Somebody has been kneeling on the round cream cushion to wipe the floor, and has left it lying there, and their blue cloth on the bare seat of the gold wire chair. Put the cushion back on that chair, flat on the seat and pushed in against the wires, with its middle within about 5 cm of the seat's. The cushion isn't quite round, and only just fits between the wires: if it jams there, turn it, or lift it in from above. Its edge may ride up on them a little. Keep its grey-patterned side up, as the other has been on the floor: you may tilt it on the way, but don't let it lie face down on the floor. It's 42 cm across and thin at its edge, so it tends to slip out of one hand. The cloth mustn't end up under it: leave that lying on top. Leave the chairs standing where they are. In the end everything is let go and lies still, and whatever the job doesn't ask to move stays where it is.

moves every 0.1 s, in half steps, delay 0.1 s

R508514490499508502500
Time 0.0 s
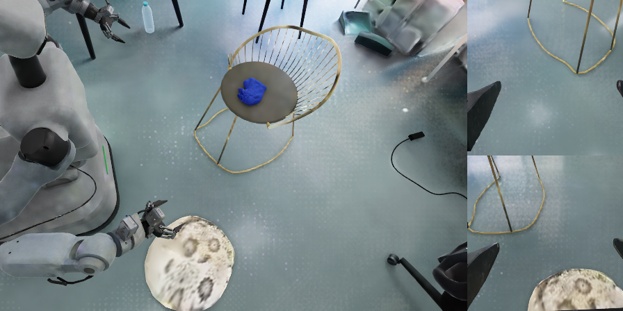C563 R475751315562557554566499425102e339721273 L402755524580560493494497400101e270721476

R515528482499514504500
R523550470499524508500e500472494
R534566459498534512500e507466487
R538590448496542518500
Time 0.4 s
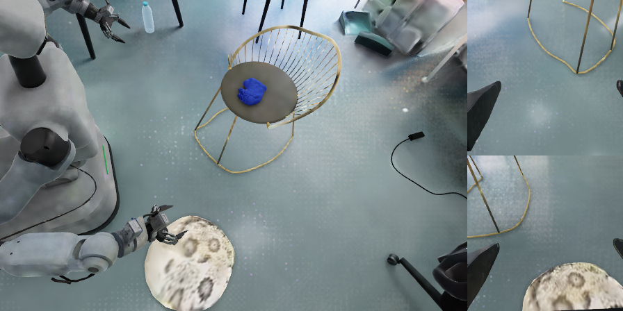C563 R481759308568561541551501414102e340720272 L402755524580560493494497400101e270721476

R542596447498546518500
R547596447498546516500e549510477
R548596443496546516500e562496469
R544604437496548518500
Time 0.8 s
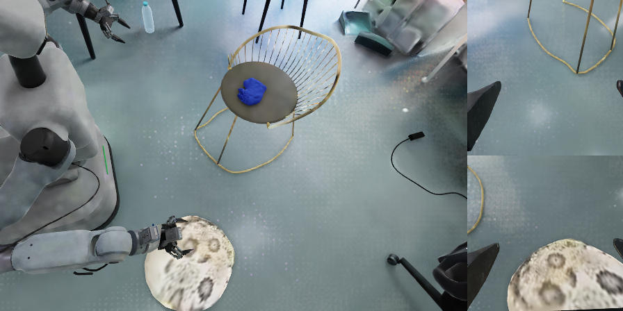C563 R491779295570570515518503402102e349722268 L402755524580560493494497400101e270721476

R545604440498548516500
R544606442499546515500e597506471
R543608439499546515500e611480468
R533616433499546515500
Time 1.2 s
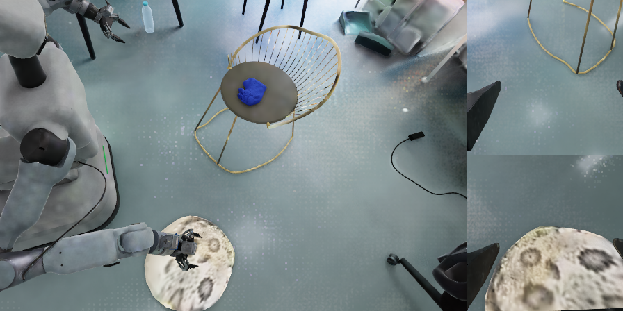C563 R500800283563577491483502401102e367724263 L402755524580560493494497400101e270721476

R531616432500544513500
R526620435500542511500e610498495
R524618434501542509500e606506502
R516620431499542508500
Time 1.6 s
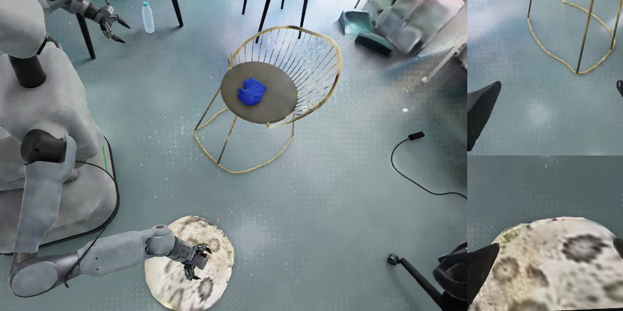C563 R505824271552582475454502411102e387727263 L402755524580560493494497400101e270721476

R520618433500542506500
R521618442502540505500
R520620444504538506500
R516612455502528505500
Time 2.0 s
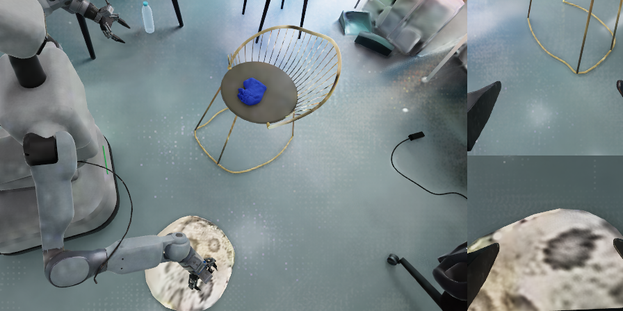C563 R509847259540584463431501427102e398742271 L402755524580560493494497400101e270721476

R511606464501522503500
R502590482501512503500e527564556
R497576490e517548547
R498556495
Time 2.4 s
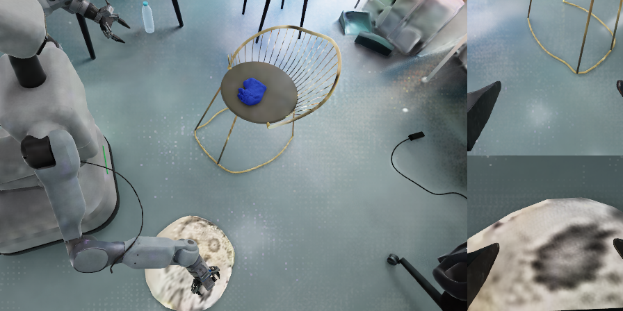C563 R510866255535585460425500434102e404756282 L402755524580560493494497400101e270721476

R498540495
R501520498
R500508500
hold
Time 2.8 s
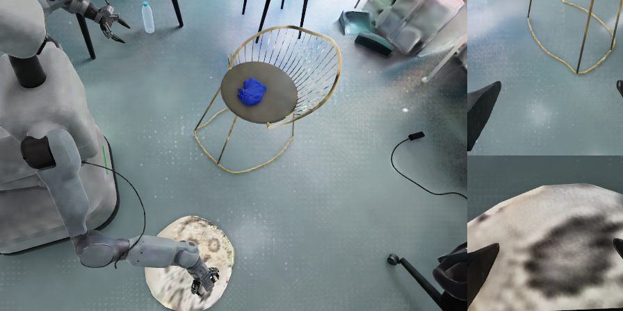C563 R510871254535585460425500434102e406759285 L402755524580560493494497400101e270721476

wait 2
R502504501
R502506501
R499510502
R500506500
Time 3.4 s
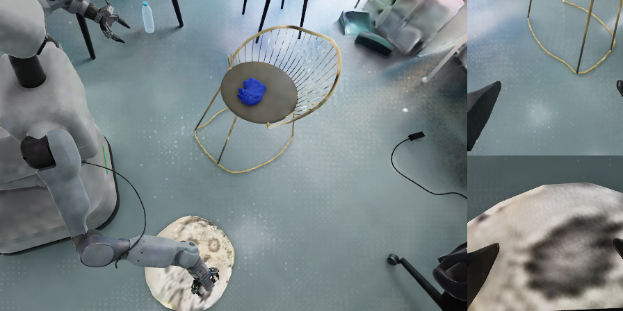C563 R510872254535585460425500434102e406760286 L402755524580560493494497400101e270721476

R499506502
R502508501
R501510503
R500506500
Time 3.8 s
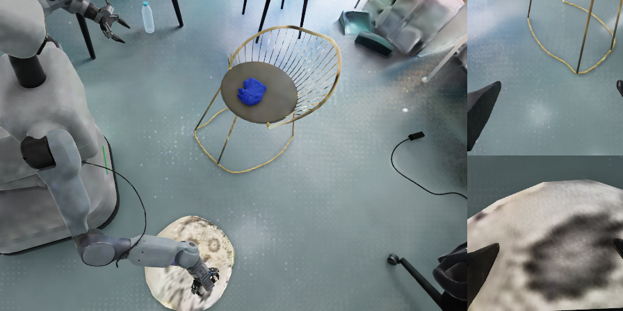C563 R510873254535585460425500434102e407760287 L402755524580560493494497400101e270721476

R500506500
R500508500
R499510502
R499506502
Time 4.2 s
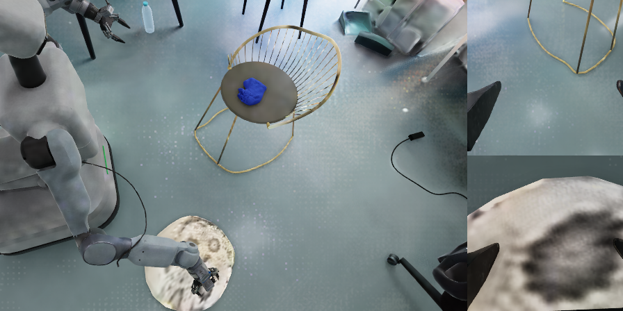C563 R510875254535585460425500434102e407761287 L402755524580560493494497400101e270721476

R502506501
R501510503
R497512501
R495510502
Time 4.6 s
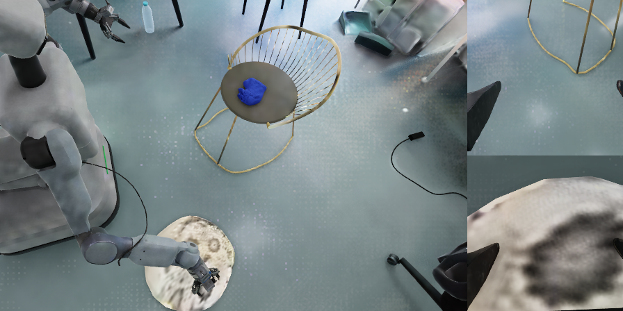C563 R511875254535585460425500434102e408761288 L402755524580560493494497400101e270721476

R495512502
R495514502
R500500500
R500500500500500500500
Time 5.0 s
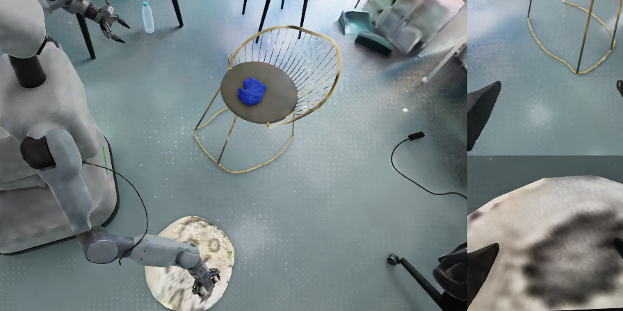C563 R511876254535584460425500434102e409762289 L402755524580560493494497400101e270721476

hold
hold
R496504501
R496504501
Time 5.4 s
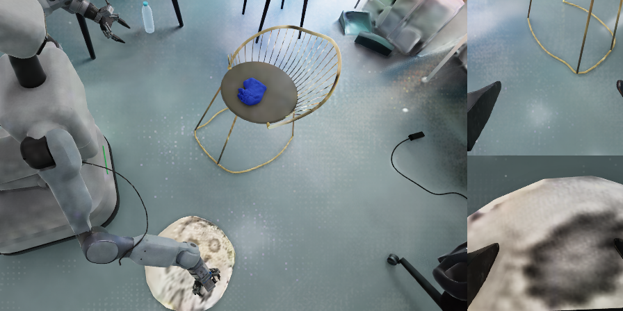C563 R512875254536584460425501434102e409762289 L402755524580560493494497400101e270721476

R501504504500498500500
R506504508500496500500
R513506517500490500500
R518506526502486501500
R518506528502488501500
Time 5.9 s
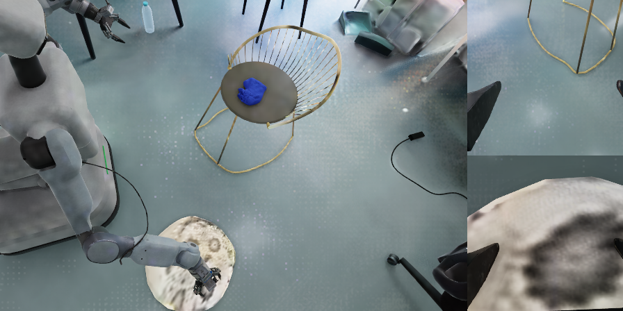C563 R514876255538584461428500430102e410761289 L402755524580560493494497400101e270721476

R517504529501488503500
R518506532501486503500
R519506535502484501500
R518506534502486501500
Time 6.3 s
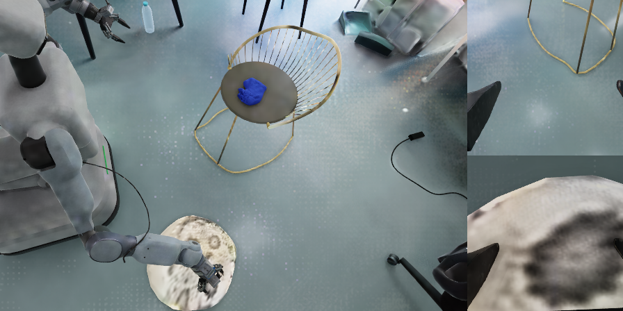C563 R518875259541584464435500424102e411761289 L402755524580560493494497400101e270721476

R516508533502486501500
R510508525502490501500
R506510525503490503500
R509508533503488503500
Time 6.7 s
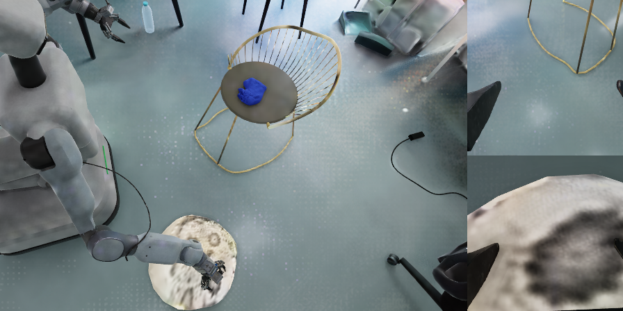C563 R521876263544584468440500420102e413761290 L402755524580560493494497400101e270721476

R512508536502486501500
R512508538502486501500
R512508538501486503500
R511508540501486503500
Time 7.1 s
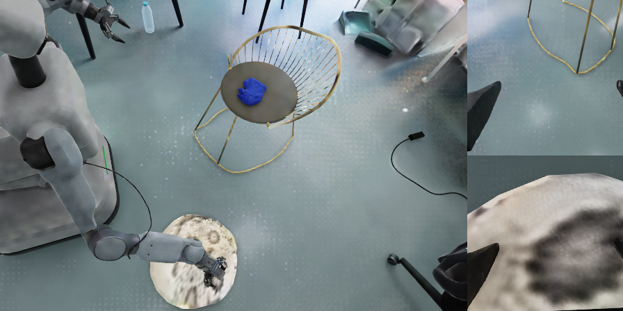C563 R525876268547584471448500415102e414761290 L402755524580560493494497400101e270721476

R506510530504490501500
R504510531504490501500
R504508536501488503500
R506508543501486503500
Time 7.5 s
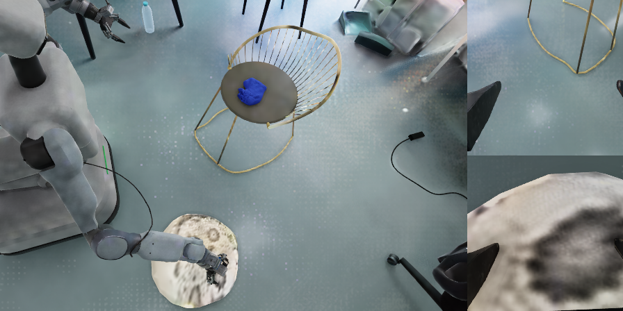C563 R527876272548584474454500411102e415760291 L402755524580560493494497400101e270721476

R507508545503484503500
R507510545503484503500
R506510543502486501500e500508511
R502510530502490501500e497510509
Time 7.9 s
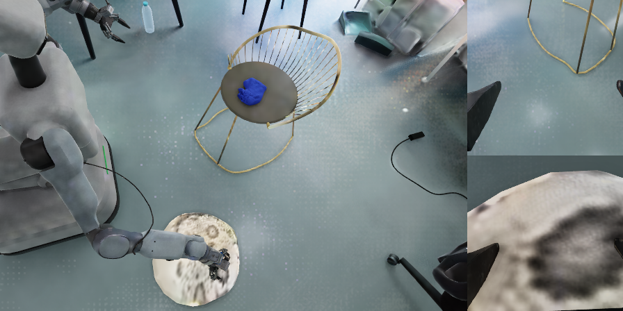C563 R530876278551584479463500407102e416760291 L402755524580560493494497400101e270721476

R497512533503490503500
R497512537503488503500
R500510542501486503500
R499510544501486503500
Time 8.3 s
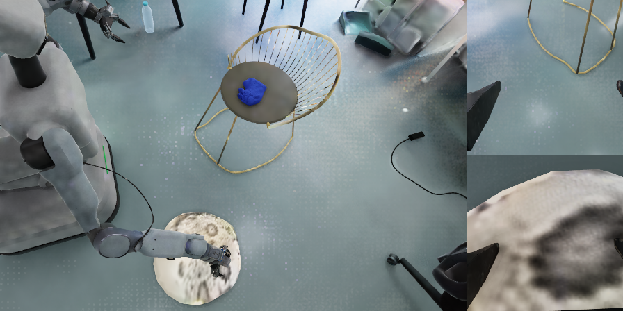C563 R531876282552584483469500405102e417761292 L402755524580560493494497400101e270721476

R500510547503486503500
R500510547503484503500
R497510537503488503500
R494510534501490503500
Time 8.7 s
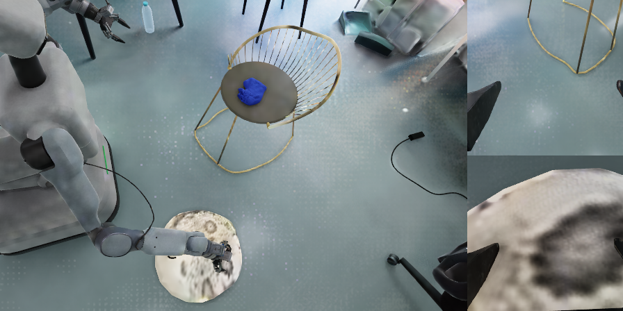C563 R533876288553584488477500403102e418761292 L402755524580560493494497400101e270721476

R495508538501488503500
R495508545501486503500
R495508545501484503500
R495508545501484503500
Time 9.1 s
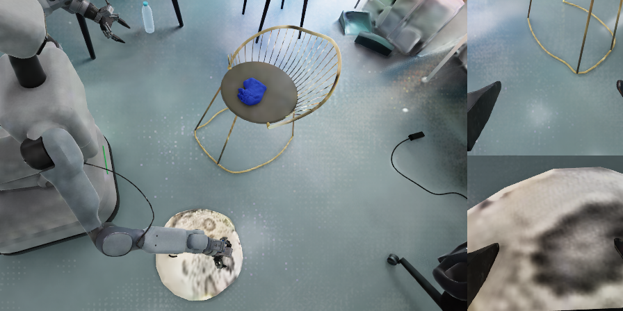C563 R534876294554584492485500401102e418760293 L402755524580560493494497400101e270721476

R493508542501486503500
R493508536503488503500
R493508536503488503500
R491508537501488503500
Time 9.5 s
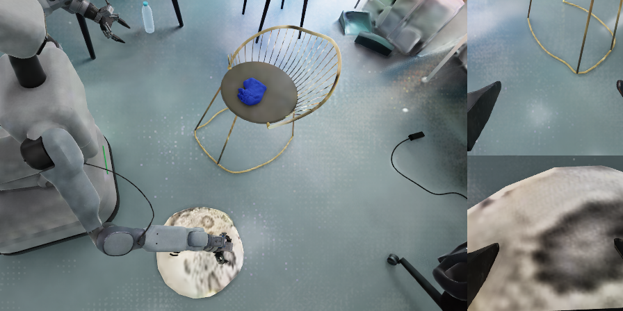C563 R534876299555584497493501400102e419760293 L402755524580560493494497400101e270721476

R490508539501488504500
R491508543501486503500
R491508543501486503500
R490508541501486503500
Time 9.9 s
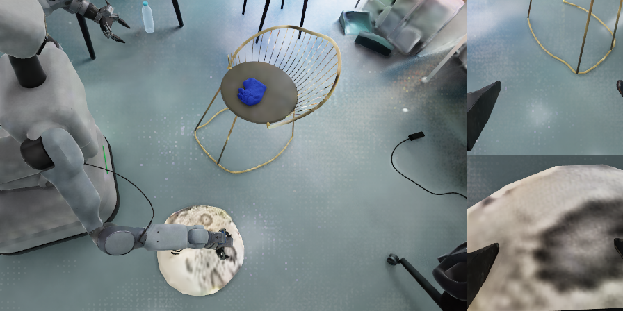C563 R534876305555584500501500400102e420760293 L402755524580560493494497400101e270721476

R489508536501488503500
R486508538501488503500
R486508540501486503500
R487508542501486503500
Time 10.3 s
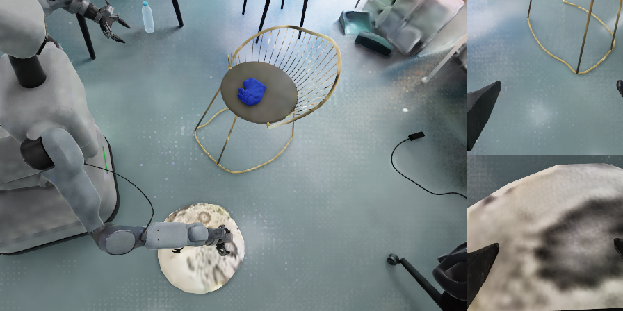C563 R534876311554584505509500400102e420759293 L402755524580560493494497400101e270721476

R486508540501486503500
R485508541501486503500
R485508541501486503500
R486508538501488504500
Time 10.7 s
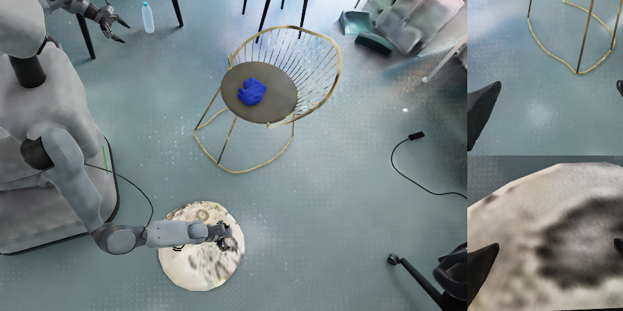C563 R533876317554584510517500401102e421759293 L402755524580560493494497400101e270721476

R485506537501488504500
R482506538501488503500
R481508540501486503500
R480510538499486502500
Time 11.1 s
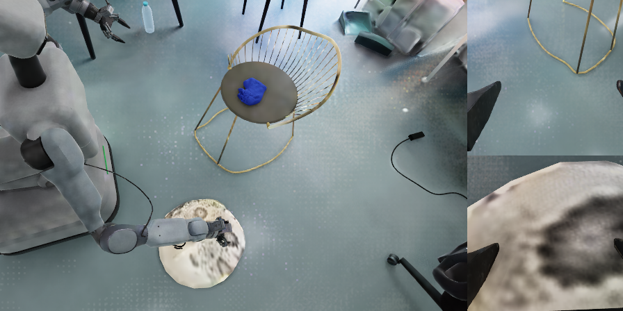C563 R532876323553584514525500403102e421759293 L402755524580560493494497400101e270721476

R480508538499488502500
R480508539501488503500
R480508539501486503500
R484508528501490503500
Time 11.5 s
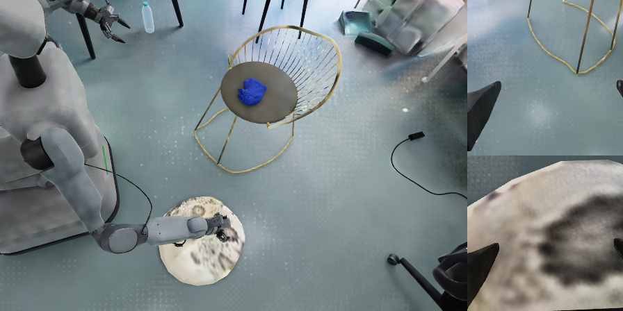C563 R530876329552584517532500405102e421759293 L402755524580560493494497400101e270721476

R482508526501490503500
R478508531501488503500
R477508534499488504500
R476508536499488504500
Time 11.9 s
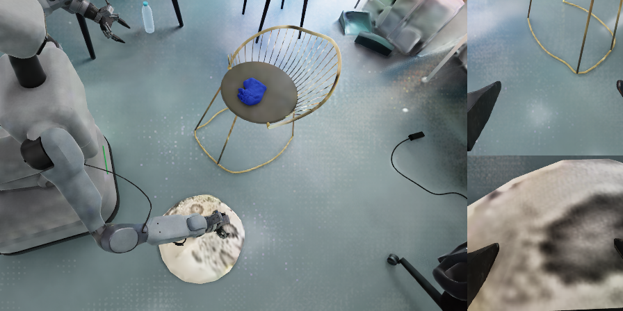C563 R529876333551584521538500407102e422758293 L402755524580560493494497400101e270721476

R476508536501488503500
R476508538501486503500
R476508536501486503500
R478508531499490504500
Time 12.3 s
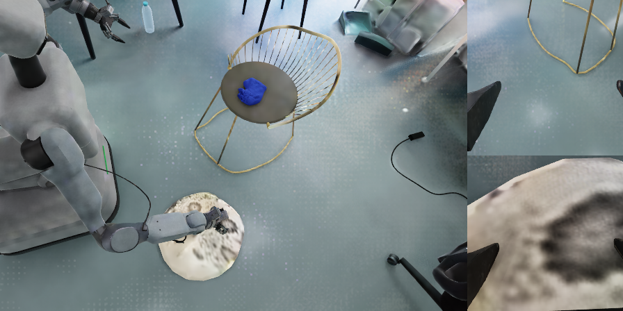C563 R527876339549584525545500411102e422758293 L402755524580560493494497400101e270721476

R477508528499490504500
R475508534501488503500
R473510535501488503500
R473510535499488502500
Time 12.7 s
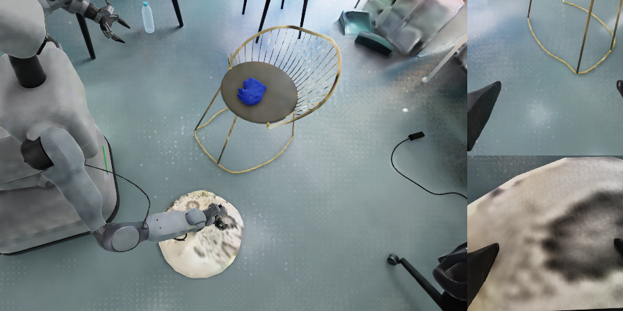C563 R525876344547584528551500414102e423758293 L402755524580560493494497400101e270721476

R472510537501488504500
R470510536501486504500
R470510536501486503500
R471510532501490503500
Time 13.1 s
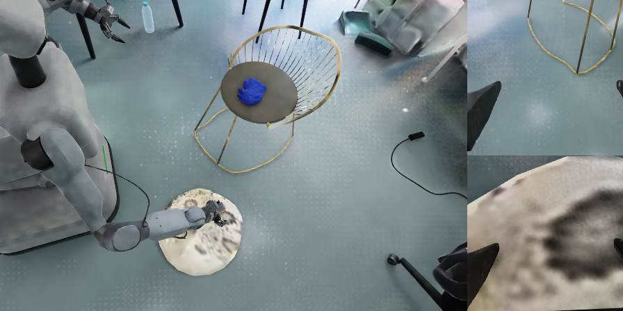C563 R522876349545584531557500418102e423758293 L402755524580560493494497400101e270721476

R471510532501490504500
R469510533499488504500
R466510537499488504500
R466508537501488504500
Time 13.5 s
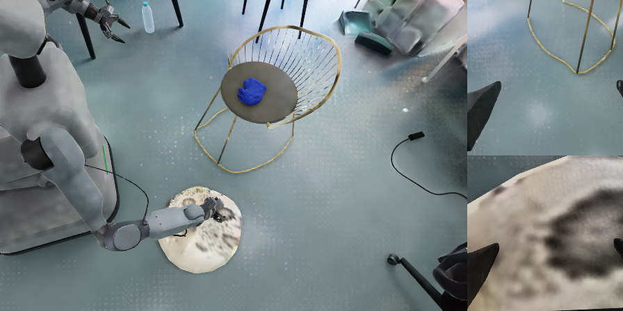C563 R519876354543584533562499422102e423758293 L402755524580560493494497400101e270721476

R466508535501488503500
R470510532501488503500
R470510530501488504500
R471510528499490504500
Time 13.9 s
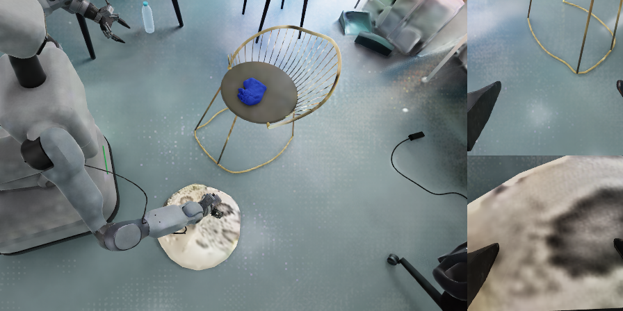C563 R516876359540584537568500426102e423758294 L402755524580560493494497400101e270721476

R474510525499492504500e492510506
R472510524501492503500e490510505
R474508520501494503500
R472510518499494504500
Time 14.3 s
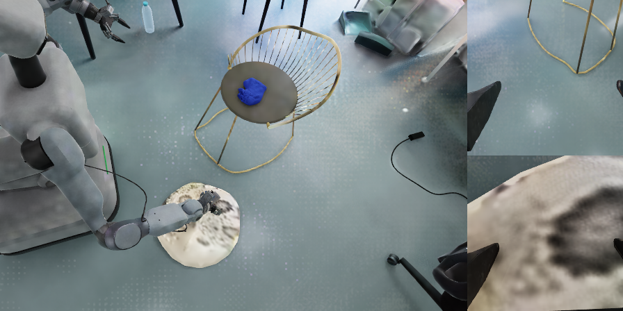C563 R514876363539584539571500429102e423759294 L402755524580560493494497400101e270721476

R473510516499494504500
R476510515501494504500
R478510515501494503500
R478510513499494502500
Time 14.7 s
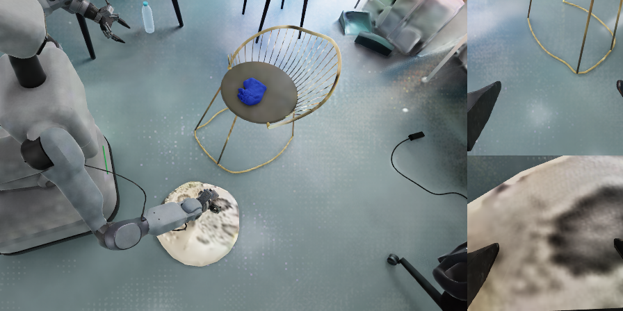C563 R512876365537584540573500431102e423759294 L402755524580560493494497400101e270721476

R478510513499494504500
R478510513499494504500
R478510513
R478508513
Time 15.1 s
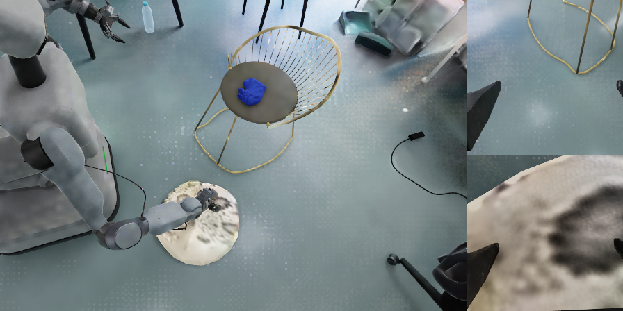C563 R511877366537584540574500433102e423759294 L402755524580560493494497400101e270721476

R478510513501496503500
R476510515501494503500
R476510513499494504500
R477510511499494504500
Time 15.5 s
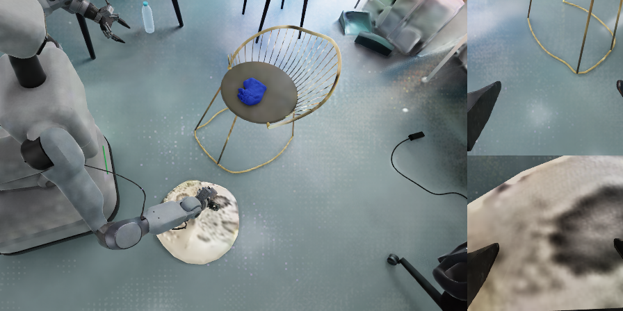C563 R510876368536584541576500435102e424759295 L402755524580560493494497400101e270721476

R479510512499494504500
R480510510
R482510508
R483510507
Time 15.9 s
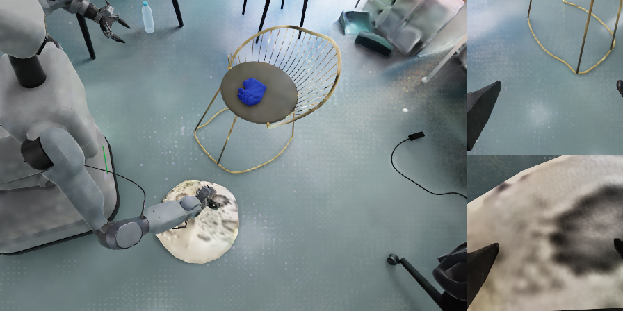C563 R510877369535584542577500436102e424759295 L402755524580560493494497400101e270721476

R483510507
R483510505
R483510505
R483510505
R483510505
R483510505
R483510505
R483510505
R483510505
R483510505
R474514512501494503500
R465516521501490503500
R451516531499486504500
R440514538499484504500
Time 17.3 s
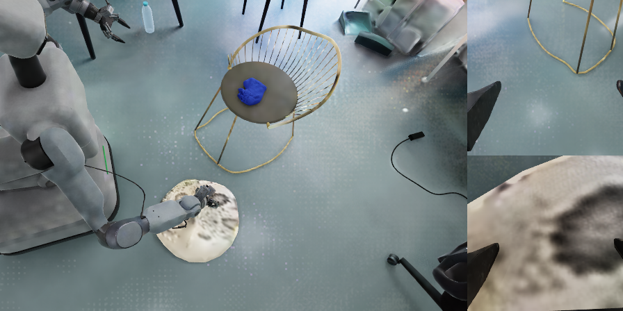C563 R507877372534583544580499440102e424759295 L402755524580560493494497400101e270721476

R428514546498478506500
R421514548498476506500
R419514548500474506500
R417512547501474504500
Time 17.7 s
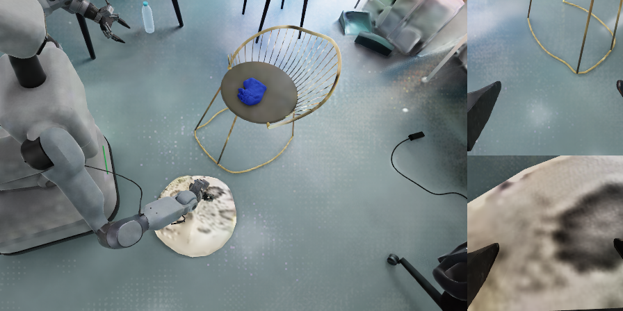C563 R497877382527583548588499452102e424759295 L402755524580560493494497400101e270721476

R419512543499476504500e489510502
R417512542498474506500e488512504
R417514542498476506500
R417512541499476504500
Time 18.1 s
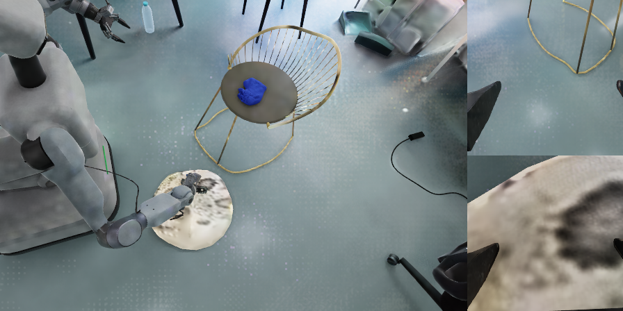C563 R486877390519584552595499468102e423760296 L402755524580560493494497400101e270721476

R413512541499474504500
R414512539498474506500
R416510538498474506500
R415510535499472504500
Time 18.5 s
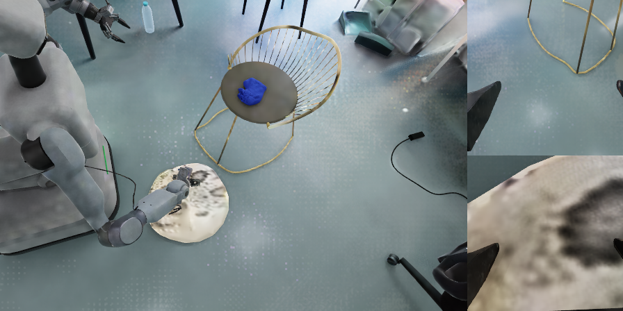C563 R473877399509584554599499484102e424761297 L402755524580560493494497400101e270721476

R415510535499472504500
R416510534499474504500e493514513
R416510532499474504500e491516514
R415510531499474504500
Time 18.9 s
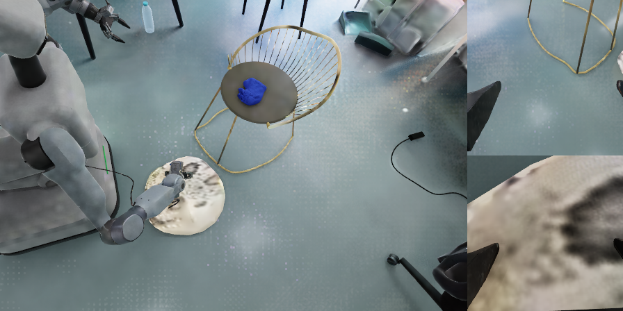C563 R460877407499584555600499503102e425762299 L402755524580560493494497400101e270721476

R415508529499472504500
R414508527499470504500
R424508522497474503500
R429508519497476503500
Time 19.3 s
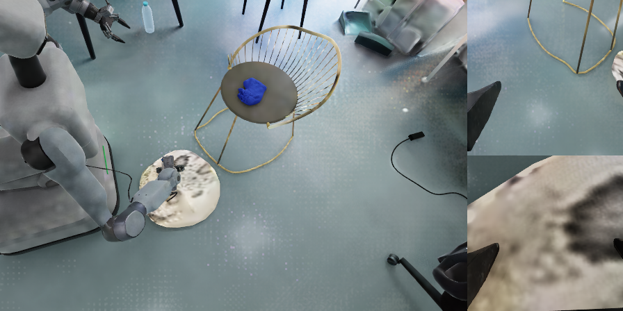C563 R446877413489583554598499521102e426763302 L402755524580560493494497400101e270721476

R444508514497482503500
R455508507499486502500e493510508
R473508499497492501500e490508503
R480508495
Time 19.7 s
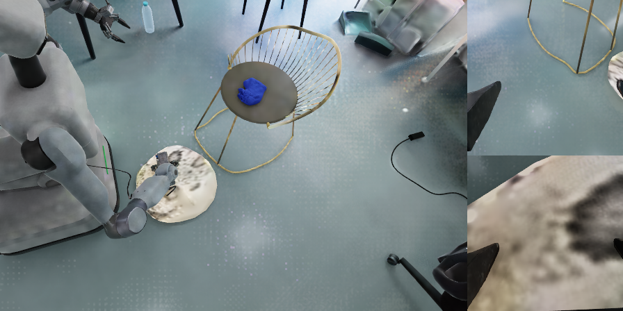C563 R440877416484583553595499530102e426764305 L402755524580560493494497400101e270721476

R486508493
R486508493
R486508493
R486508493
R486508493
R486508491
R488488487499500502460 L519502490501500496478
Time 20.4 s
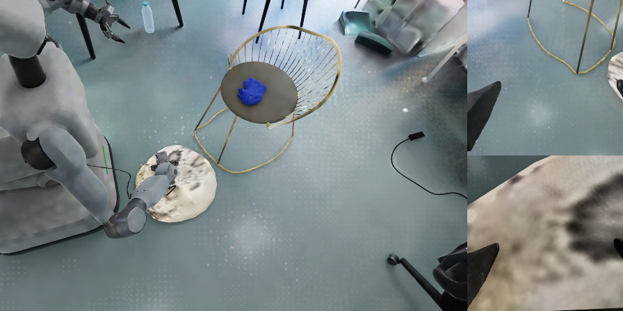C563 R440877416484584552595500530102e426764304 L402755524580560493494497400101e271721476

R488470485499500502460 L536504481500498494478
R505452463501500498465 L568508459500498487484e505494515
R519440447505500493484 L589512447500498483500e508492526
R544442431510500484500 L607520428500500483500
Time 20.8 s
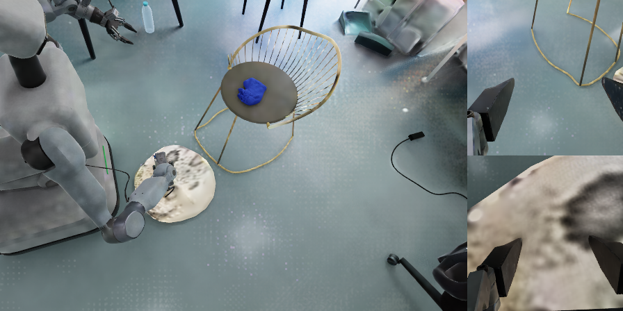C563 R441869409485584553595498530061e425759297 L414756519585553496497499400080e273723479

R550452426513500481500 L619518424500500481500
R551464416514500479500e464448428 L626514416499500478500
R553464417514500479500e462450435 L625514419499500478500e556520582
R539470408513500477500 L625512419499500480500e576510602
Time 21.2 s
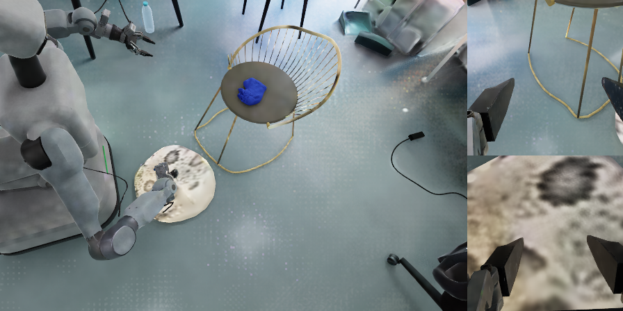C563 R451861394496579561594481530061e420748282 L439759507592540500500500400080e282728491

R531472403512498472500 L622516421498500487500
R499482396509494469500 L623510423500500494500
R483486398508492467500 L624504428501500498500
R459494400505490468500 L624498432501500504500
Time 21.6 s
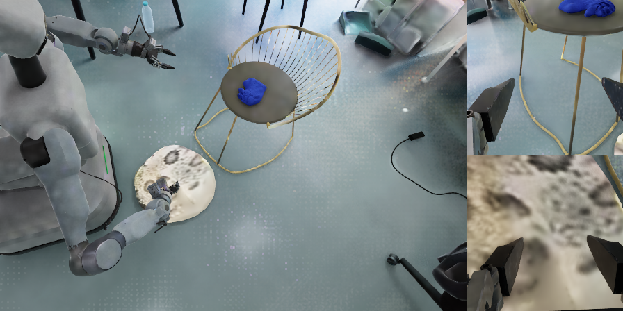C563 R455856374512573567585458530061e413735271 L464760492594534502502500400080e304731511

R450498403505488468500 L626496439500498511500
R440500406503488469500e465456473 L645488433501498515500e695680478
R439504404501488468500e466466477 L668472416500500517500e741674461
R443504405501488467500 L677460408500502517500e766604468
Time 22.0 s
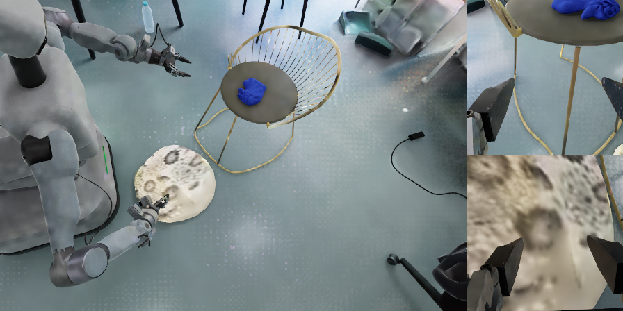C563 R444856356523566571569437536061e408726265 L484763484590544505506499400080e336742517

R446506402501490467500 L672458413503502516500e756510490
R443514399502490465500 L653470436503500516500
R442522401503488463500 L638488458504498518500
R452548419505488463500 L630502476501498520500e652412486
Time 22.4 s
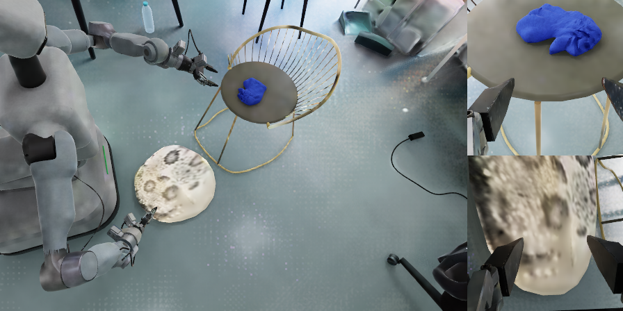C563 R434856339534555576545419538061e402729265 L515758468584555504505499400080e378745513

R467568437507488462500 L621510494501498520500e628404482
R488578464507490469500 L601518515503496516500
R502580477504492476500e457616561 L586520516502496513500
R515560486502496482500e469590557 L559522515502498513500e552442485
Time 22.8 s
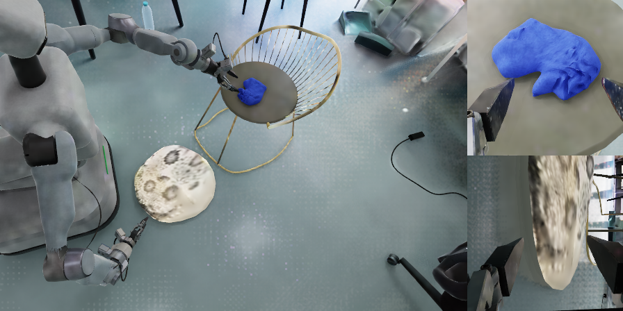C563 R428870333537541583523409534061e394746272 L536761466577564504505500400080e400731509

R516546485501500485500 L544512514501498509500e539444491
R514522486499498491500 L524504515
R509508493 L508502507
R506498494
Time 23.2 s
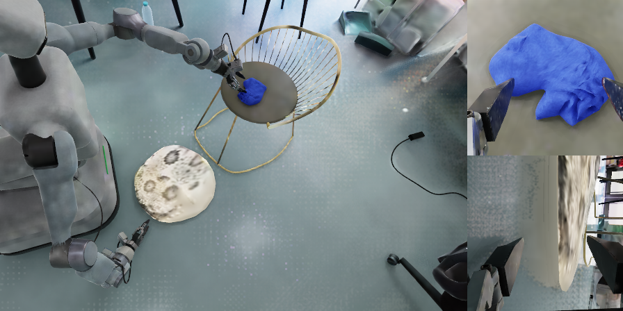C563 R429876332539538584517408534061e391757280 L541763468574567505506500400080e406724507

R505498498
R505498498
R505498498
R503498499
hold
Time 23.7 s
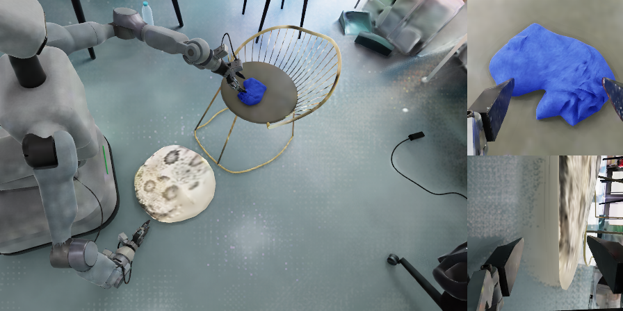C563 R430875331539538584517408534061e391757280 L541763468574567505506500400080e406724507

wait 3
L513512500
L523524502
L528534504e518478492
L531536507e520470490
L530532511
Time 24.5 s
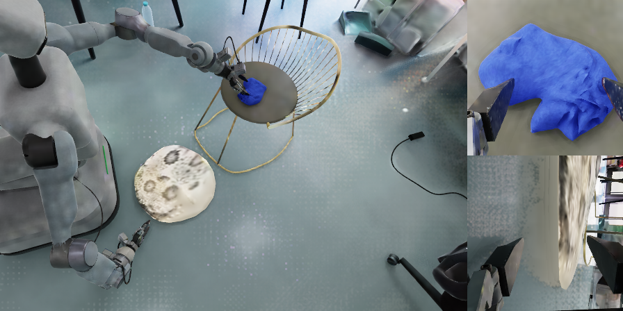C563 R430875331539538584517408534061e391757280 L546768468574567504506500400080e409723505

L524530509
L514528507
L509528505e509476499
L504524501e508468503
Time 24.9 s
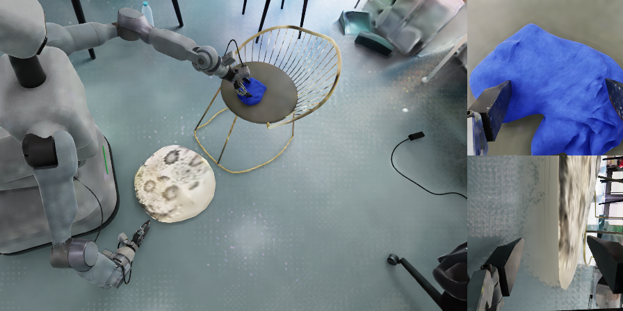C563 R430875331539538584517408534061e391757280 L550774468574567504506499400080e411720503

L502514505
L501506503
hold
hold
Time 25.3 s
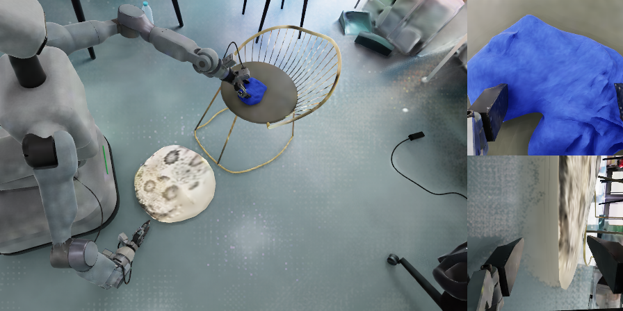C563 R430875331539538584517408534061e391757280 L551775469574567505506500400080e412717503

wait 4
L500502500500500500460
L500502500500500500460
L497506501499500502460
L491516495501502504460
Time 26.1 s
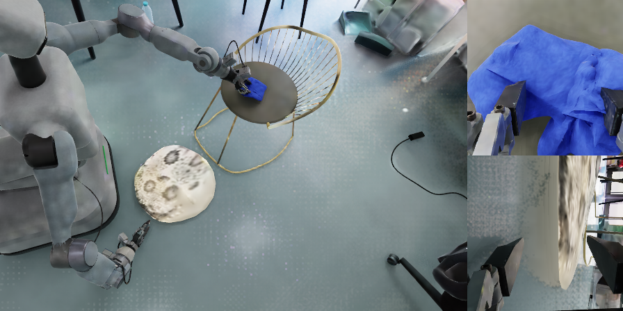C563 R430875331539538584517408534061e391757280 L552772470575565506507500400044e412717503

L490522492501502504460
L489522490499502504462
L489522490499502504462
L489522490499502504462
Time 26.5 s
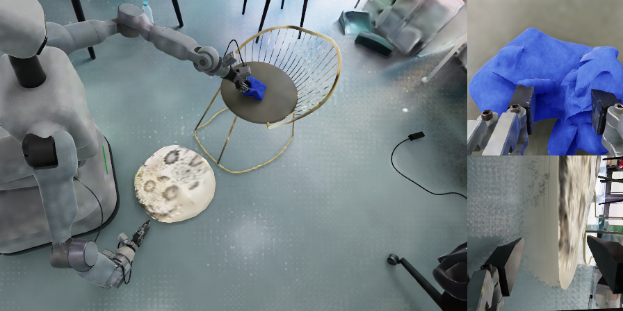C563 R430875331539538584517408534061e391757280 L552772470575565506507500400038e412717504

L489522490
L489522490
L489522490
L489522490
L489522490
L489522490
L489522490
L489522490
L484504486
L479486482
L473450473
L474416472e494450517
L459394460501506498490e484438528
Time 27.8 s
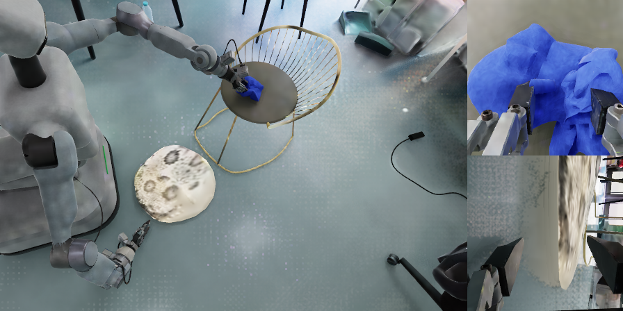C563 R430875331539538584517408534061e391757280 L547765466573568505507500400038e410714506

L438396452503512497490
L413438435503522497490
L396468422504528495490
L384498420503532497490e438484548
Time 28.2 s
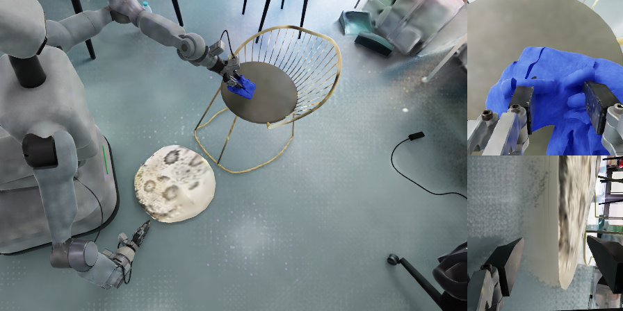C563 R430875331539538584517408534061e391757280 L531751456575566498495502400038e403706513

L381508417503532497490e440482542
L383514422506532496490
L385518416505534498490
L396544416504530499490
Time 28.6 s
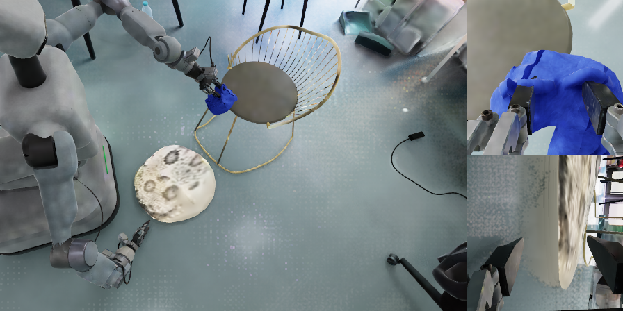C563 R430875331539538584517408534061e391757280 L509754441574565483473506404038e393705520

L408566418506528500490
L419590418508528503490e501512498
L432596423507526505490e513510492
L443604427507524505490
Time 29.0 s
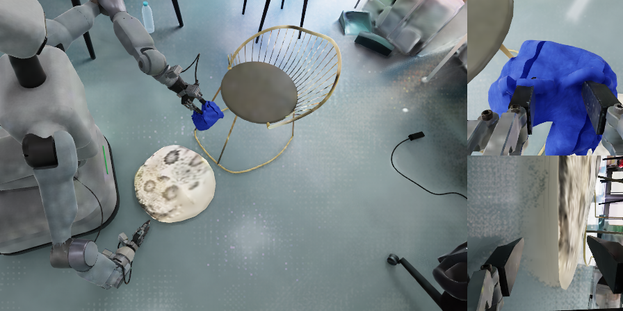C563 R430875331539538584517408534061e391757280 L494770426570567473456511411038e392709521

L451608429507522505490
L456616433509518505490
L466614435509518505490
L467616437507518505490
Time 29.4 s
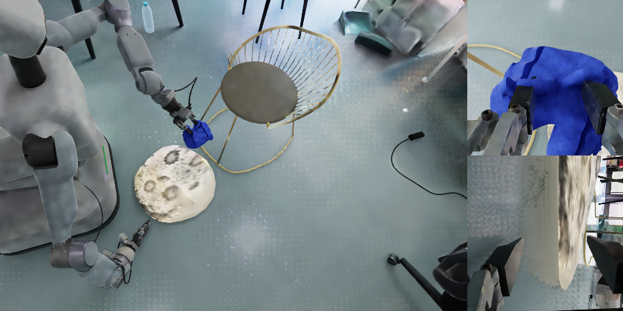C563 R430875331539538584517408534061e391757280 L485792411564570468443515420038e399716515

L470616440507516505490
L468620442509516505490
L470618440509518503490
L470620442509516505490
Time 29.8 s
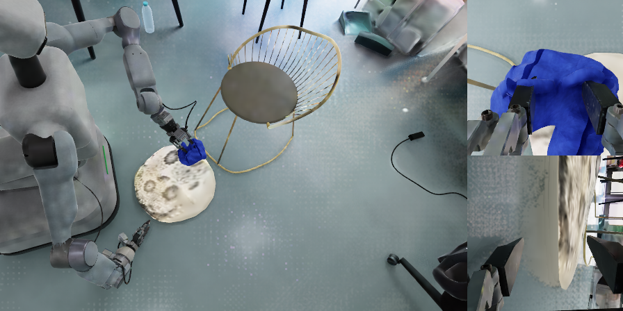C563 R430875331539538584517408534061e391757280 L479815399558573464432519429038e407725505

L471618445509516505490
L470618447508516503490
L468620452508514503490e508572443
L464624459509514505490e494578445
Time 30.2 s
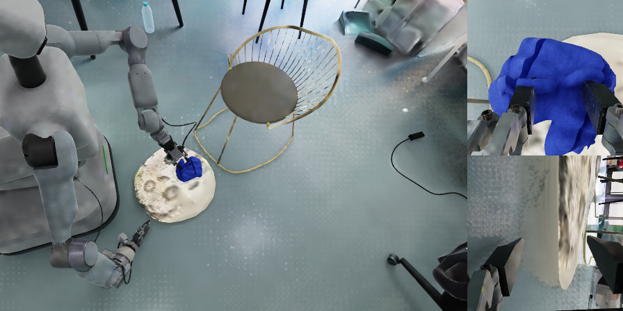C563 R430875331539538584517408534061e391757280 L473838387552576461424521439038e412736494

L462626465509512505490
L462612493506506502490
L458602517502504501490
L463584531e454550505
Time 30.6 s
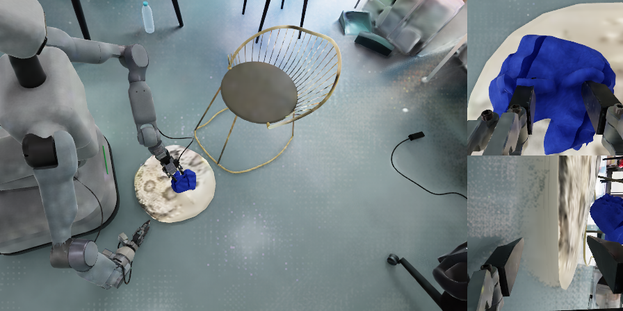C563 R430875331539538584517408534061e391757280 L465860383548578460419522445038e410748486

L467570533e450548510
L466558528501496504490
L470552532504498506490
L468546531506498506490
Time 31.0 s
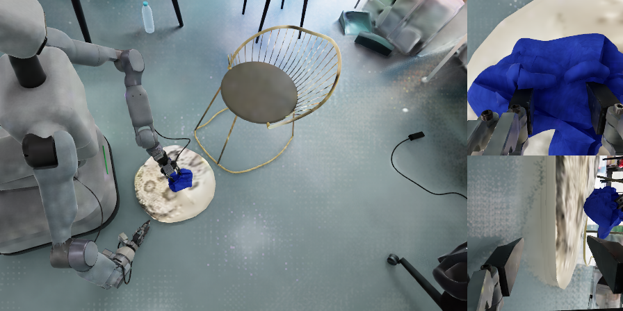C563 R430875331539538584517408534061e391757280 L464866385551576458420523444038e404754486

L468542529507498509490
L468540529507500509490
L469538527507500509490
L469538527507500509490
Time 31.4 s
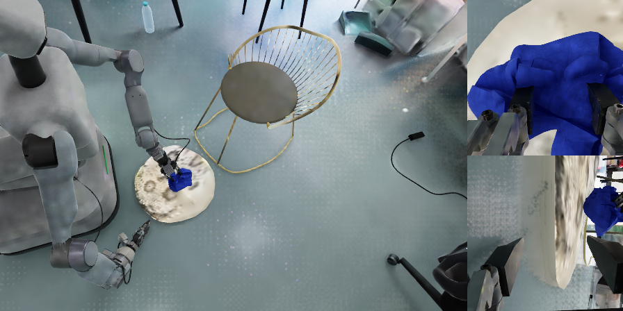C563 R430875331539538584517408534061e391757280 L464866385551576459420523444038e404755486

L469538527507500509490
L469538527507500509490
L471538528508500507490
L471532528508500507540
L471526528507500509540
L470524525506500508540
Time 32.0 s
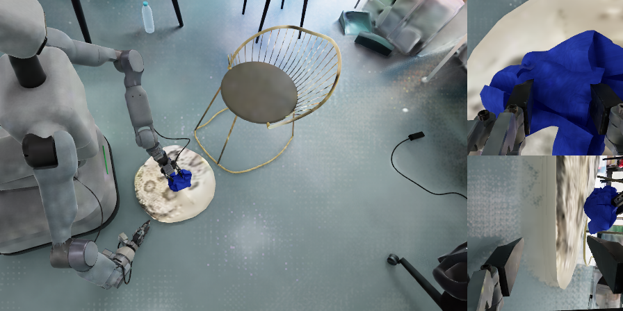C563 R430875331539538584517408534061e391757280 L463868387549577460420522444060e404755487

L479512516503500503529
L488504509501500503515
L492502506501500503507
L488486510e482502519
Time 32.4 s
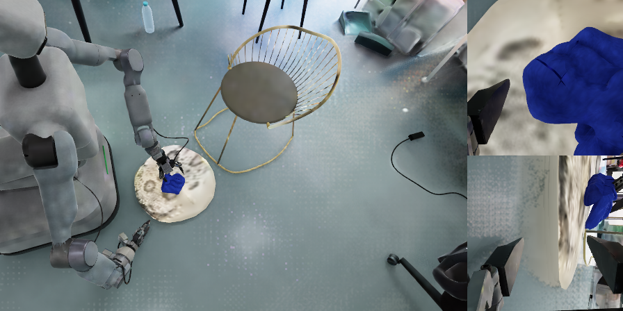C563 R430875331539538584517408534061e391757280 L460869388548578461419522445089e403754489

L484470515e477498530
L473452527503506499500
L467438533505514493500
L467442552508526488500
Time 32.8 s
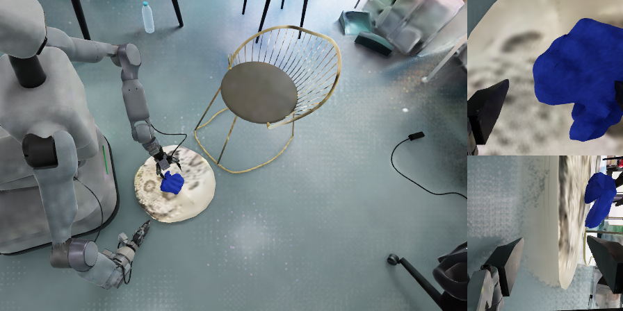C563 R430875331539538584517408534061e391757280 L456861394548579461418525449089e400750496

L462454559512536485500
L472464556511532487500e484444556
L474470544508526490500e479456546
L484482522504512495500
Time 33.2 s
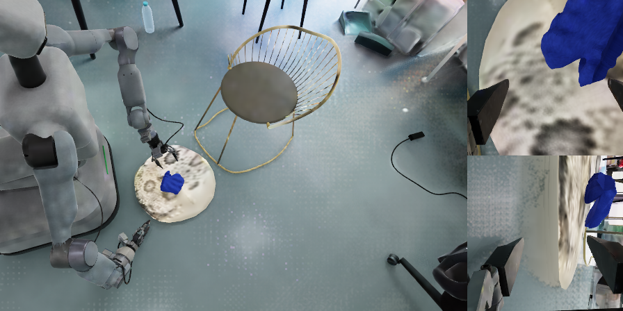C563 R430875331539538584517408534061e391757280 L450854405546578457411536471089e398740506

L495492507
L499496496
hold
hold
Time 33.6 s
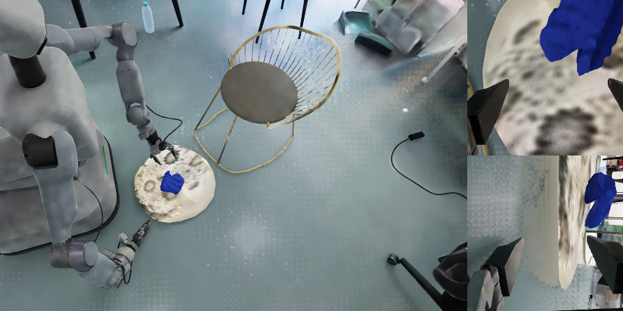C563 R430875331539538584517408534061e391757280 L449853406545578457411537473089e397737508

hold
L488498509500506494470
L476500519502510488470
L449510541507516481478
L436510547509522474494
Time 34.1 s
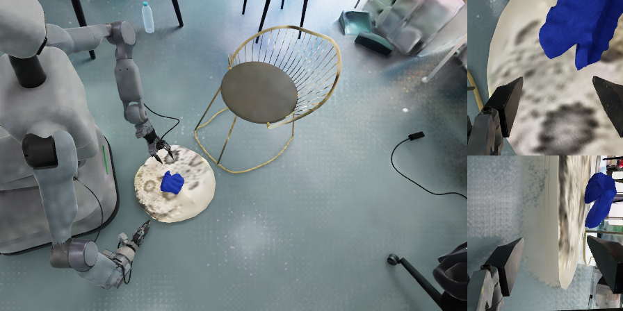C563 R430875331539538584517408534061e391757280 L446853410550574455414546480060e393736511

L416514561511526468500
L408514567513530464500e429498538
L398520572515532465500e423502538
L403522574515530465500
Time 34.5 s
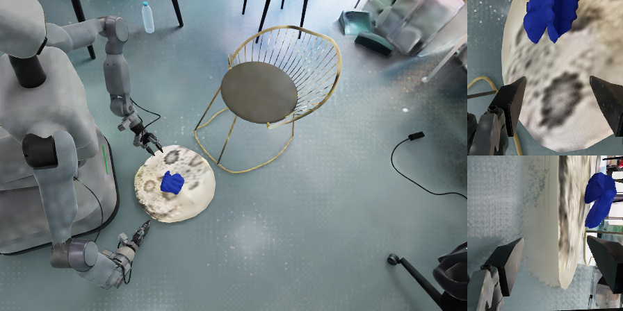C563 R430875331539538584517408534061e391757280 L430854422558563449428569503060e384736517

L411528570513528464500
L416536570513528464500
L441558551511524464500e463554485
L466578535508518465500e468580465
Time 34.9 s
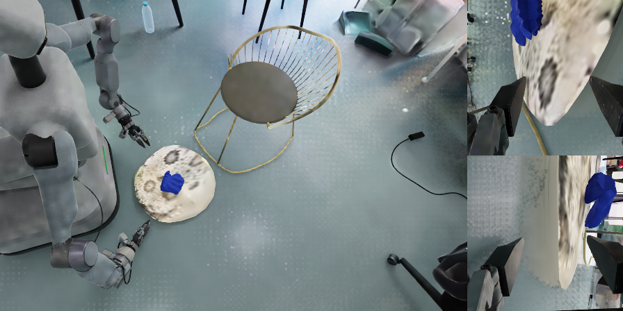C563 R430875331539538584517408534061e391757280 L415859433563550440453586521060e376741517

L489582513506512470500
L501582504504510476500
L506562502502506482500
L504548506502504488500
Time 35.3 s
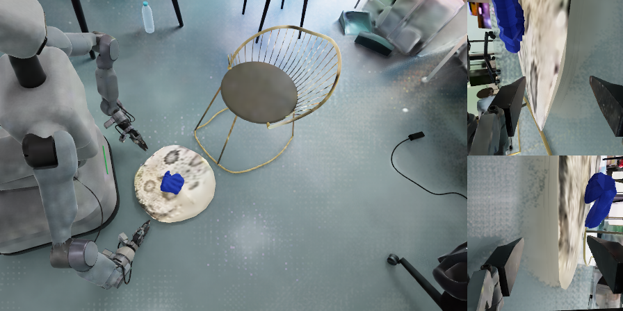C563 R430875331539538584517408534061e391757280 L415872433567538436471592525060e373755509

L500528506
L501512504
L499502504
hold
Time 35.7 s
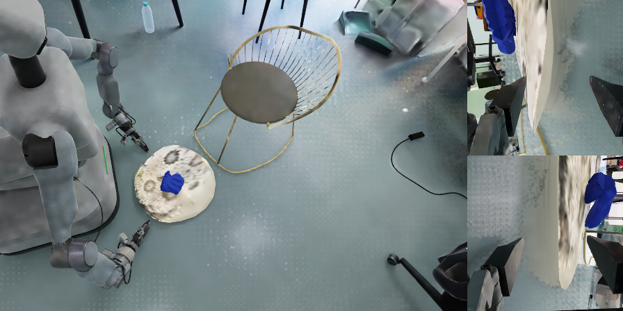C563 R430875331539538584517408534061e391757280 L415876433567537436474593526060e372760504

hold
R509500516 L510502489
R518502532503500499500 L523504478498500499500
R530500551 L539502463
R534504559505498498500 L544504461497500497500
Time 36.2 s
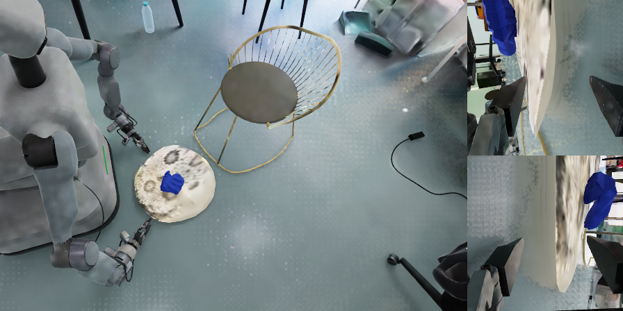C563 R432876336539538584517407534061e393758280 L419876429567536436473593525060e374761502

R537500564505498498500 L546504459
R535502562505498498500 L544506461499500497500
R533502561 L541504462499500497500e504518476
R533504561505498498500 L543504462497500497500e502518475
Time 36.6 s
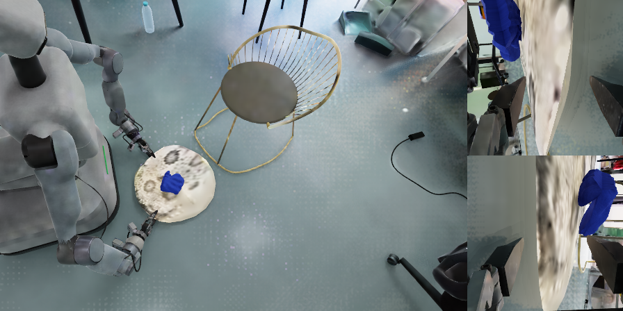C563 R439877348539535585515406532061e395761284 L428877421568534435476594524060e377764498

R525502549 L536504470
R519502536 L525504477
R507502517 L512504491
R503500510 L505502498
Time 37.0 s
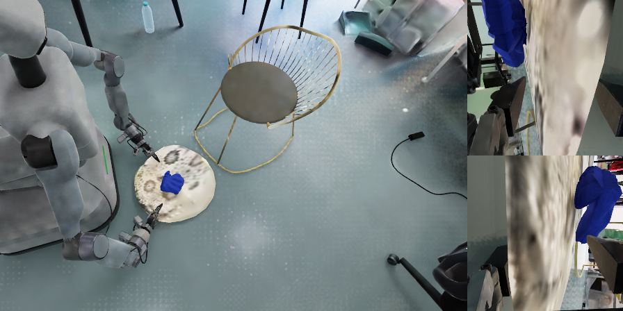C563 R443877355538533586513406530061e397763286 L433877416568533435476595522060e378766495

R501500504
hold
R501500503500500500460 L500500500501500498460
R502502501500500500460 L500500500501500498460
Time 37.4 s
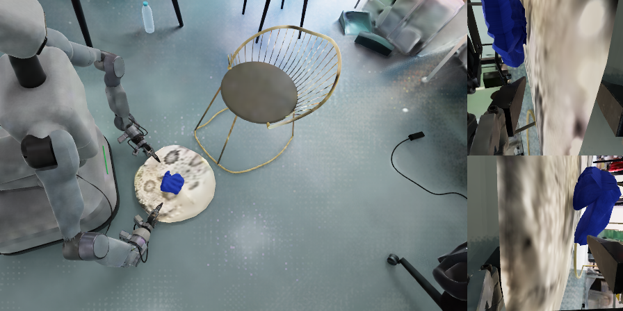C563 R443877355538533586514406530051e397763286 L433878416568533435477595523049e378767494

R501500503501500498460 L501500498500500500460
R501498504503500499469 L501498496498500499461
R501498504502500501476 L501496496498500499462
R499500504500498500477 L499496496498500499462
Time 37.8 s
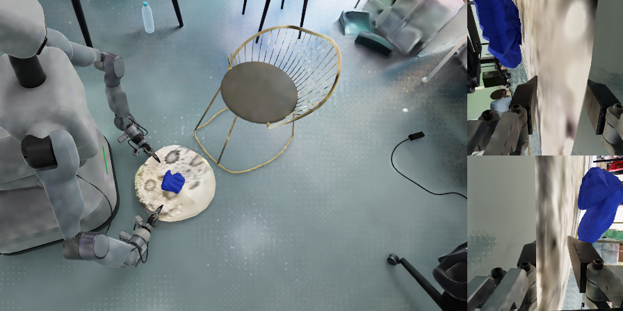C563 R444877355538533586513405530022e397763286 L433878417569533435476594523038e378767494

R499500504500498500478 L500496494498500499462
R499500504500500500479 L500496494
L499496496
R497500503 L500496494
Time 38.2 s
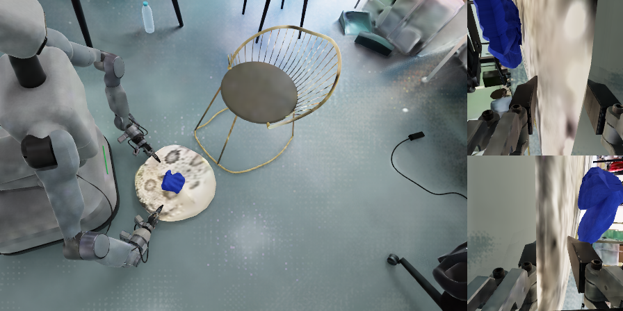C563 R444877355538533586513406530022e397763286 L433878417569533435476594523037e378767494

R495500502 L498496493
R495500502 L498496493
R495500502 L498496493
R495500502 L498496493
R495500502 L498496493
R495500502 L498496493
R495500502 L498496493
R495488502507500498490 L498484493495502496490
R495476502512500496490 L498472493491502490490
R495456502520498492490 L499452496485500484490
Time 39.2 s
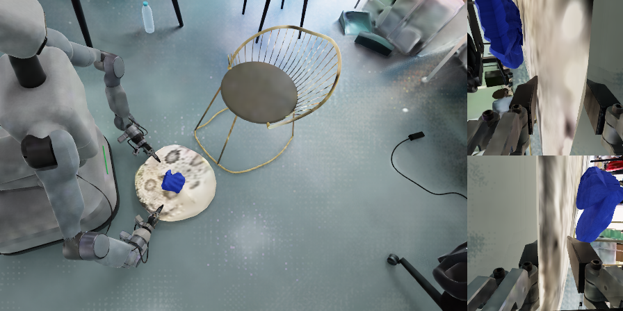C563 R444874355539529587511404527021e397763286 L433876417569529434480596521037e377767495

R494442506525498490490 L499438496480500480490
R498410512525498490490 L499406502481498481490
R501384522524496492490 L497382509483496483490
R506360530519494494490 L498360512485494488490e467440580
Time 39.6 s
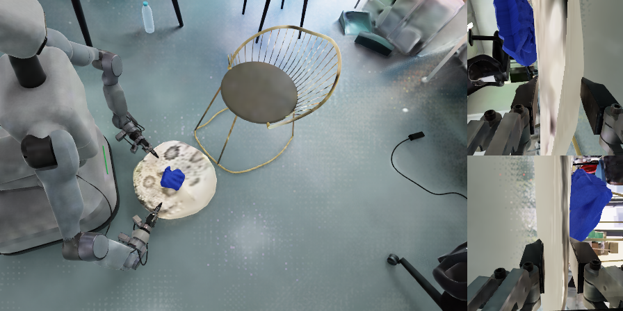C563 R444858356539513591505401512020e397759283 L432859418573512433492599509035e373763500

R507358532512492496490 L499360515490494492490e456428586
R508354537510492497490e502402430 L500354517491490495490
R508354537509492499490e502402441 L502354518493490495490
R506354536509490499490 L498354516495492496490
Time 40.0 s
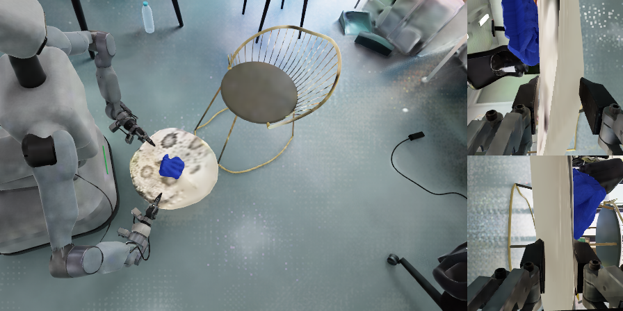C563 R447831361534508594502400508020e400740270 L431833423577507437495600505034e365749515

R507356534509490499490 L498354516495492496490
R506356536506492500490 L496354518494492498490e424414553
R507356534506492500490 L496354518494492498490e410416544
R509356535507490498490 L498354516493492495490
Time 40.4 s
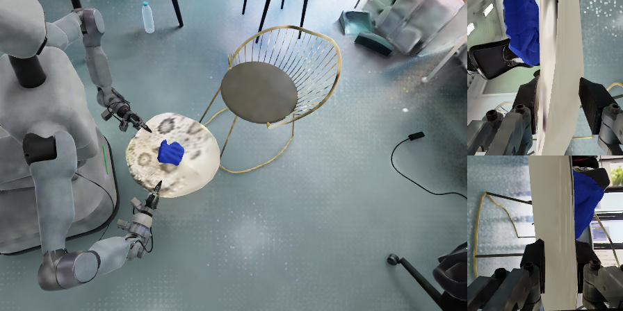C563 R449804366529506596502400505020e405718263 L430806427580505441496600504034e354731526

R509358533507490498490 L501354515495492496490
R508358531504490499490 L499354515495492496490
R508358531504490499490 L498352516495492496490e397412503
R510360531504492499490 L500356517497492497490e390412492
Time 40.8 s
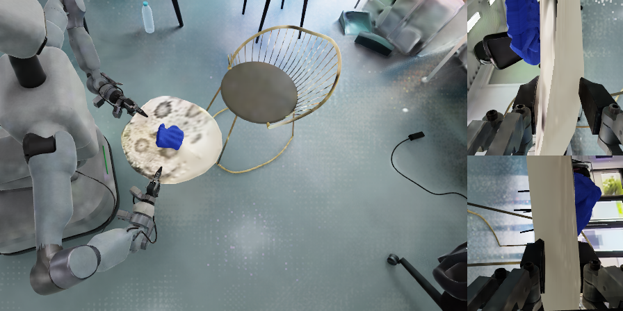C563 R452777372523504597501400504020e412694264 L430779431584503445498600502034e336713529

R510358531505492498490e543366541 L502354518497490497490
R517368536505492498490e538376548 L507364522497492497490
R522380540504490499490 L514376526497494497490
R527402537504492499490 L520398528498494495490
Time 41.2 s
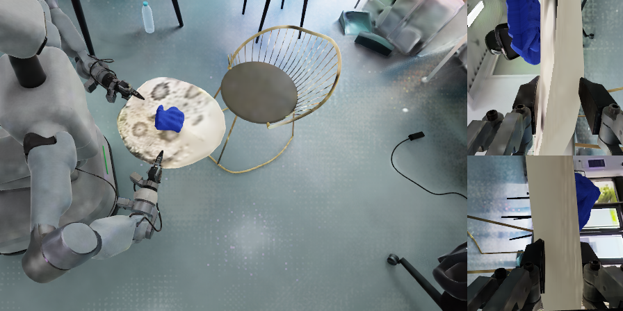C563 R456752378518502598501400502020e418672270 L431754436586502450498600501034e317697525

R529418538503494497490 L526412528498496493490
R523442530 L524438523
R519452524 L517448517499498496490e480472484
R508474513 L508470507e492480493
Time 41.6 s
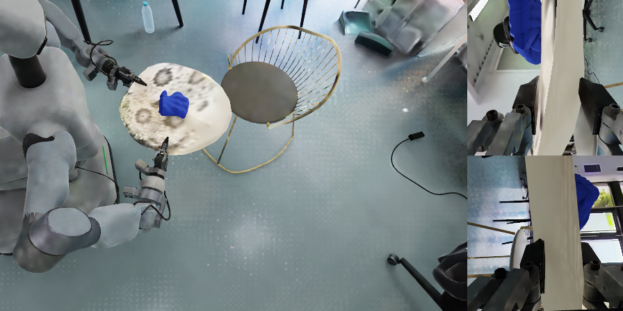C563 R462740384516501599500400501020e417663274 L435742441588500452500600500034e308690521

R500488506 L502484501
R497496501 L499492497
R497494501 L499492497
R497494501 L499492497
R499496502 L499492497
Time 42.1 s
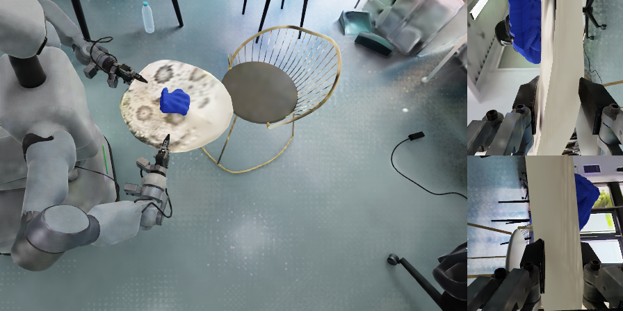C563 R462739384516501599500400501020e417662274 L436740442588500453500600500034e308689521

R499496502 L499494497
R499496502 L501494498
L501494498
L499494497
L499496497
L499496497
R515500512 L517498506
R532502522 L533500516
R561506537502498501490 L559504532
R580508550 L578506543
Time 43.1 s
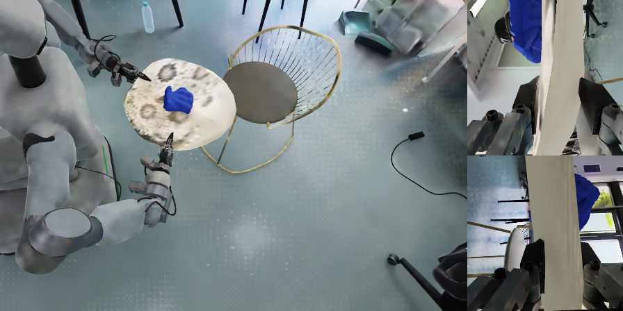C563 R468740389516501599501400501020e419669272 L442741446588500453499600499034e311692523

R600504559 L599506555501500498490
R611504565503498497490 L610506561
R624506574e646482597 L614508566
R634514588e660470628 L617512576
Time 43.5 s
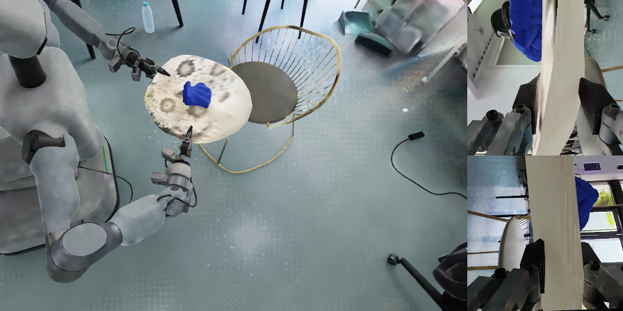C563 R489741400515500599501400500020e430682275 L463743458588499453500600499034e323701528

R625518583501496498490 L615516575
R619516570 L614516566502500501490
R620514573 L615514569e573564505
R620514573 L617516570e573572498
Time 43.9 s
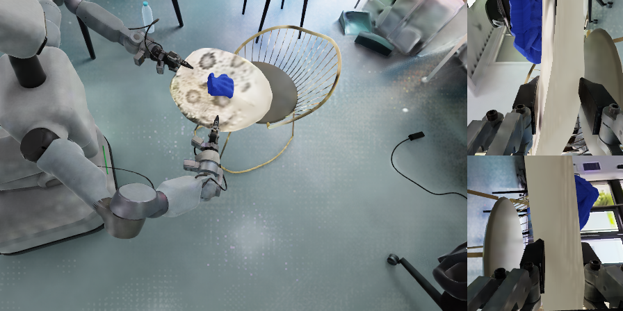C563 R513745415514500599501400499020e454682299 L486746472589500454500600500034e338711530

R613522570499498497490 L609526569500496500490
R608526566e553560595 L606532566
R592544556499498497490e542572585 L590548556
R579556547499500497490 L577560547
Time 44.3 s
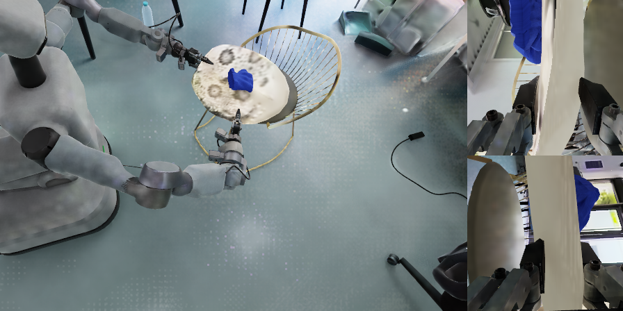C563 R534751427513500599500400500020e465691317 L506752484589500455500600500034e352722529

R559566536494500500490 L559570536502500507490
R549564530489500500490 L549570528504500512490e545540482
R533544520485500499490 L531550520508498513490e523524489
R519524513484500498490 L515532512508498513490
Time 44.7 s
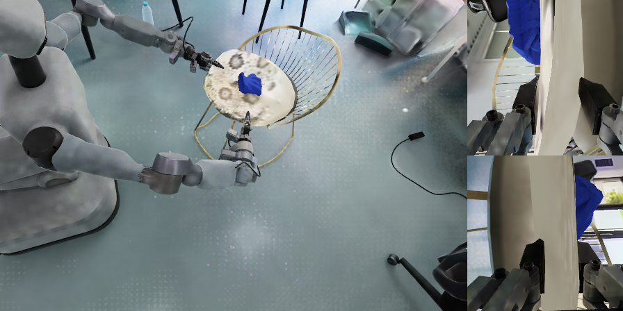C563 R542764433512508599502400508020e469701329 L515764489589507455494600503034e362727527

R512510508487500500490 L507520505506500513490
R510504508489500500490 L507516505504500512490
R506508506491500501490 L504518501505500510490
R504504506494500500490 L502516501504500508490
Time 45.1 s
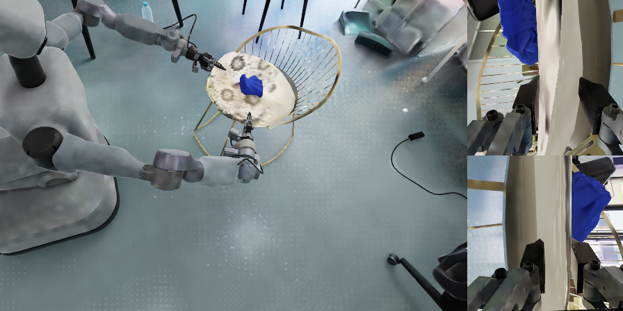C563 R544767433512516598503401516020e469700331 L516767490588515455487599507033e363727527

R502502505 L502512501
R501500504 L501510503
R501500504 L499508502
R501498504 L499508502
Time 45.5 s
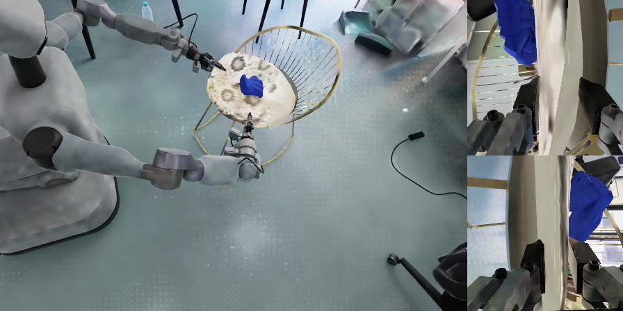C563 R544767433512517598503401517019e469699331 L517767490588517455485599508033e364727527

R501498504 L499508502
R501500504 L500508500
L500508500
L500508500
R502500505 L503506503
R506500506 L505506504
R506500506 L505506504
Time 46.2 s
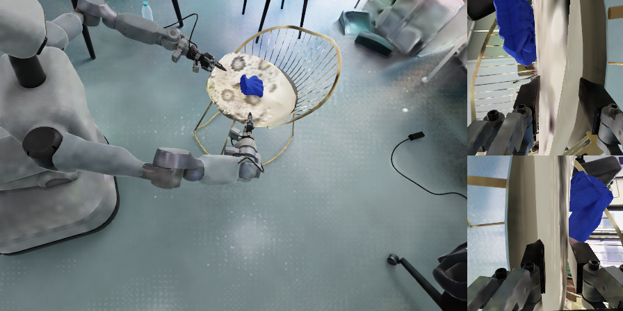C563 R545767434512517598502402517019e470700332 L517768491588517455485599508033e364727527

R506498506 L505504504
R506498506 L505504504
R506498506 L505504504
R506500506 L506504502
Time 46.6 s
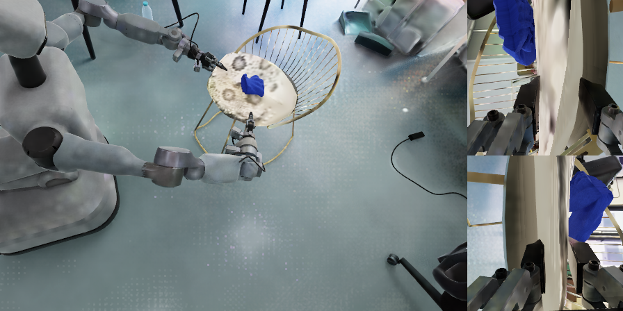C563 R546767435512518598502402517019e470701333 L518768492588517455485599508033e365727526

R508500507 L507504505
R507498505 L506504502
R506498506 L505504504
R500500500 L500500500
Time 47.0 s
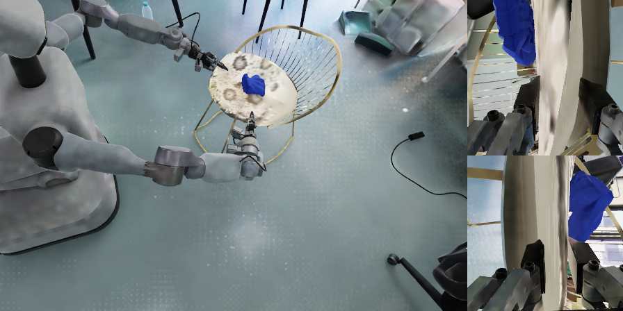C563 R547767435512518598502402517019e470702334 L519768492588517455485599508033e366728526

R500500500 L500500500
R501500498 L497500501
R501500496
R501500496
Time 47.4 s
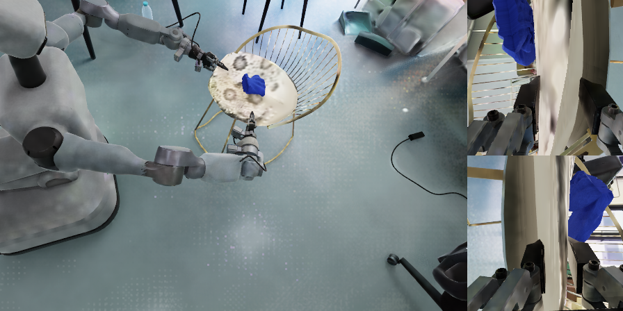C563 R547767435512517598502402517019e470702335 L519768492588517455485599508033e366728526

R503500497500500500522 L497500503500500500514
R503500497500500500522 L499500504500500500513
R503498497500500500518 L499500504500500500512
R504498495500500500505 L500500506
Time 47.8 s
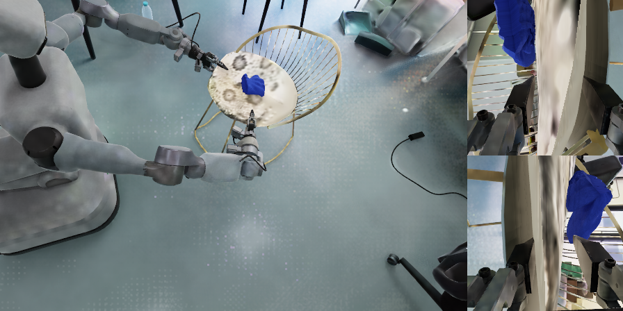C563 R547767436512517598502401517039e470702335 L519768492587517455485599508044e366728526

R505502493 L500500506
R504502495 L501500504
R503502497 L501500504
L501500504
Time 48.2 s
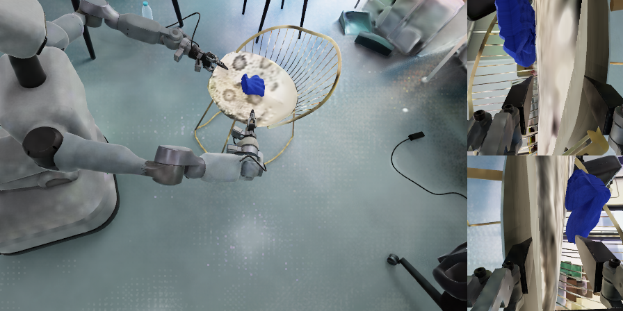C563 R547767435512517598502401517040e470701335 L519768492587517455485599508045e366728526

L501502504
hold
hold
hold
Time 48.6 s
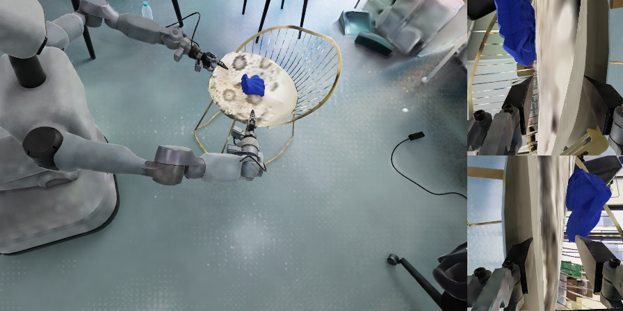C563 R547767435512517598502401517040e470701334 L519768492588517455485599508045e365727527

R498500482 L482500508
R496500463 L466500518
R493502432 L440502530
R488504415 L425502531
R482502407 L414502533
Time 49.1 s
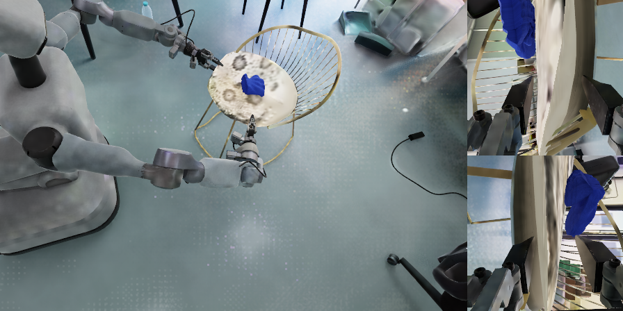C563 R546767424513517598502401516040e469698329 L509767499588517456485599508045e357724528

R477502409 L412502526
R469498415 L408500518
R464498417e478474431 L407498516
R466494428e477478434 L416496510e432470499
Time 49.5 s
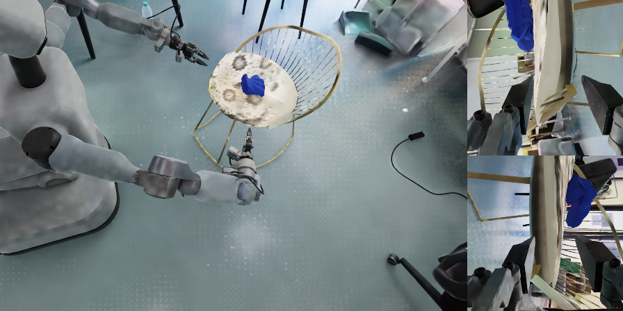C563 R540766406512518598502402518040e466693320 L491766506588517456485599508045e343717530

R470490440 L428498506e442474496
R474492461 L446496502
R480498467 L459498502
R488500485 L480500497
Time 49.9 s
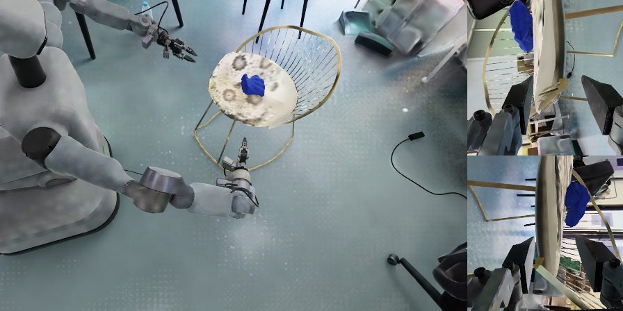C563 R536765396512517598502401517040e463690311 L480765508588517456485599508045e333712530

R496500494 L492502493
L498502493
L498502493
L498504495
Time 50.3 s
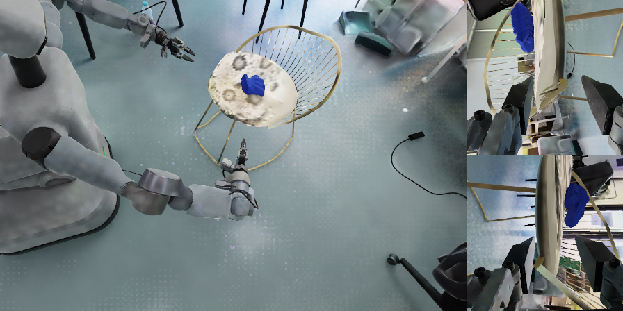C563 R536765396512517598502401517040e462690310 L479765508588517455485599508045e332711530

L499504496
L499502496
hold
hold
hold
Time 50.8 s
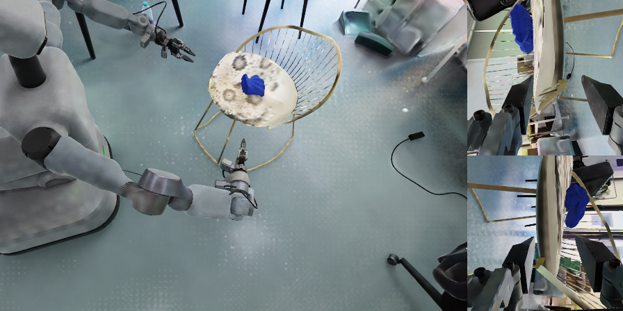C563 R535765396512517598502401517040e462690310 L479765507588517455485598508045e332711530

hold
hold
hold
hold
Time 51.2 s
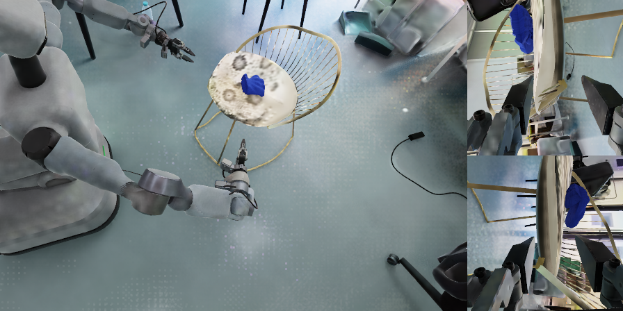C563 R535765396512517598502401517040e462690310 L479765507588517455485598508045e332711530

hold
hold
hold
hold
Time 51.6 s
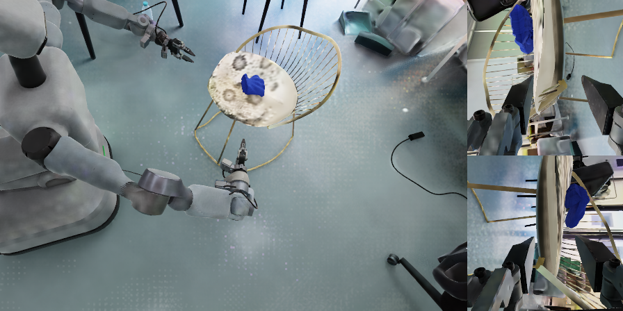C563 R535765396512517598502401517040e462690310 L479766507588517455485598508045e332711530

hold
hold
hold
hold
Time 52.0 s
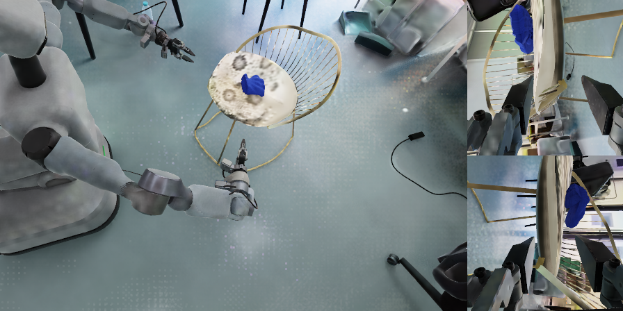C563 R535765396512517598502401517040e462690310 L479765507588517455485599508045e332711530

done
